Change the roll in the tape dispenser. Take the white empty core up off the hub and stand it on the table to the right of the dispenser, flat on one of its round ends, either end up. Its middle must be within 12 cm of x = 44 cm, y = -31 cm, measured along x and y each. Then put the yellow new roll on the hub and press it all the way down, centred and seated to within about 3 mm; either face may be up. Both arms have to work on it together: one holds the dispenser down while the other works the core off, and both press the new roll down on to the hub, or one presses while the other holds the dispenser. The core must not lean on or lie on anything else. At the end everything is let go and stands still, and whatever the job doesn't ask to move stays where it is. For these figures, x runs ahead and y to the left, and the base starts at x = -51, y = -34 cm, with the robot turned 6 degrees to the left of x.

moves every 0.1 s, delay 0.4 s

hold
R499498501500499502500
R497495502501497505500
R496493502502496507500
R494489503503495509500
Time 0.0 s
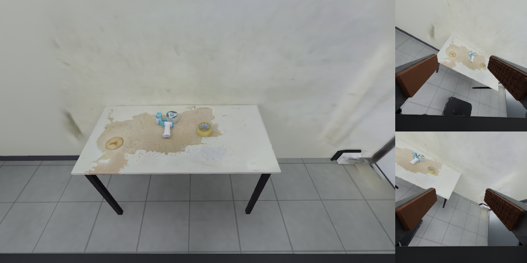C547 R628574327496562578590468530076 L371574327503562579588460528077 E500547

R492486503503494511500
R492483503504493512500
R492479502505491514500
R492474501506489516500
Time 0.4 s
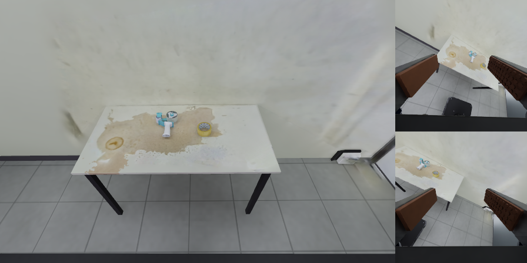C547 R626571328488560579590474534076 L371574327503562579588461528077 E500547

R493470499507489518500
R495466496508488520500
R498460494510486521500
R503457490511485522500
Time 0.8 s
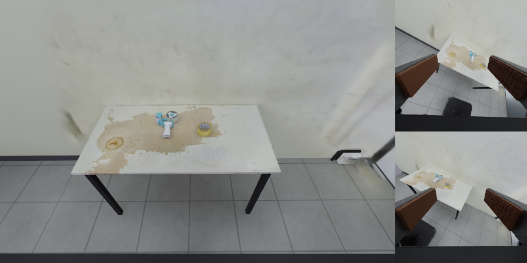C547 R622563329466550580589490544076 L371574327503562579588461528077 E500547

R508454486513485524500
R516454482514484525500
R524454478515483526500
R532455475516483527500
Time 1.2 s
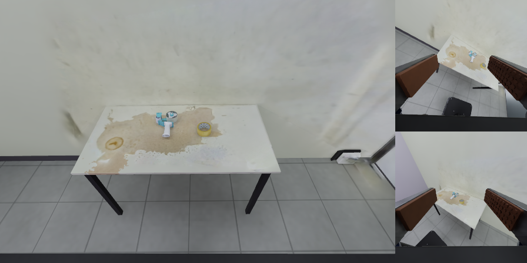C547 R620547327439524575579509561076 L371574327503562579588461528077 E500547

R543460472517482528500
R553466469519482530500
R562474469520482531500
R571486471520482531500
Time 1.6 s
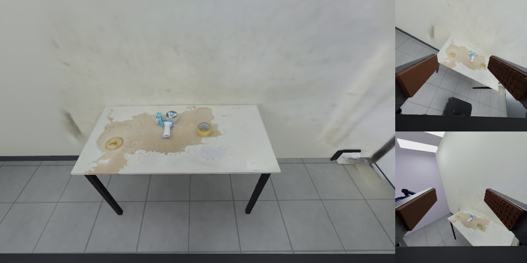C547 R629526318421480558555519582076 L371574327503562579588461528077 E500547

R578499474521483532500
R582514479521483533500
R585531487521483534500
R584547496522483535500
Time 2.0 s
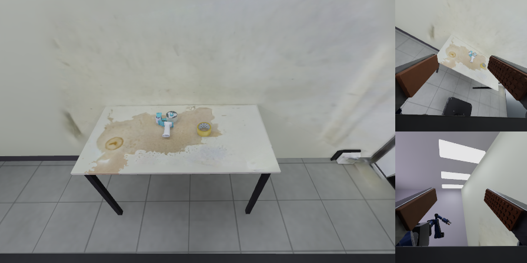C547 R654512304430432523522510597076 L371574327503562579588461528077 E500547

R579562508521483536500
R571576520520483536500
R558588532519484537500
R543597545517484537500
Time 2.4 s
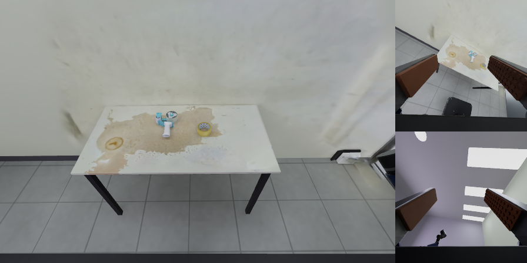C547 R691521295473405481498481598076 L371574327503562579588461528077 E500547

R525603556516484537500
R506606565515485537500
R485606572513485537500
R465601577510484537500
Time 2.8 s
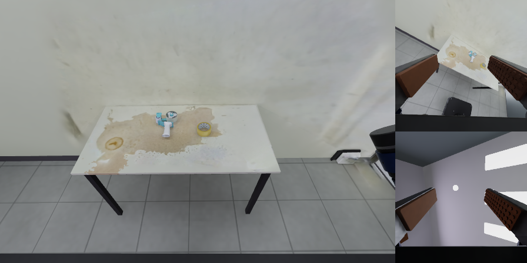C547 R721557305534418454495450586076 L371574327503562579588461528077 E500547

R445594578509484535500
R426587575507484534500
R411576570505484534500
R398563561503485532500
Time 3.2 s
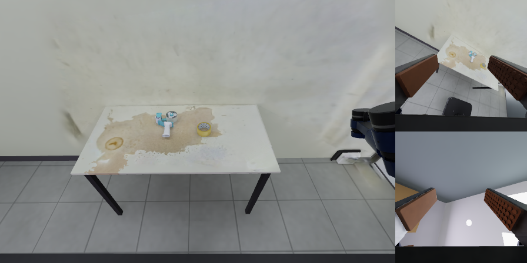C547 R721604334581463455511433574076 L371574327503562579588461528077 E500547

R388552553501483530500
R383541541500483529500
R381530529498483527500
R382519518497484524500
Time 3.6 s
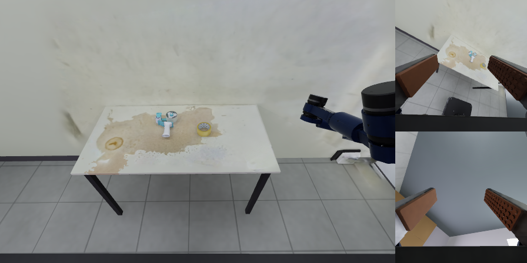C547 R688642365596515475529437572076 L371574327503562579588461528077 E500547

R386511506496485522500
R392504495495485520500
R400498486494485518500
R410494478494486516500
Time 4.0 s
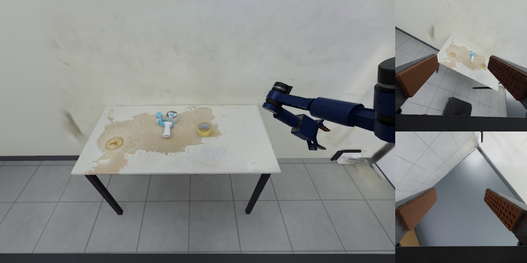C547 R636661381583555497534452581076 L371574327503562579588461528077 E500547

R419491473494487514500
R429489469494487511500
R440488468495488509500
R449489467495490508500
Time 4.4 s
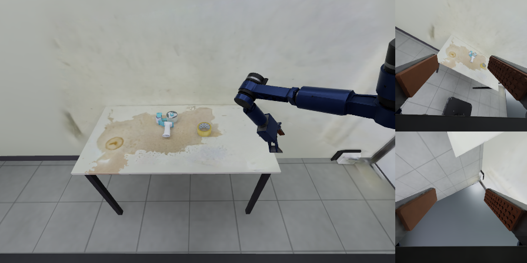C547 R590663378562578508527469591076 L371574327503562579588461528077 E500547

R458489469495491507500
R467489472495492506500
R475491475496493504500
R482493480497495503500
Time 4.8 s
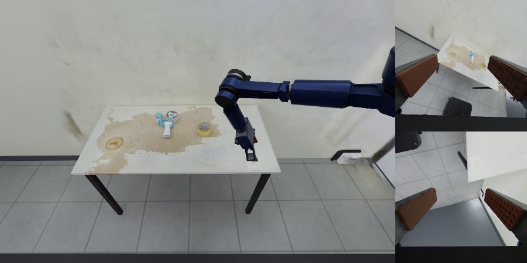C547 R559659364545588510514482597076 L371574327503562579588461528077 E500547

R488494486498497502500
R493496493
R498498498
hold
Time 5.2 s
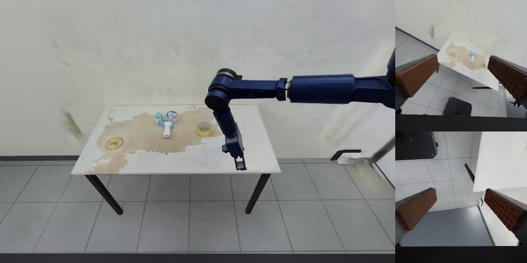C547 R545656352537593508504490599076 L371574327503562579588461528077 E500547

hold
hold
hold
B504502501
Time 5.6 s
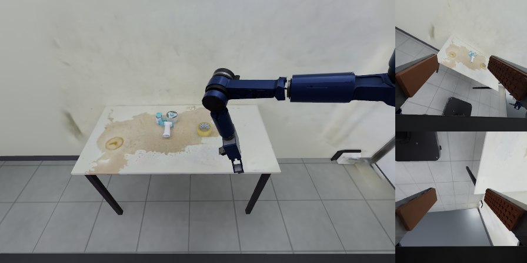C547 R542655349535593508502491600076 L371574327503562579588461528077 E500547

B509504501
B513506501
B516508501
B517509501
B517509501
B517509501
B517509501
B517509501
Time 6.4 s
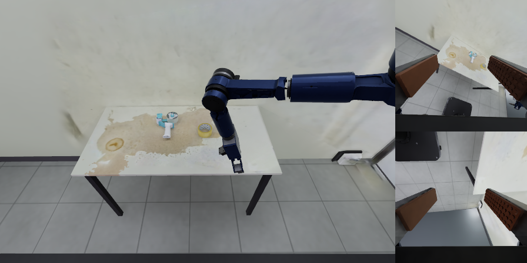C546 R536654350535593508502491600076 L365574329503562579588461528077 E500547

B517509501
B517509501
B517509501
B517509501
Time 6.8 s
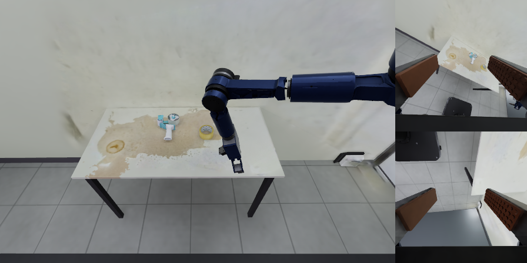C546 R543651351535593508502491600076 L372571329503562579587461528077 E500547

B517508501
B517508501
B517508501
B517509501
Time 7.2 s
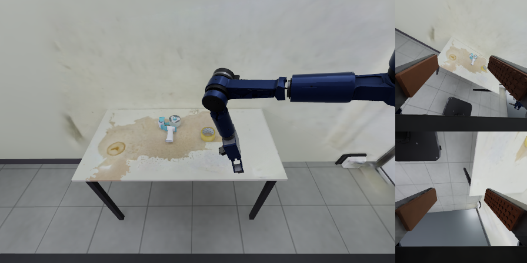C547 R540654351535593508502491600076 L369573329503562579587461528077 E500547

B517509501
B516509501
B516509501
B516509501
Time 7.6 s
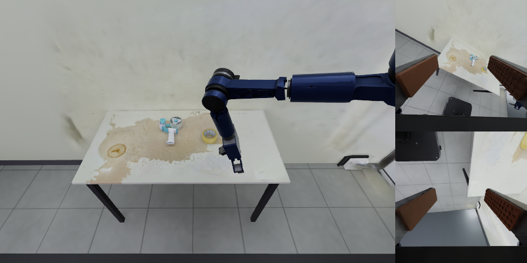C546 R541652352535593508502491600076 L370571330502562579587461528077 E500547

B517509501
B517509502
B517509501
B517509501
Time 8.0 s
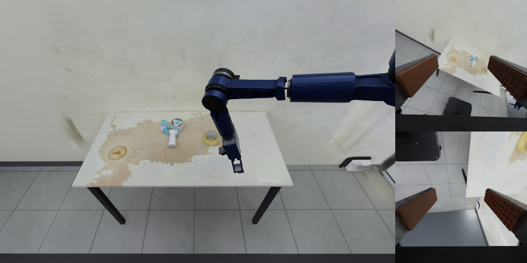C546 R539649347535593508501491600076 L369568323502562579587461529077 E500547

B517509501
B517509501
B517509502
B517508502
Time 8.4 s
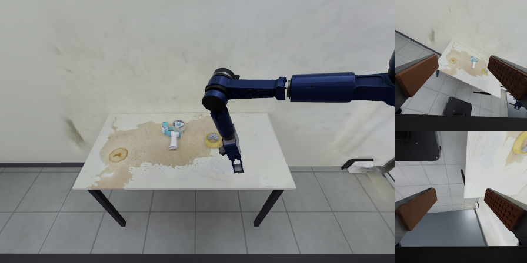C547 R539650357535593508501491600076 L369570333502562579587461529077 E500547

B517508501
B517508501
B517509501
B517509501
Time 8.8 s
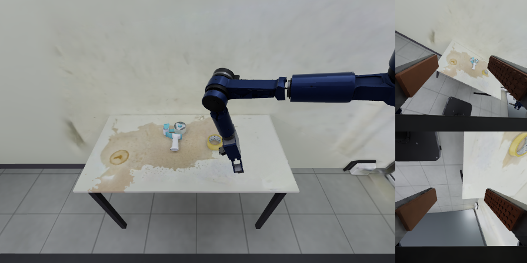C547 R542653351535593508502491600076 L371573330503562579588461528077 E500547

B517509501
B517509501
B517509501
B517509501
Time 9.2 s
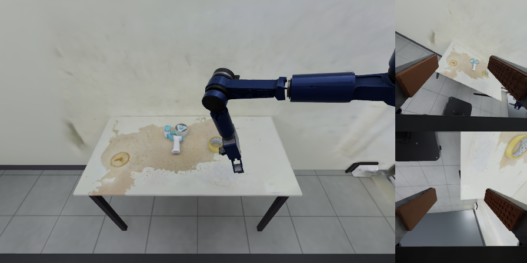C545 R540651353535593508502491600076 L370571331503562579587461528077 E500547

B517509501
B516509501
B516509501
B516509502
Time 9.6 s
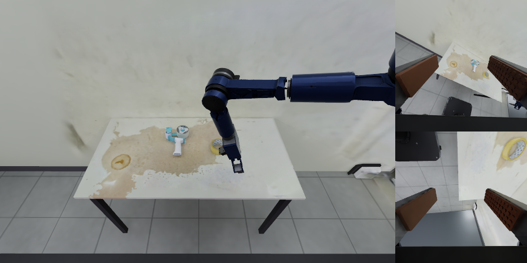C546 R540650352535593508501491600076 L370570329502562579587461529077 E500547

B517508501
B517508501
B517508501
B517509501
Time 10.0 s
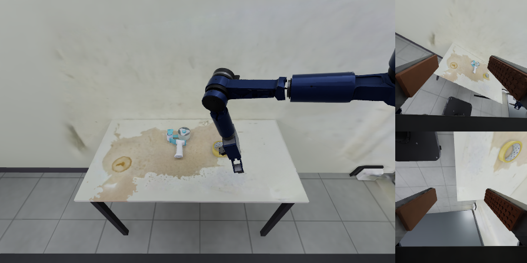C546 R537652352535593508501491600076 L367572330502562579587461528077 E500547

B517509501
B517509501
B517509501
B517509502
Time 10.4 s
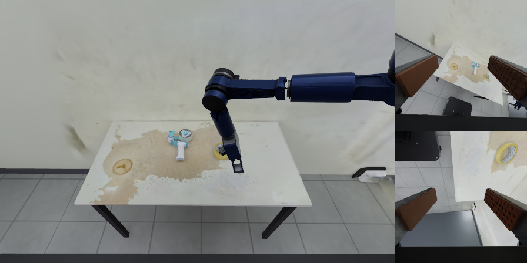C546 R539652353535593508501491600076 L368572330502562579587460529077 E500547

B517509501
B517509501
B517509501
B517509501
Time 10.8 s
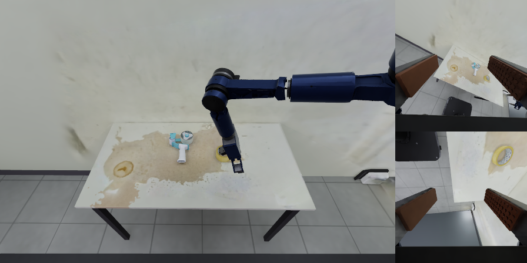C546 R539652352535593508501491600076 L368572329502562579587460529077 E500547

B517509501
B517509501
B517508502
B516508502
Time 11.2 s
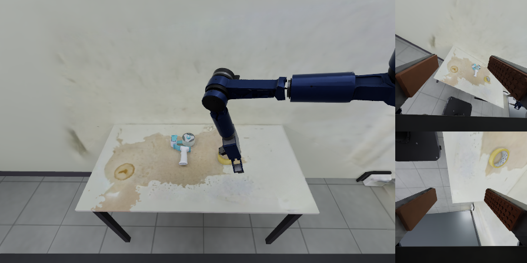C546 R539649350535593508502491600076 L368568329503562579588460528077 E500547

B516508501
B516509501
B517509501
B517509501
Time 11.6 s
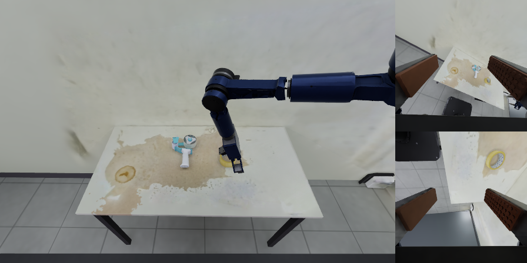C546 R542646351535593508502491600076 L372566330503562579588460528077 E500547

B517509501
B517509501
B517509501
B517509501
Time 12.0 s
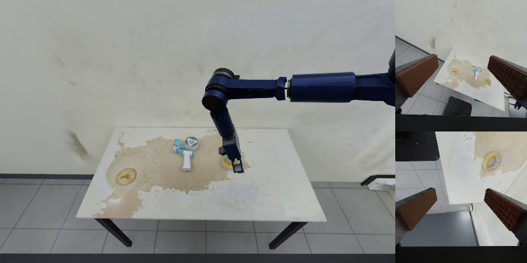C547 R543650348535593508502491600076 L372570326503562579587460528077 E500547

B517509501
B517509501
B517509502
B517509502
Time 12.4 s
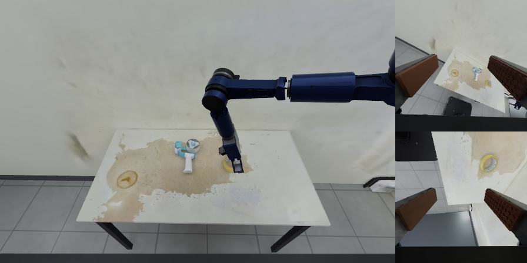C546 R539651353535593508501491600076 L368570330502562579587460529077 E500547

B517508501
B517508501
B517508501
B517509501
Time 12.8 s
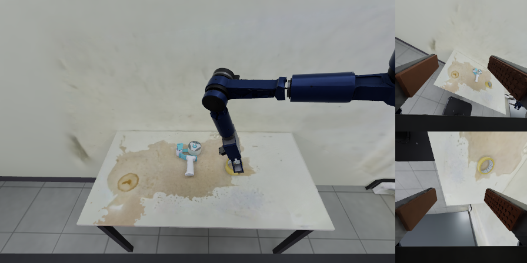C547 R537648351535593508502491600076 L366567330503562579587460528077 E500547

B517509501
B517509501
B517509501
B517509501
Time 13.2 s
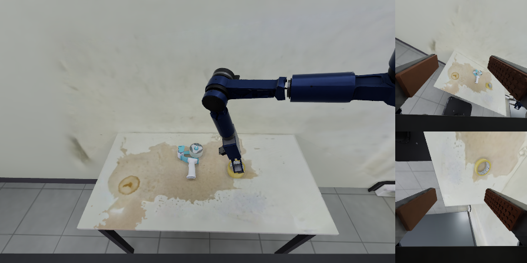C547 R540652350535593508501491600076 L369571327502562579587460529077 E500547

B516509501
B516509501
B516509501
B517509501
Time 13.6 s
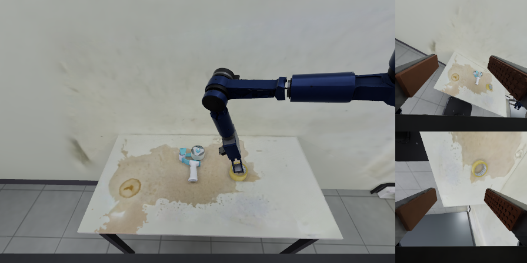C547 R542651351535593508502491600076 L371570329503562579587460528077 E500547

B517509501
B517508501
B517508501
B517508501
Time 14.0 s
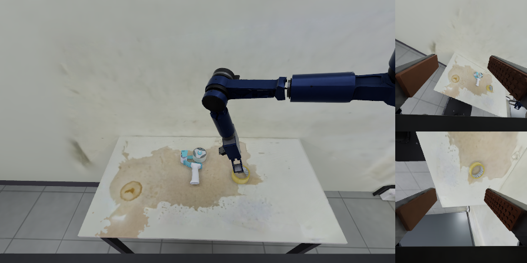C546 R541651351535593508502491600076 L370570330503562579588460528077 E500547

B517509501
B517509502
B517509502
B517509501
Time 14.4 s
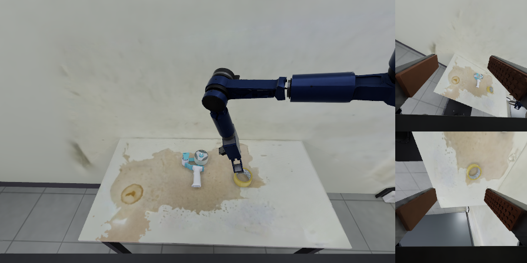C547 R541649354535593508502491600076 L370569333503562579587460528077 E500547

B517509501
B517509501
B517509501
B517509501
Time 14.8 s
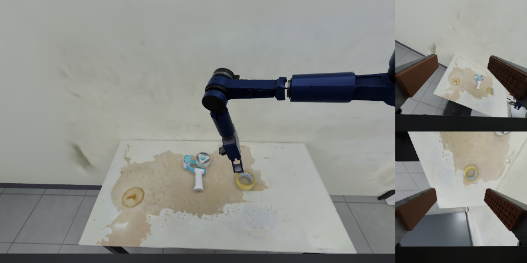C546 R538651352535593508501491600076 L367570330502562579587460528077 E500547

B517509501
B517509502
B517508501
B517508501
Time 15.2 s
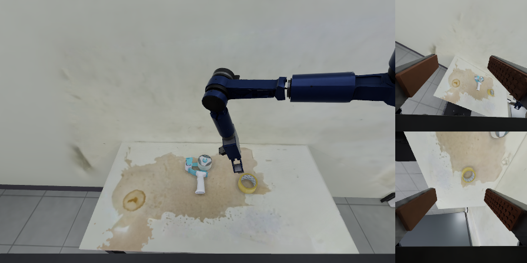C546 R542651354535593508502491600076 L371570333503562579587460528077 E500547

B517508501
B516509501
B516509501
B517509501
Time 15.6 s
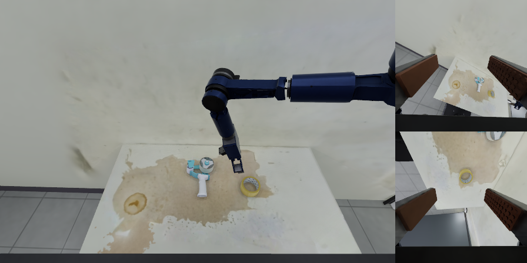C546 R540651353535593508501491600076 L369571329502562579587460529077 E500547

B517509501
B517509501
B517509501
B517509502
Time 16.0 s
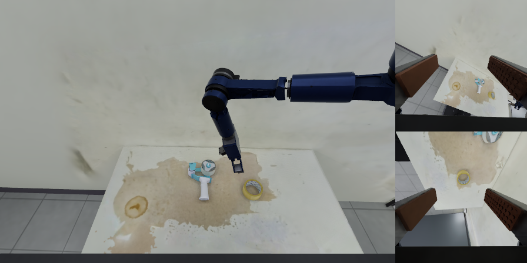C547 R541652348535593508501491600076 L371571325502562579587460529077 E500547

B517509501
B517509501
B517509501
B517508501
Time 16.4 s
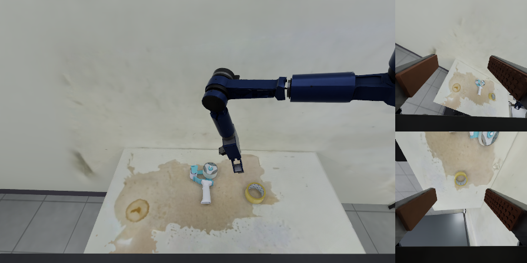C546 R541651354535593508501491600076 L371571331502562579587460529077 E500547

B517508502
B517508502
B517509501
B517509501
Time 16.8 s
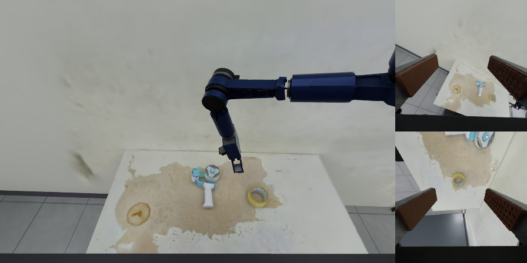C547 R540656354535593508502491600076 L369576333503562579588460528077 E500547

B517509501
B517509501
B516509501
B516509501
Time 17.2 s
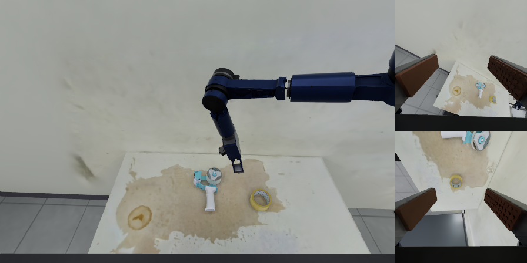C546 R543652354535593508502491600076 L373571332503562579587460528077 E500547

B516509501
B517509501
B513506501
B508504501
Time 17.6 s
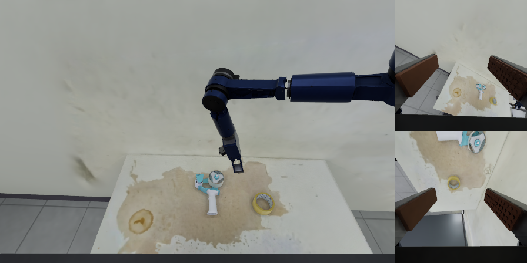C546 R539650353535593508502491600076 L368570331502562579587460528077 E500547

hold
hold
hold
hold
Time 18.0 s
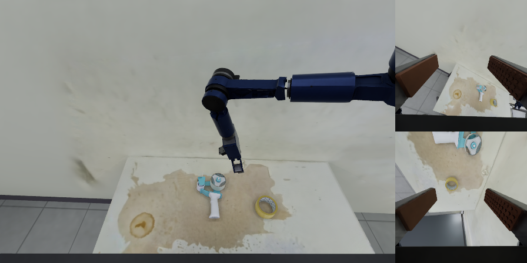C546 R539652352535593508502491600076 L369572330502562579587460528077 E500547

L499500500
L496498501500500501500
L492496502500500502500
L488495503499500503500
L485492505499500505500
L482490505499500506500
L481487506499501506500
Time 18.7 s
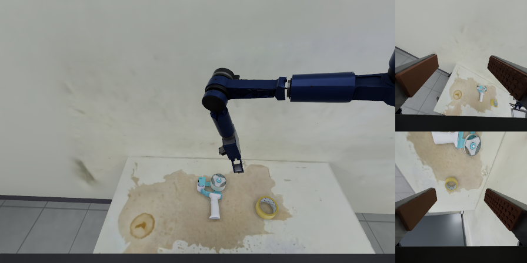C546 R538651354535593508502491600076 L367570332502562579588461528077 E500547

L481484509499501506500
L481482511498502507500
L483480512498502508500
L486478515497503508500
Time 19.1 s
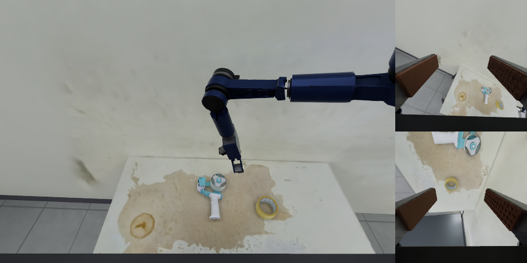C546 R538651354535593508502491600076 L360566334498563578590467528077 E500547

L490476519497504508500
L495477523496504508500
L501478527495505508500
L508480531495506507500
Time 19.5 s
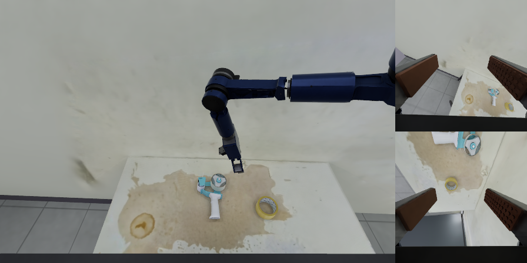C546 R538651354535593508502491600076 L353557339494564577594478526077 E500547

L515484536495507506500
L522490540494507506500
L530496543493508505500
L538505546492508504500
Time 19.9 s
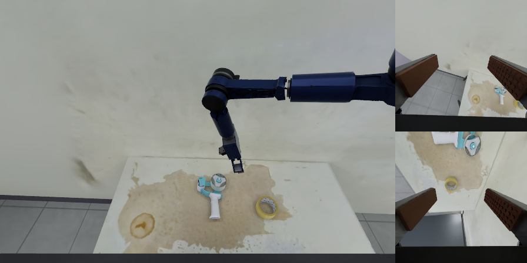C546 R538651354535593508502491600076 L352547350492567574598490519077 E500547

L544515548491508503500
L550525548490509502500
L556535547490508501500
L560546544490507499500
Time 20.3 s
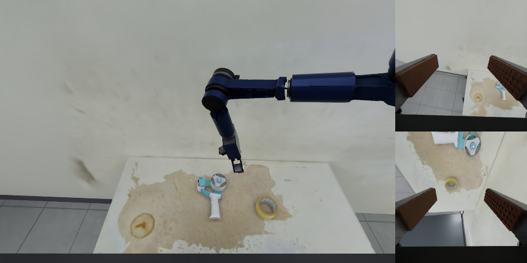C546 R538651354535593508502491600076 L363543369496573568600498509077 E500547

L564557539489507498500
L566567534488507497500
L567574526488506496500
L567581518488505496500
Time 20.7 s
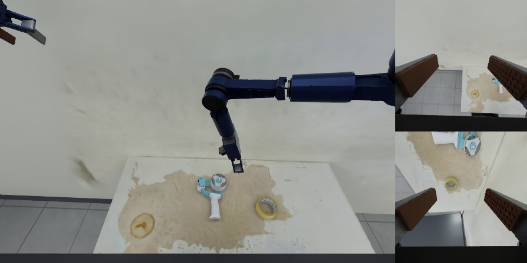C546 R538651354535593508502491600076 L387555390503581558600499496077 E500547

L567586510488504495500
L566588501488503494500
L563588492488503494500
L560587485489502494500
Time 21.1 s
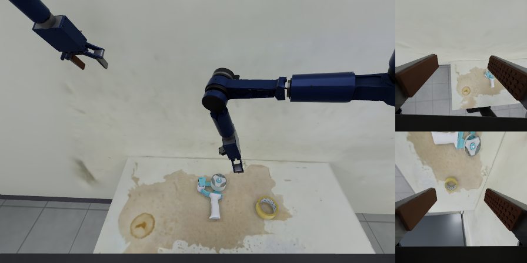C546 R538651354535593508502491600076 L416584404513589543599491488077 E500547

L558584479489500494500
L554579473489499494500
L550574469490500495500
L545567467491499495500
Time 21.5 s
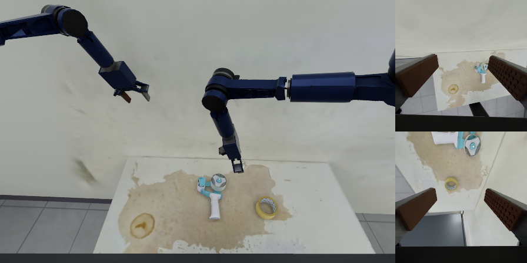C546 R538651354535593508502491600076 L444621404524593526597479486077 E500547

L541559466492498495500
L536552467493499496500
L531543470494499496500
L525535473494498497500
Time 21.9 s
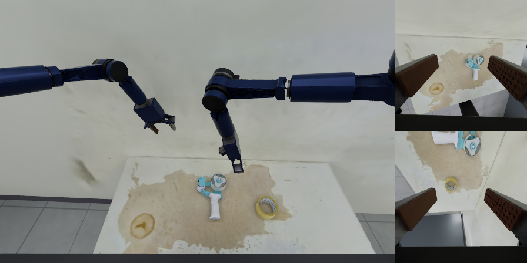C546 R538651353535593508502491600076 L467654393533594512594468492077 E500547

L519527478496499498500
L514518485497499498500
L507510491
L502504497
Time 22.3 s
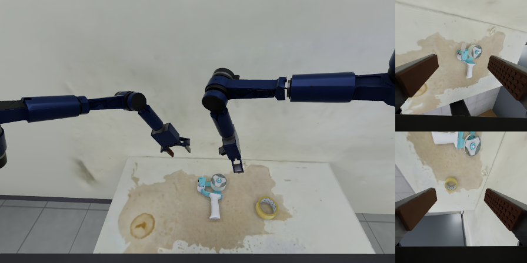C546 R538651353535593508502491600076 L482675379539592504592461498077 E500547

hold
hold
hold
hold
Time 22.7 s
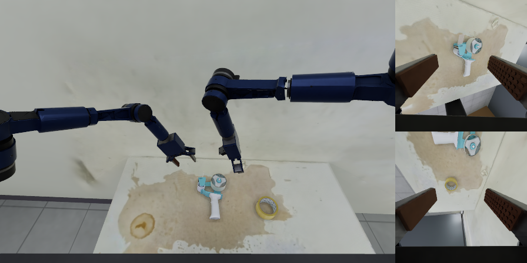C546 R538651353535593508502491600076 L487681373541591501591459501077 E500547

R499506503500500501492 L501502501500501500489
R499511505499501502492 L503505500500500500490
R499513506499501501494 L504507500500500500493
R499513506500501501500 L504507500
R498512505500502502500 L505506499
R499512505499502502500 L504506499
R500509503 L503504500
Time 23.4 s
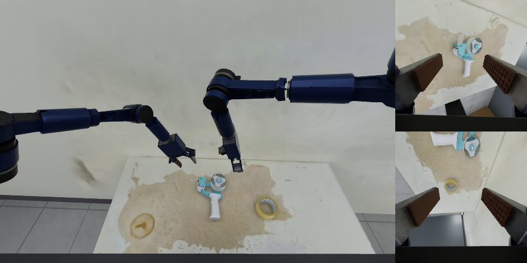C546 R538653355534594507503491600068 L488683374541591501591459501066 E500547

R499509504500501501492 L503504500500500500491
R498511506500501502492 L503506500500500500491
R499512505499502502494 L504506499500500500494
R499513505 L504506499
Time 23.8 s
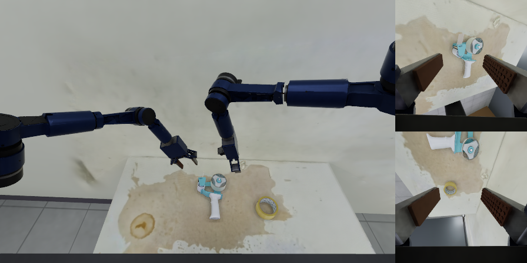C546 R537658357531595506505492600068 L489686374541591500591459501065 E500547

R498513505500501502500 L504507500
R498513505500502502500 L504507500
R500508504 L503504500
R500508504499501501492 L503504500500500500491
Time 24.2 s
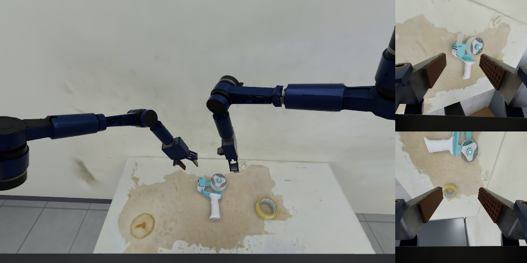C546 R537663360529595505508492599060 L491688374541591500591459501056 E500547

R499512505499501502492 L504506500500500500491
R499513506499502501494 L504506499500500500494
R498514506499502501500 L504507500
R498515506500501502500 L503508502
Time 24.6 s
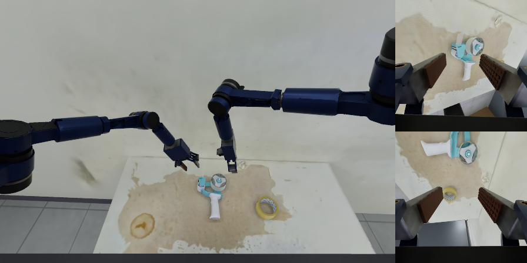C546 R536667362527596504510493599059 L492690374541591501591459501055 E500547

R498514506500501502500 L504508501
R500508504 L503504499
R499509504499501501492 L503505499500501500491
R498514506500502502492 L503508501500501500491
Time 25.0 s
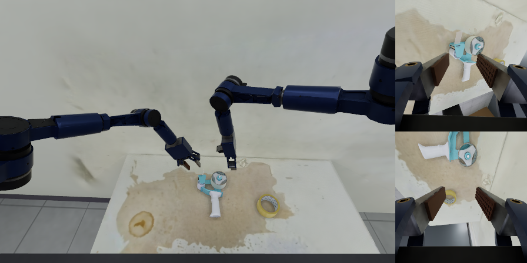C546 R535667364525597502513494599052 L493687374541591500591459501047 E500547

R499513506500502501494 L502506501500500501494
R499514506499502502500 L504508500
R499514506 L504508501
R499513506500501501500 L503506501
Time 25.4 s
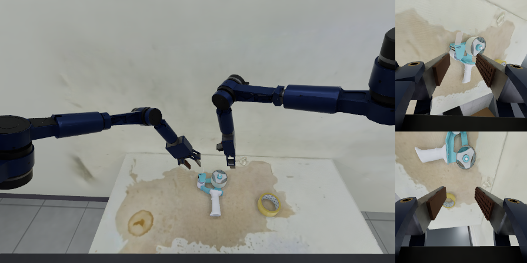C547 R536670364522597502514495599047 L496688371541591500591459501041 E500547

R498511504 L502505501
R499509503499501501492 L503505500500500500491
R498513506499502502492 L504508501501500500491
R499513506499502501495 L503506501501500500494
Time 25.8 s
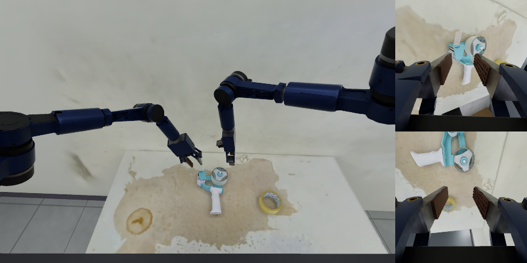C546 R538667369520598501517496598044 L500683373540591500591460501038 E500547

R499515507499502501500 L503507500
R498514506499502502500 L503508501
R498514506 L504508501
R499509504 L502504501
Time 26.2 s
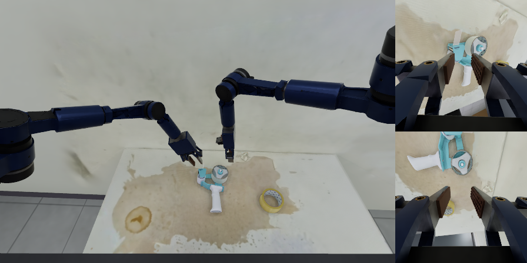C547 R537667367517599500518497598036 L502680369540591501591460501029 E500547

R499511505500501501492 L503506500500500500490
R498513506500502502492 L503507501500500500490
R499512506499502502495 L504506500500500500494
R498514506 L504508501
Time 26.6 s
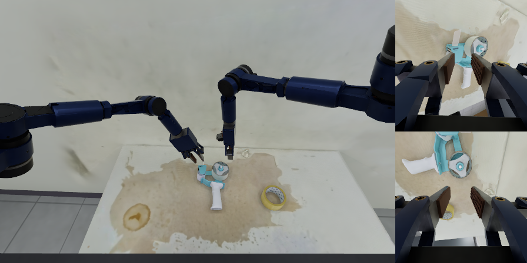C547 R535666370515599499519498598036 L501677369541591501591459502029 E500547

R499513505499502501500 L503507501
R498515507 L504508500
R499510505500501501500 L502505501
R499510505499501501492 L502505501500500500491
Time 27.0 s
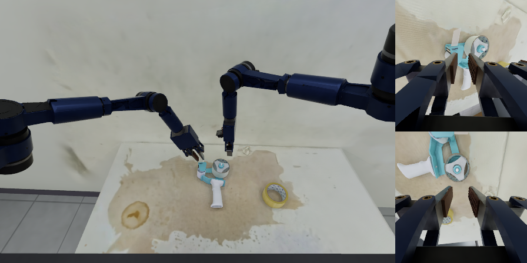C547 R535664374512599498523499597028 L503672371540591501591460501018 E500547

R498511506499501501492 L504506500500500500491
R498514506499502501494 L504508500500500500495
R498514506499502501500 L504508501
R498514506499501501500 L504507501
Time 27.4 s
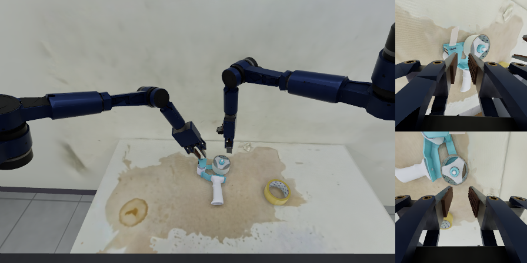C546 R532659377510599497526500597027 L503665372540591500591460500017 E500547

R499513506499501501500 L503506500
R499511505500501501500 L503506501
R499510504500501501492 L503506501500500500491
R499508504499501501492 L502504500500500500491
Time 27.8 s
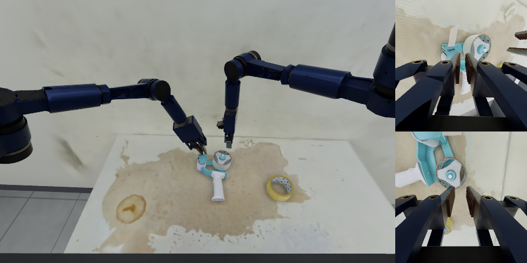C546 R530656373507600496528502596020 L503659366540592500592460500009 E500547

R498507504499501500495 L502503500
R499508504 L502505500
R499507503499501501500 L502504501
R499506503 L501504501
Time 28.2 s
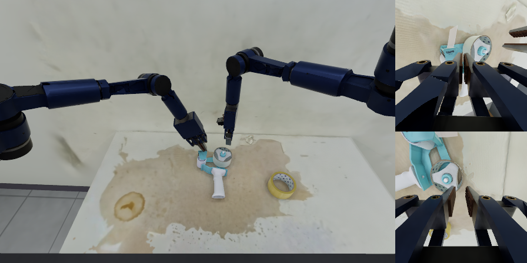C547 R531653380505600496528502596015 L505655371540591501591460502001 E500547

R500505503 L501502500
R499505502 L501502500
R499506502 L502504500
R499505503500501500500 L501504501
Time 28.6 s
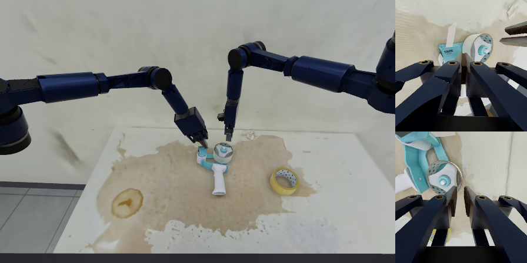C546 R532649379504600495531503595012 L508649369540591501591460501000 E500547

R499503502 L501501500
R499504502 L501502501
R500503501499500501500 L501501500
R500503501 L501502500
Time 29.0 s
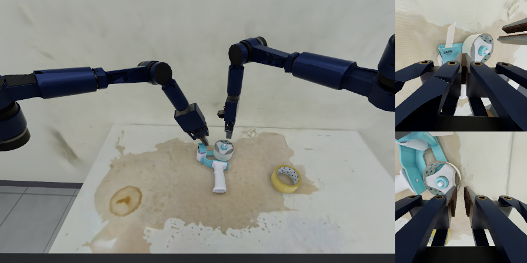C546 R535642381503600495530504595012 L512642370540591501591460501000 E500547

R499502502
R500503502 L500501500
R500503502 L500502500
R499502501 L501502500
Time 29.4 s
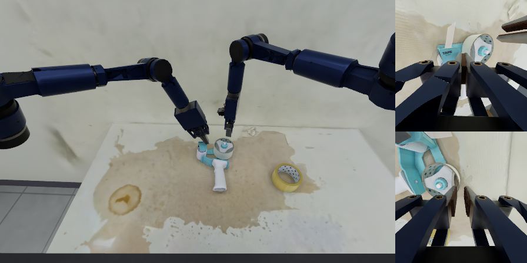C547 R530644381502600495531504595012 L507643370540591501591460501000 E500547

R499502501
R499503501499501500500
R500503502 L501501500
R500503502 L501502500
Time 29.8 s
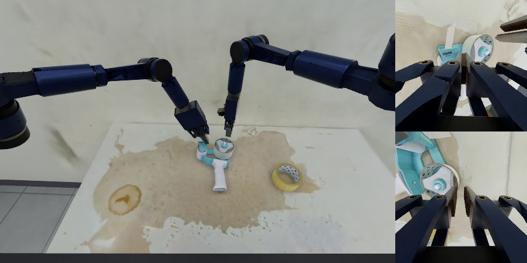C547 R530645381502600495531504595012 L507643370540591501591460501000 E500547

R499502501
hold
hold
hold
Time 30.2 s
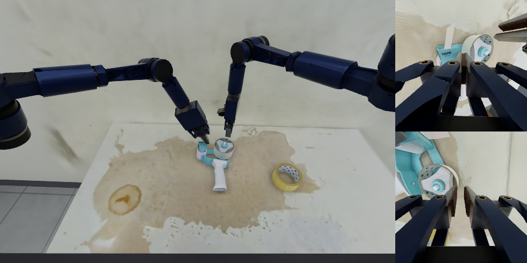C547 R530645382501600495532504595012 L508643370540591501591460501000 E500547

hold
R500501500500500500500 L499501500
R499502500 L499502500
R499503500500500501500 L499503500500501500500
R499502500 L499502500
R499502499 L498502500
R499503499499500501500 L498502500500501500500
R500503500 L498502500
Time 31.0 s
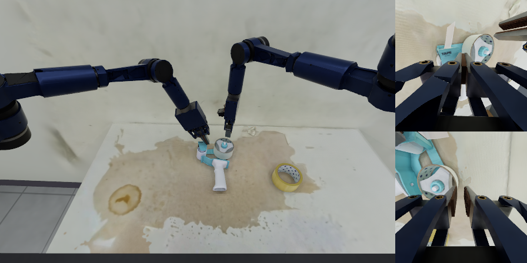C547 R530646382500600496532504595012 L507644370540592501592460500000 E500547

hold
R499502500 L499502500
R498502500500500501500 L499502500500501500500
R499502500 L498502500
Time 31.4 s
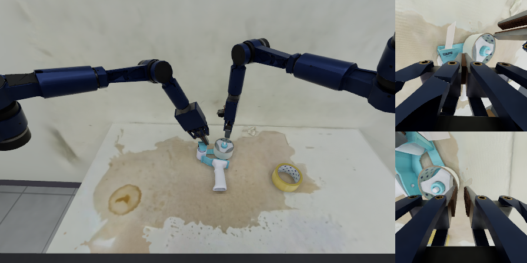C547 R529647382499600495532505595012 L507644370540591500591460499000 E500547

R500502500 L499502500
R499502499500500501500 L499502499500501500500
R499503499 L499502499
R500503500 L498502500
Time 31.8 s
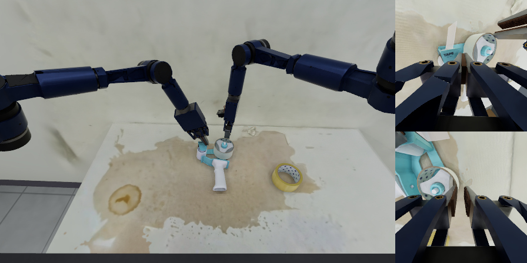C547 R529648382498600495532505594012 L507645370540591500591460498000 E500547

R499502500500500501500 L499502500500501500500
L500502500
L500503500
L500502500
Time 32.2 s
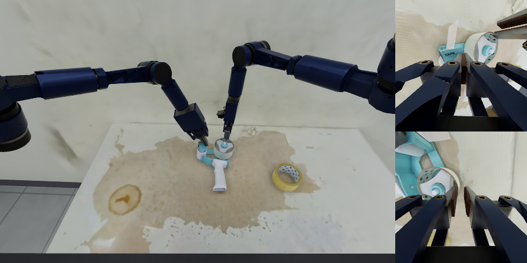C547 R529648381497600495532506595012 L506646369541591500591459497000 E500547

L500500500
hold
hold
hold
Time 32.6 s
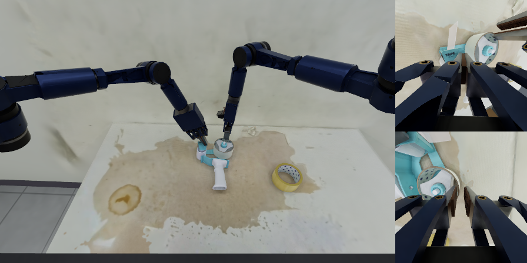C547 R528649381497600495532506595012 L506646370541591499591459497000 E500547

hold
L500501500
L500502500
L500502500
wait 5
L500502499
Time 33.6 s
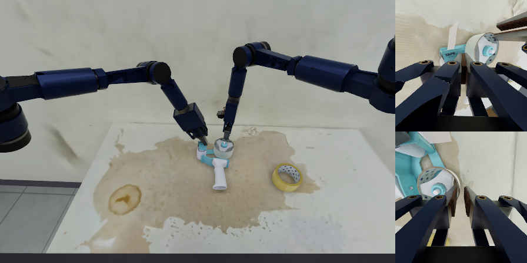C547 R528649381496600495532506595012 L506646370541591499591459497000 E500547

L500502499
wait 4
R500502500500501501500
R500503500
R501503500
R500502500499501501500
R500502500
R500503500
R500503500
R500502500
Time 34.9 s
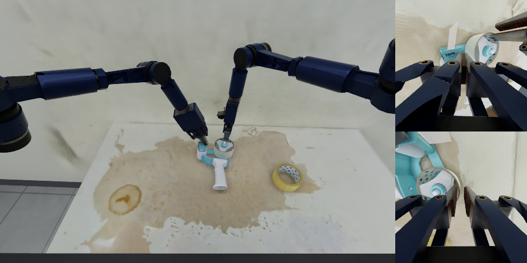C547 R528649381495600495533507594012 L506646370541591499591459497000 E500547

R499502500
R500503501
R500503501
R499503500
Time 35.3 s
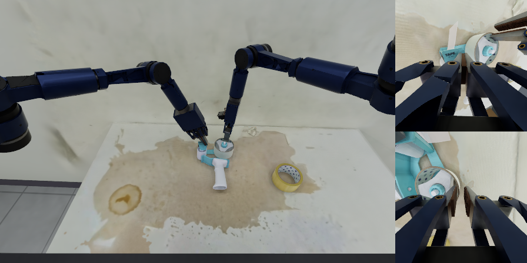C547 R529650381495600494533507594012 L506646370541591499591459497000 E500547

R499503499
R500503499
R500503500
R500502500
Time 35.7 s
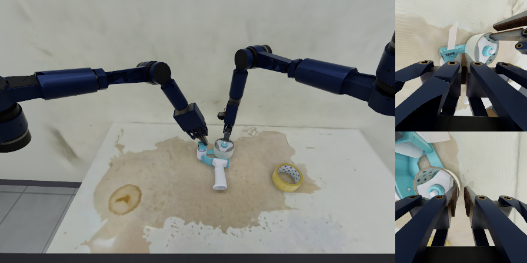C547 R529651382495600494534508594012 L506646370541591499591459497000 E500547

R500502500
R500503500
R500503500
R499503500
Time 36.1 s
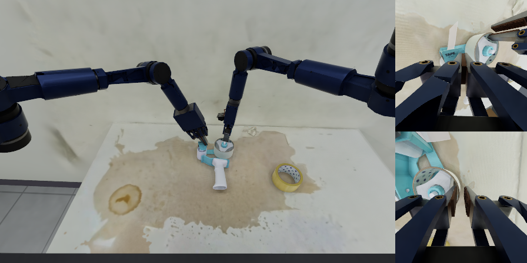C547 R528652381495600494533508594012 L506646370541591499591459497000 E500547

R499503500
R500503499
R500503499
R499503500
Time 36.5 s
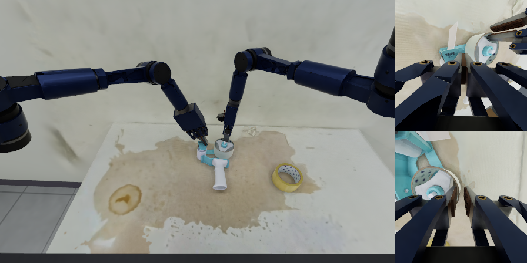C547 R528653381494600494534508594012 L506646370541591499591459497000 E500547

hold
hold
hold
hold
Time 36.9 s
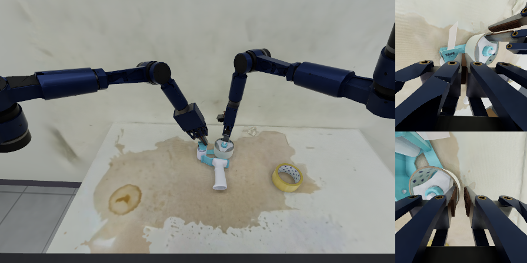C547 R528654381495600494533508594012 L506646370541591499591459497000 E500547

R500500500500500500495
R500500499500500500495
R499500498500500500490
R499500498500500500495
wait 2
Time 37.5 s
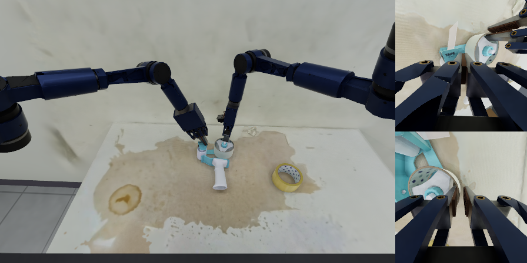C547 R528654381495600494533508594008 L506646370541591500591459497000 E500547

R500500500
R500499500
R500498500
R500498500
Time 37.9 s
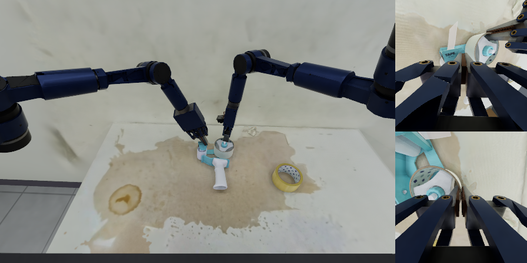C547 R528654381495600494533507594003 L506646370541591500591459497000 E500547

R500498500
R501498500
R500497500
R500497500
R500496500
R500496500
R500497501
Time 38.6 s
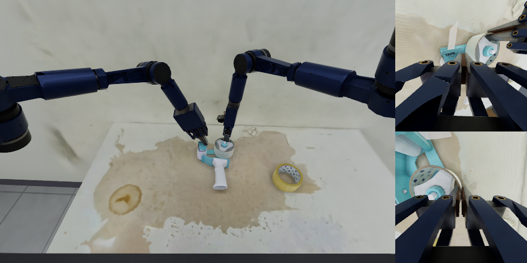C547 R528654380495600494533507594003 L506646370541591500591459497000 E500547

hold
hold
hold
hold
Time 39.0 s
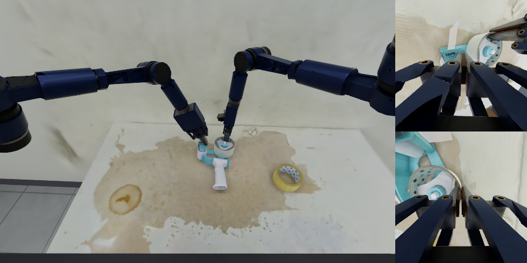C547 R528652380495600494533507594003 L506646370541591500591459497000 E500547

R500494500
R500487501
R502474502
R504463502
R515462500502500499498
R525464497504500498498
R517479500
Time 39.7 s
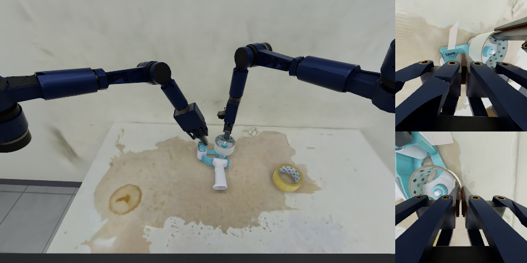C547 R529647381495600494533508594003 L506646370541591500591459497000 E500547

R505495502
hold
hold
hold
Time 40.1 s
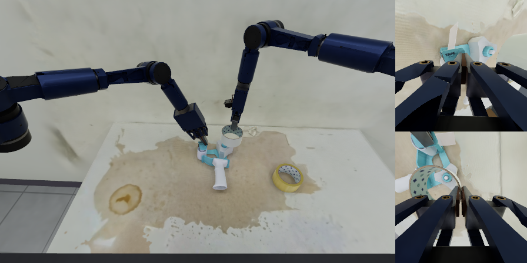C547 R534632380496600496534505594003 L506646370541591499591459497000 E500547

hold
R505502501
R520507504
R539514507
R557520507501501500498
R570523503
R580524497501501501498
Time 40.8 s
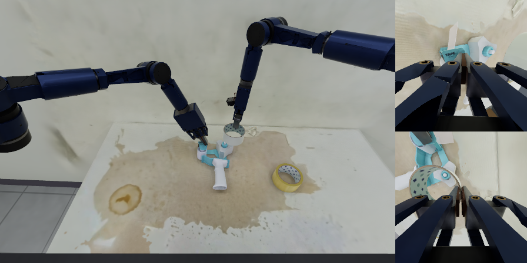C547 R537632380496600497533504594003 L506646370541591499591459497000 E500547

R584524489502501500498
R584522481
R578519475501501499498
R569515473502501499498
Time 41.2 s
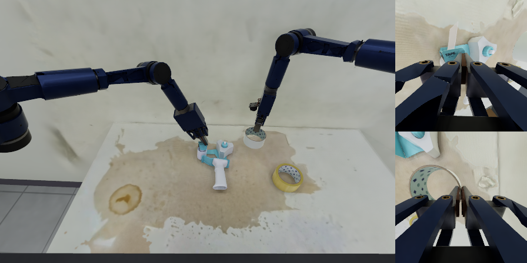C547 R562641382496600498533503594003 L506646370541591500591459497000 E500547

R556511473
R542507477501501498498
R524504486
R509501495
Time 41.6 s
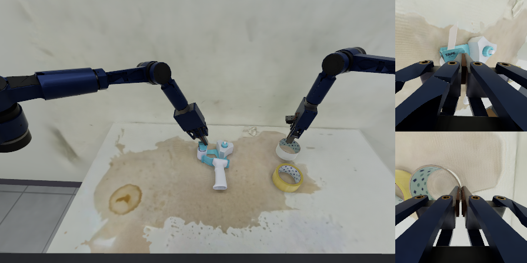C547 R595650373496600501533500594003 L506646370541591499591459497000 E500547

hold
hold
hold
hold
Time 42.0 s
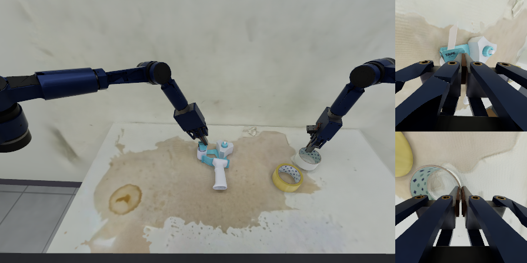C547 R610652366498600503534498594003 L506646370541591499591459497000 E500547

R500504500
R501507500499499500498
R500506500
R500505501
R500504500
R500502500
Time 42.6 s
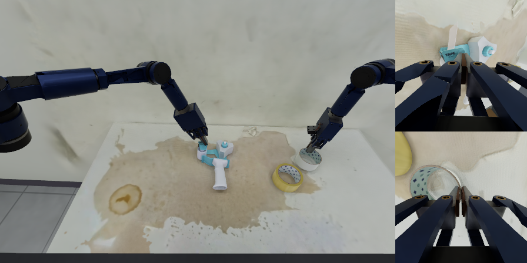C547 R611653365498600503534498594003 L506646370541591499591459497000 E500547

R500501500500500500517
R500501500500500500517
R500500500500500500513
hold
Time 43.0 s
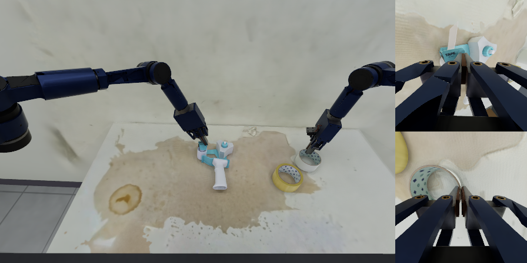C547 R611655366498600502533499594003 L506646370541591499591459497000 E500547

hold
hold
hold
R500493500500500500505
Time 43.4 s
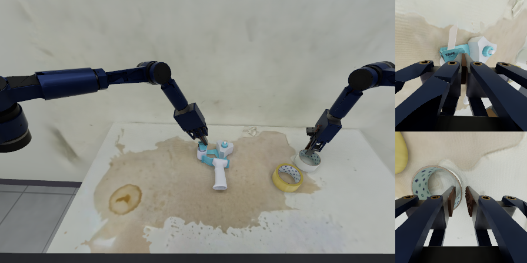C547 R611655366498600502533499594018 L506646370541591499591459497000 E500547

R499486500500500500505
R500481501501500500511
R500479501501500501509
R500488501500500501506
R500498501
R500500500
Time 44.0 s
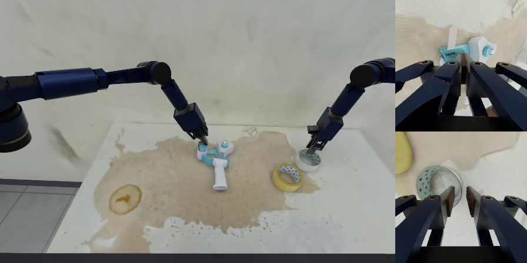C547 R611651365499600502533499594022 L506646370541591499591459497000 E500547

hold
hold
R492501495
R470503483499501499500
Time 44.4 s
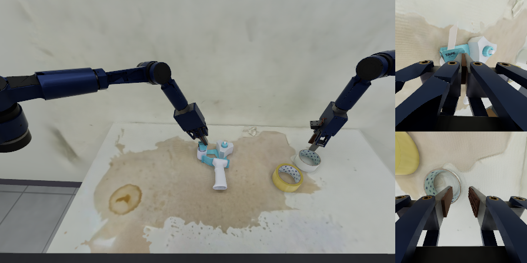C547 R611646366498600503533498594028 L506646370541591499591459497000 E500547

R450503470
R443502463499499499500
R452501464
R469500475
R488500490
R498500498
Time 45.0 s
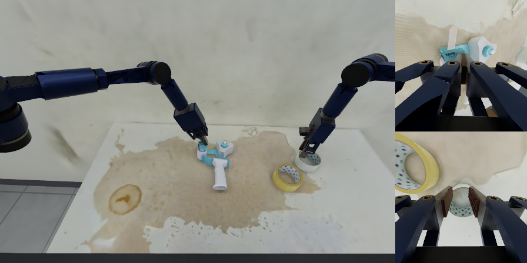C547 R596648356499600501535500594028 L506646370541591499591459497000 E500547

hold
hold
hold
R500503500
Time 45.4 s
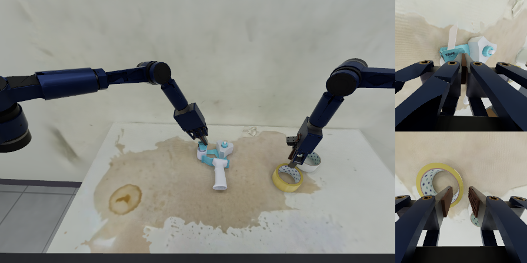C547 R585648347499600500534500594028 L506646370541591499591459497000 E500547

R500505500
R501506500
R500505500
R500504500499500500500
R500504500
R500504500
R500503500
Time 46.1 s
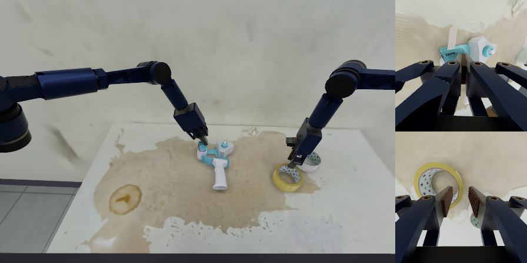C547 R585649347499600500534500594028 L506646370541591499591459497000 E500547

R500503500
R500503500
R500503500
R500503500
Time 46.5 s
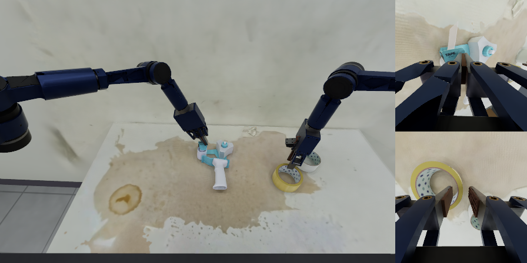C547 R585650348499600500534501594028 L506646370541591499591459497000 E500547

R500503500
R500503500
R500502500
R500502500
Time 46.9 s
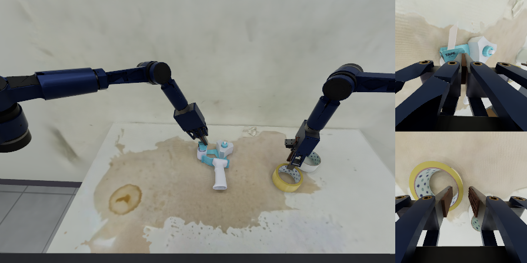C547 R585651348499600499534501594028 L506646370541591499591459497000 E500547

R500503500
R500503500
R501503500
R500502500
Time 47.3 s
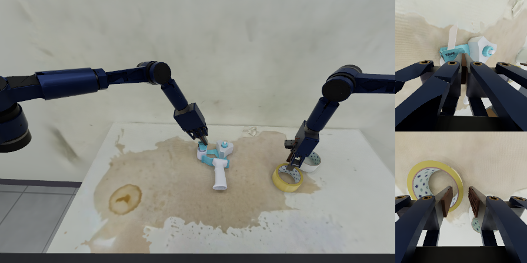C547 R585652348499600499534501594028 L506646370541591499591459497000 E500547

hold
hold
hold
hold
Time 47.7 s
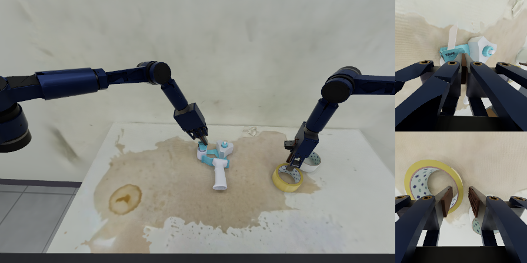C547 R585653348499600499534501594028 L506646370541591499591459497000 E500547

hold
R500500500500500499472
R500501500500500499472
R500501500500500500483
R501500500500500500490
R500500500500500500490
R500501500500500500490
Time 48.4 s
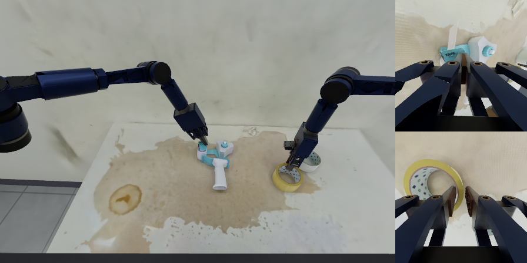C547 R585654348500600499534501594014 L506646370541591499591459497000 E500547

R495481503
R491461506499500500490
R481457513499500501490
R473459518499500502490
R483477511
R495495503
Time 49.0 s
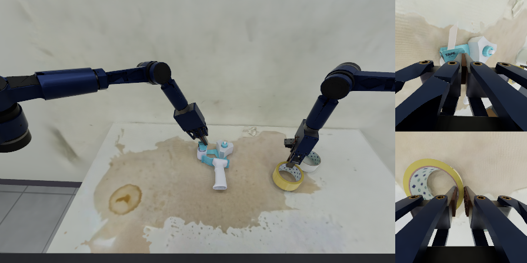C547 R584648348500600499534501594011 L506646370541591499591459497000 E500547

hold
hold
R498500502
R494500509
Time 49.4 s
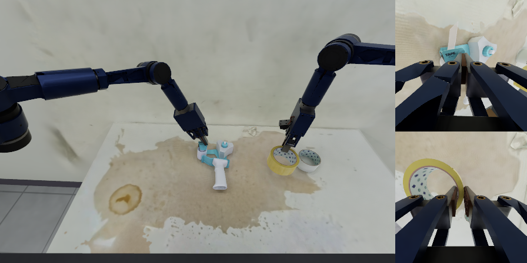C547 R576635354498600498534502594011 L506646370541591500591459497000 E500547

R488501518
R481501524499500500490
R474500528
R468500530
R463500530499500501490
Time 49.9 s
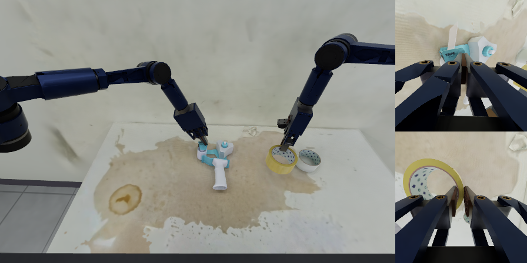C547 R575635356498600498534503594011 L506646370541591499591459497000 E500547

R459501528
R456501524499499501490
R455500519
R457500515499500501490
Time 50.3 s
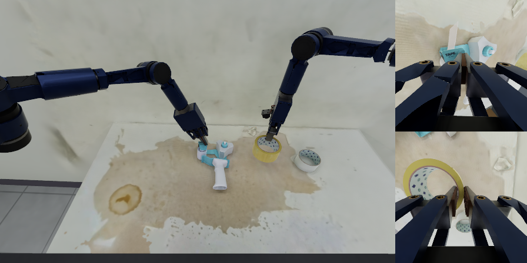C547 R564635369498600496535504594011 L506646370541591499591459497000 E500547

R459500510
R464500506500499501490
R470500503
R478500501
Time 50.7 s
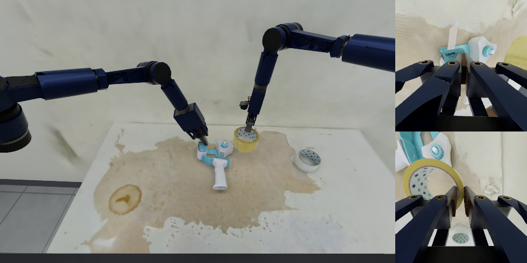C547 R546635379497600495534506594011 L506646370541591499591459497000 E500547

R486500500500500501490
R495500500
hold
hold
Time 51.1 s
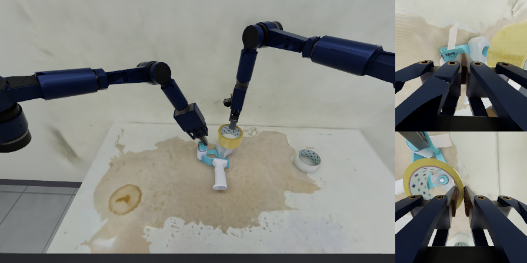C547 R532635382496600495534506594011 L506646370541591499591459497000 E500547

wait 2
R500507499
R500520498
R500521497
R501510498
R500503500
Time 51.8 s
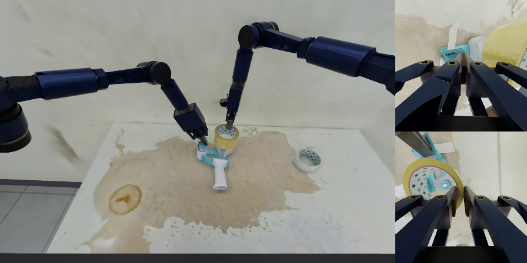C547 R529635382495600495533507594011 L506646370541591499591459497000 E500547

hold
hold
hold
hold
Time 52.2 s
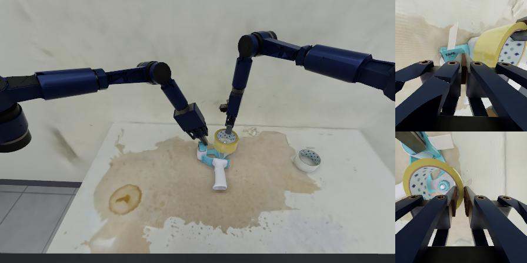C547 R530641381494600494534507594011 L506646370541591499591459497000 E500547

R501501500
R501502501
R501502502
R501501501
R500502500
R500503500
R500503500
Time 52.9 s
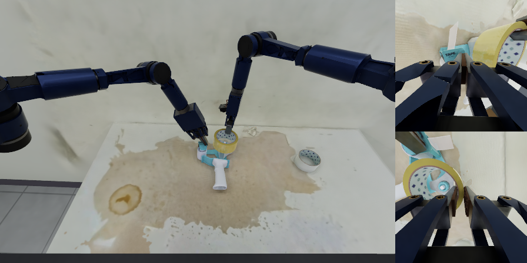C547 R529641382494600494534507594011 L506646370541591499591459497000 E500547

hold
R500501500
R500502500
R500503500
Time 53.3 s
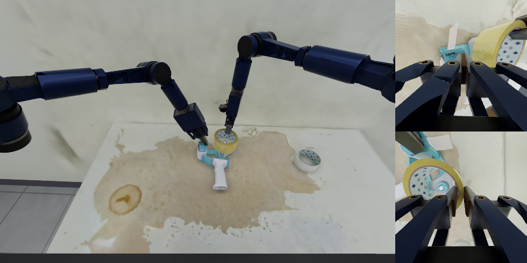C547 R529641382494600494534507594011 L506646370541591499591459497000 E500547

R500502500
R500503500
R500503500
R500503499
R500502499
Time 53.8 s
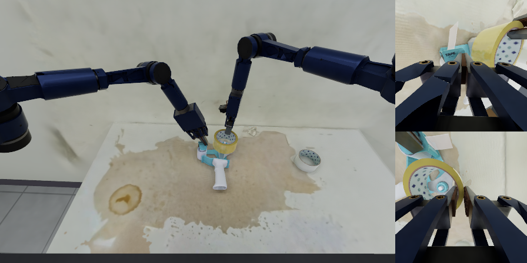C547 R529642382494600494534507594011 L506646370541591499591459497000 E500547

hold
hold
hold
hold
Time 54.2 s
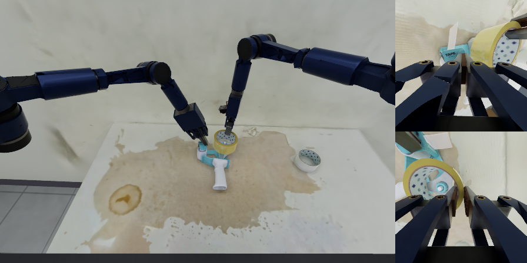C547 R529643382494600495534507594011 L506646370541591499591459497000 E500547

R500506500
R500510500
R500511499
R499512499
R500511499
R500510499
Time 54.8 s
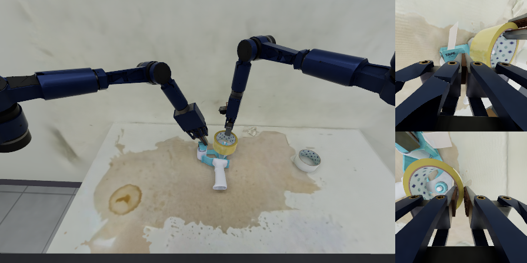C547 R529644382494600495534507594011 L506646370541591499591459497000 E500547

R500508499
R500505499
R500503500499500500514
R500501500499500500511
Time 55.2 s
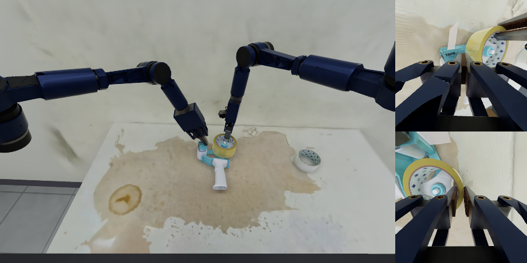C547 R529649382494600495534507594011 L506646370541591499591459497000 E500547

R499501500500500500509
hold
hold
hold
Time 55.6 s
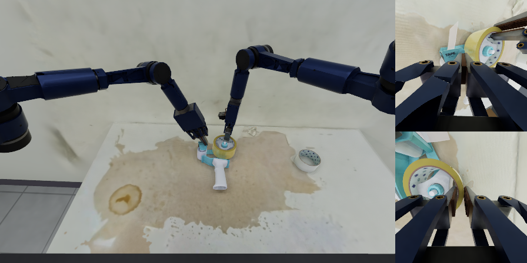C547 R529651382494600494534507594015 L506646370541591500591459497000 E500547

R500493500500500500506
R500486501500500500506
R499485498500500500520
R498487493500500500517
R497494490501500500531
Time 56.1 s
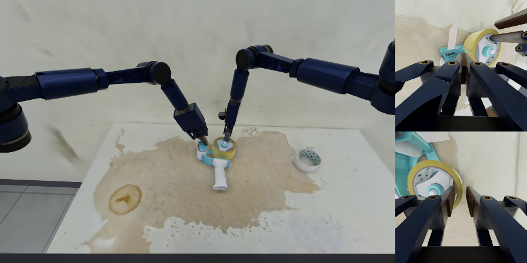C547 R529651381495600494534508594021 L506646370541591500591459497000 E500547

R496500489501500500523
R496501489500500500515
R497501492
R498504494500500500515
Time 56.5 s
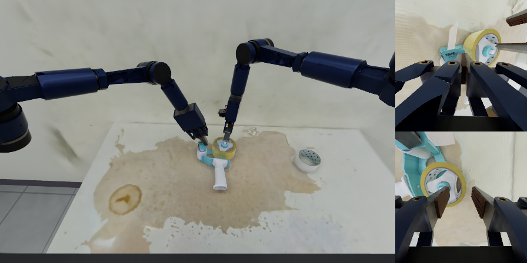C547 R529645379495600494534508594043 L506646370541591500591459497000 E500547

R498506494500500500515
R498506493500500500510
R498505494
R498505495
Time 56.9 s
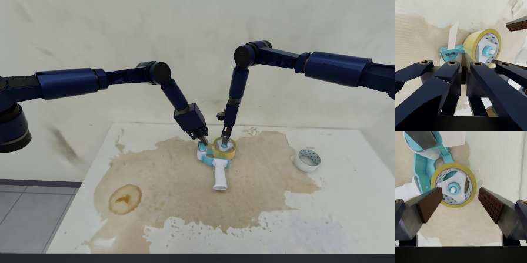C547 R527646375494600494534508594063 L506646370541591500591459497000 E500547

R499504496
R500504498
R500505500
R500506500
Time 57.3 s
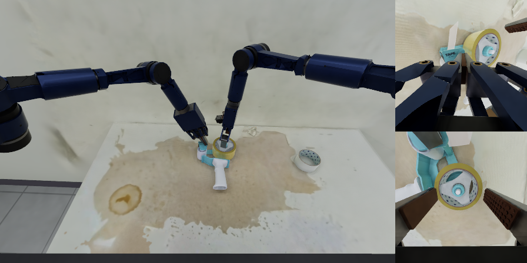C547 R526647372494600494534507594074 L506646370541591500591459497000 E500547

R500506499
R500505499
R499504500
R499503500
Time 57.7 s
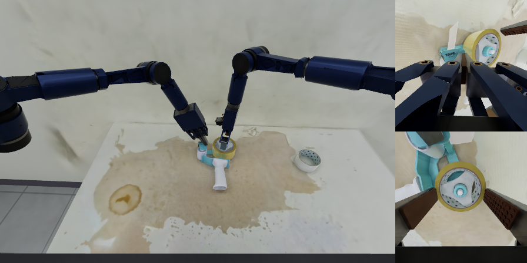C547 R526649372494600494534507594074 L506646370541591500591459497000 E500547

R500503500
R500503500
R500503500
R500503500
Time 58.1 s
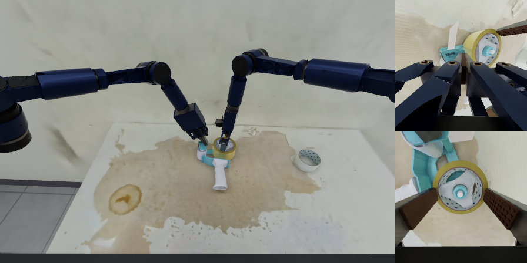C547 R525651371494600494534507594074 L506646370541591500591459497000 E500547

R500502500
R500502500
R500503500
R500503499
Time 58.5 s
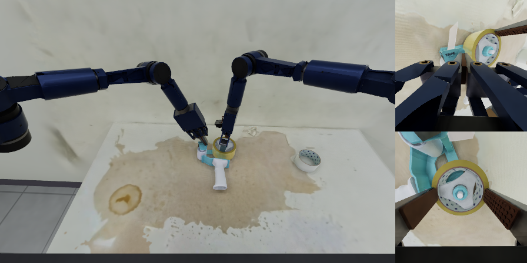C547 R525652371494600494534507594074 L506646370541591500591459497000 E500547

R500503500
R500503500
R500502500
R500502500
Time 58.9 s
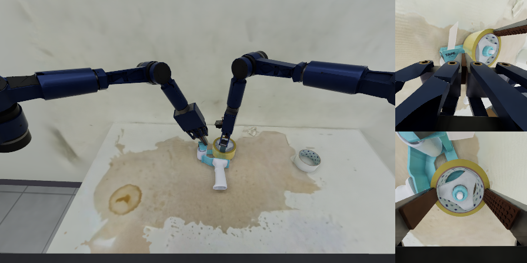C547 R525653371494600494534507594074 L506646370541591500591459497000 E500547

R500503499
R500503500
hold
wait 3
R500487501 L499488499500500500514
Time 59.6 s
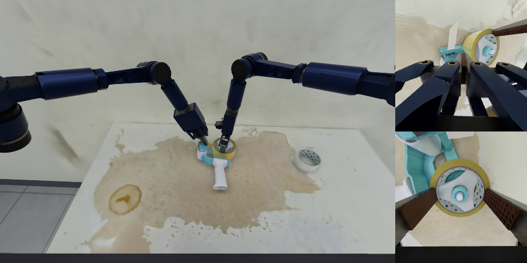C547 R525654371494600494534507594075 L506646370541591500591459497000 E500547

R500472501 L498474499500500500508
R501468502 L492468500500500500532
R501468504 L485467500500500500525
R501468504 L477464500500500500540
R501468503 L472461499501500500540
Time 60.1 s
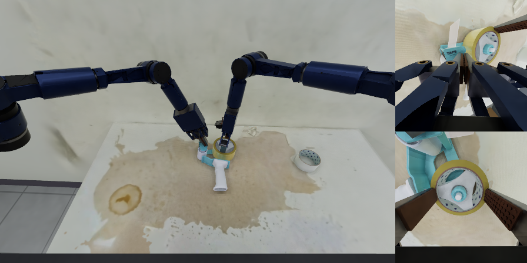C547 R526651371495600494534507594076 L506644369540591499591460497005 E500547

R500481502 L483478501501499500534
R499495501 L496495502500499500516
L500500499500500500505
hold
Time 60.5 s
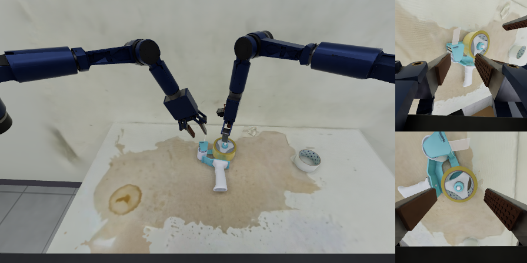C547 R526637372495600494534507594076 L498629368540592498592460496050 E500547

hold
hold
hold
hold
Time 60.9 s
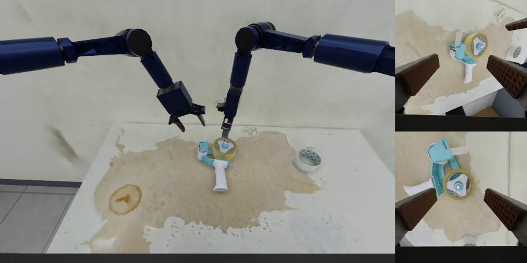C547 R526633373495600495534507594076 L496624369540592499592460496074 E500547

hold
hold
hold
hold
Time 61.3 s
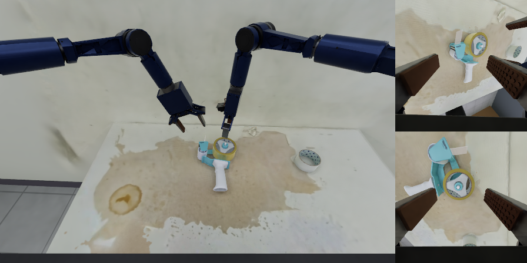C547 R526633373495600495534507594076 L496624369540592499592460496074 E500547

hold
hold
hold
hold
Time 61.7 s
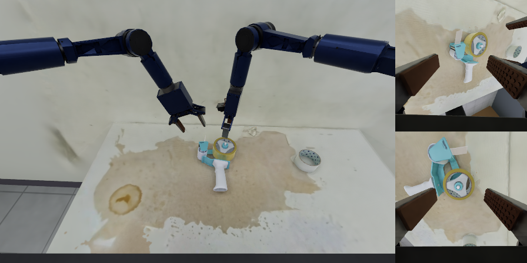C547 R526633373495600495534507594076 L496624368540592499592460496074 E500547

hold
hold
hold
hold
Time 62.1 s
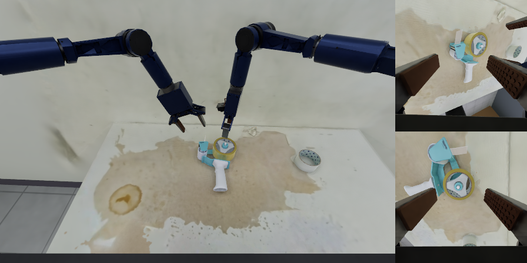C547 R526633373495600495534507594076 L496624368540592499592460496074 E500547

done
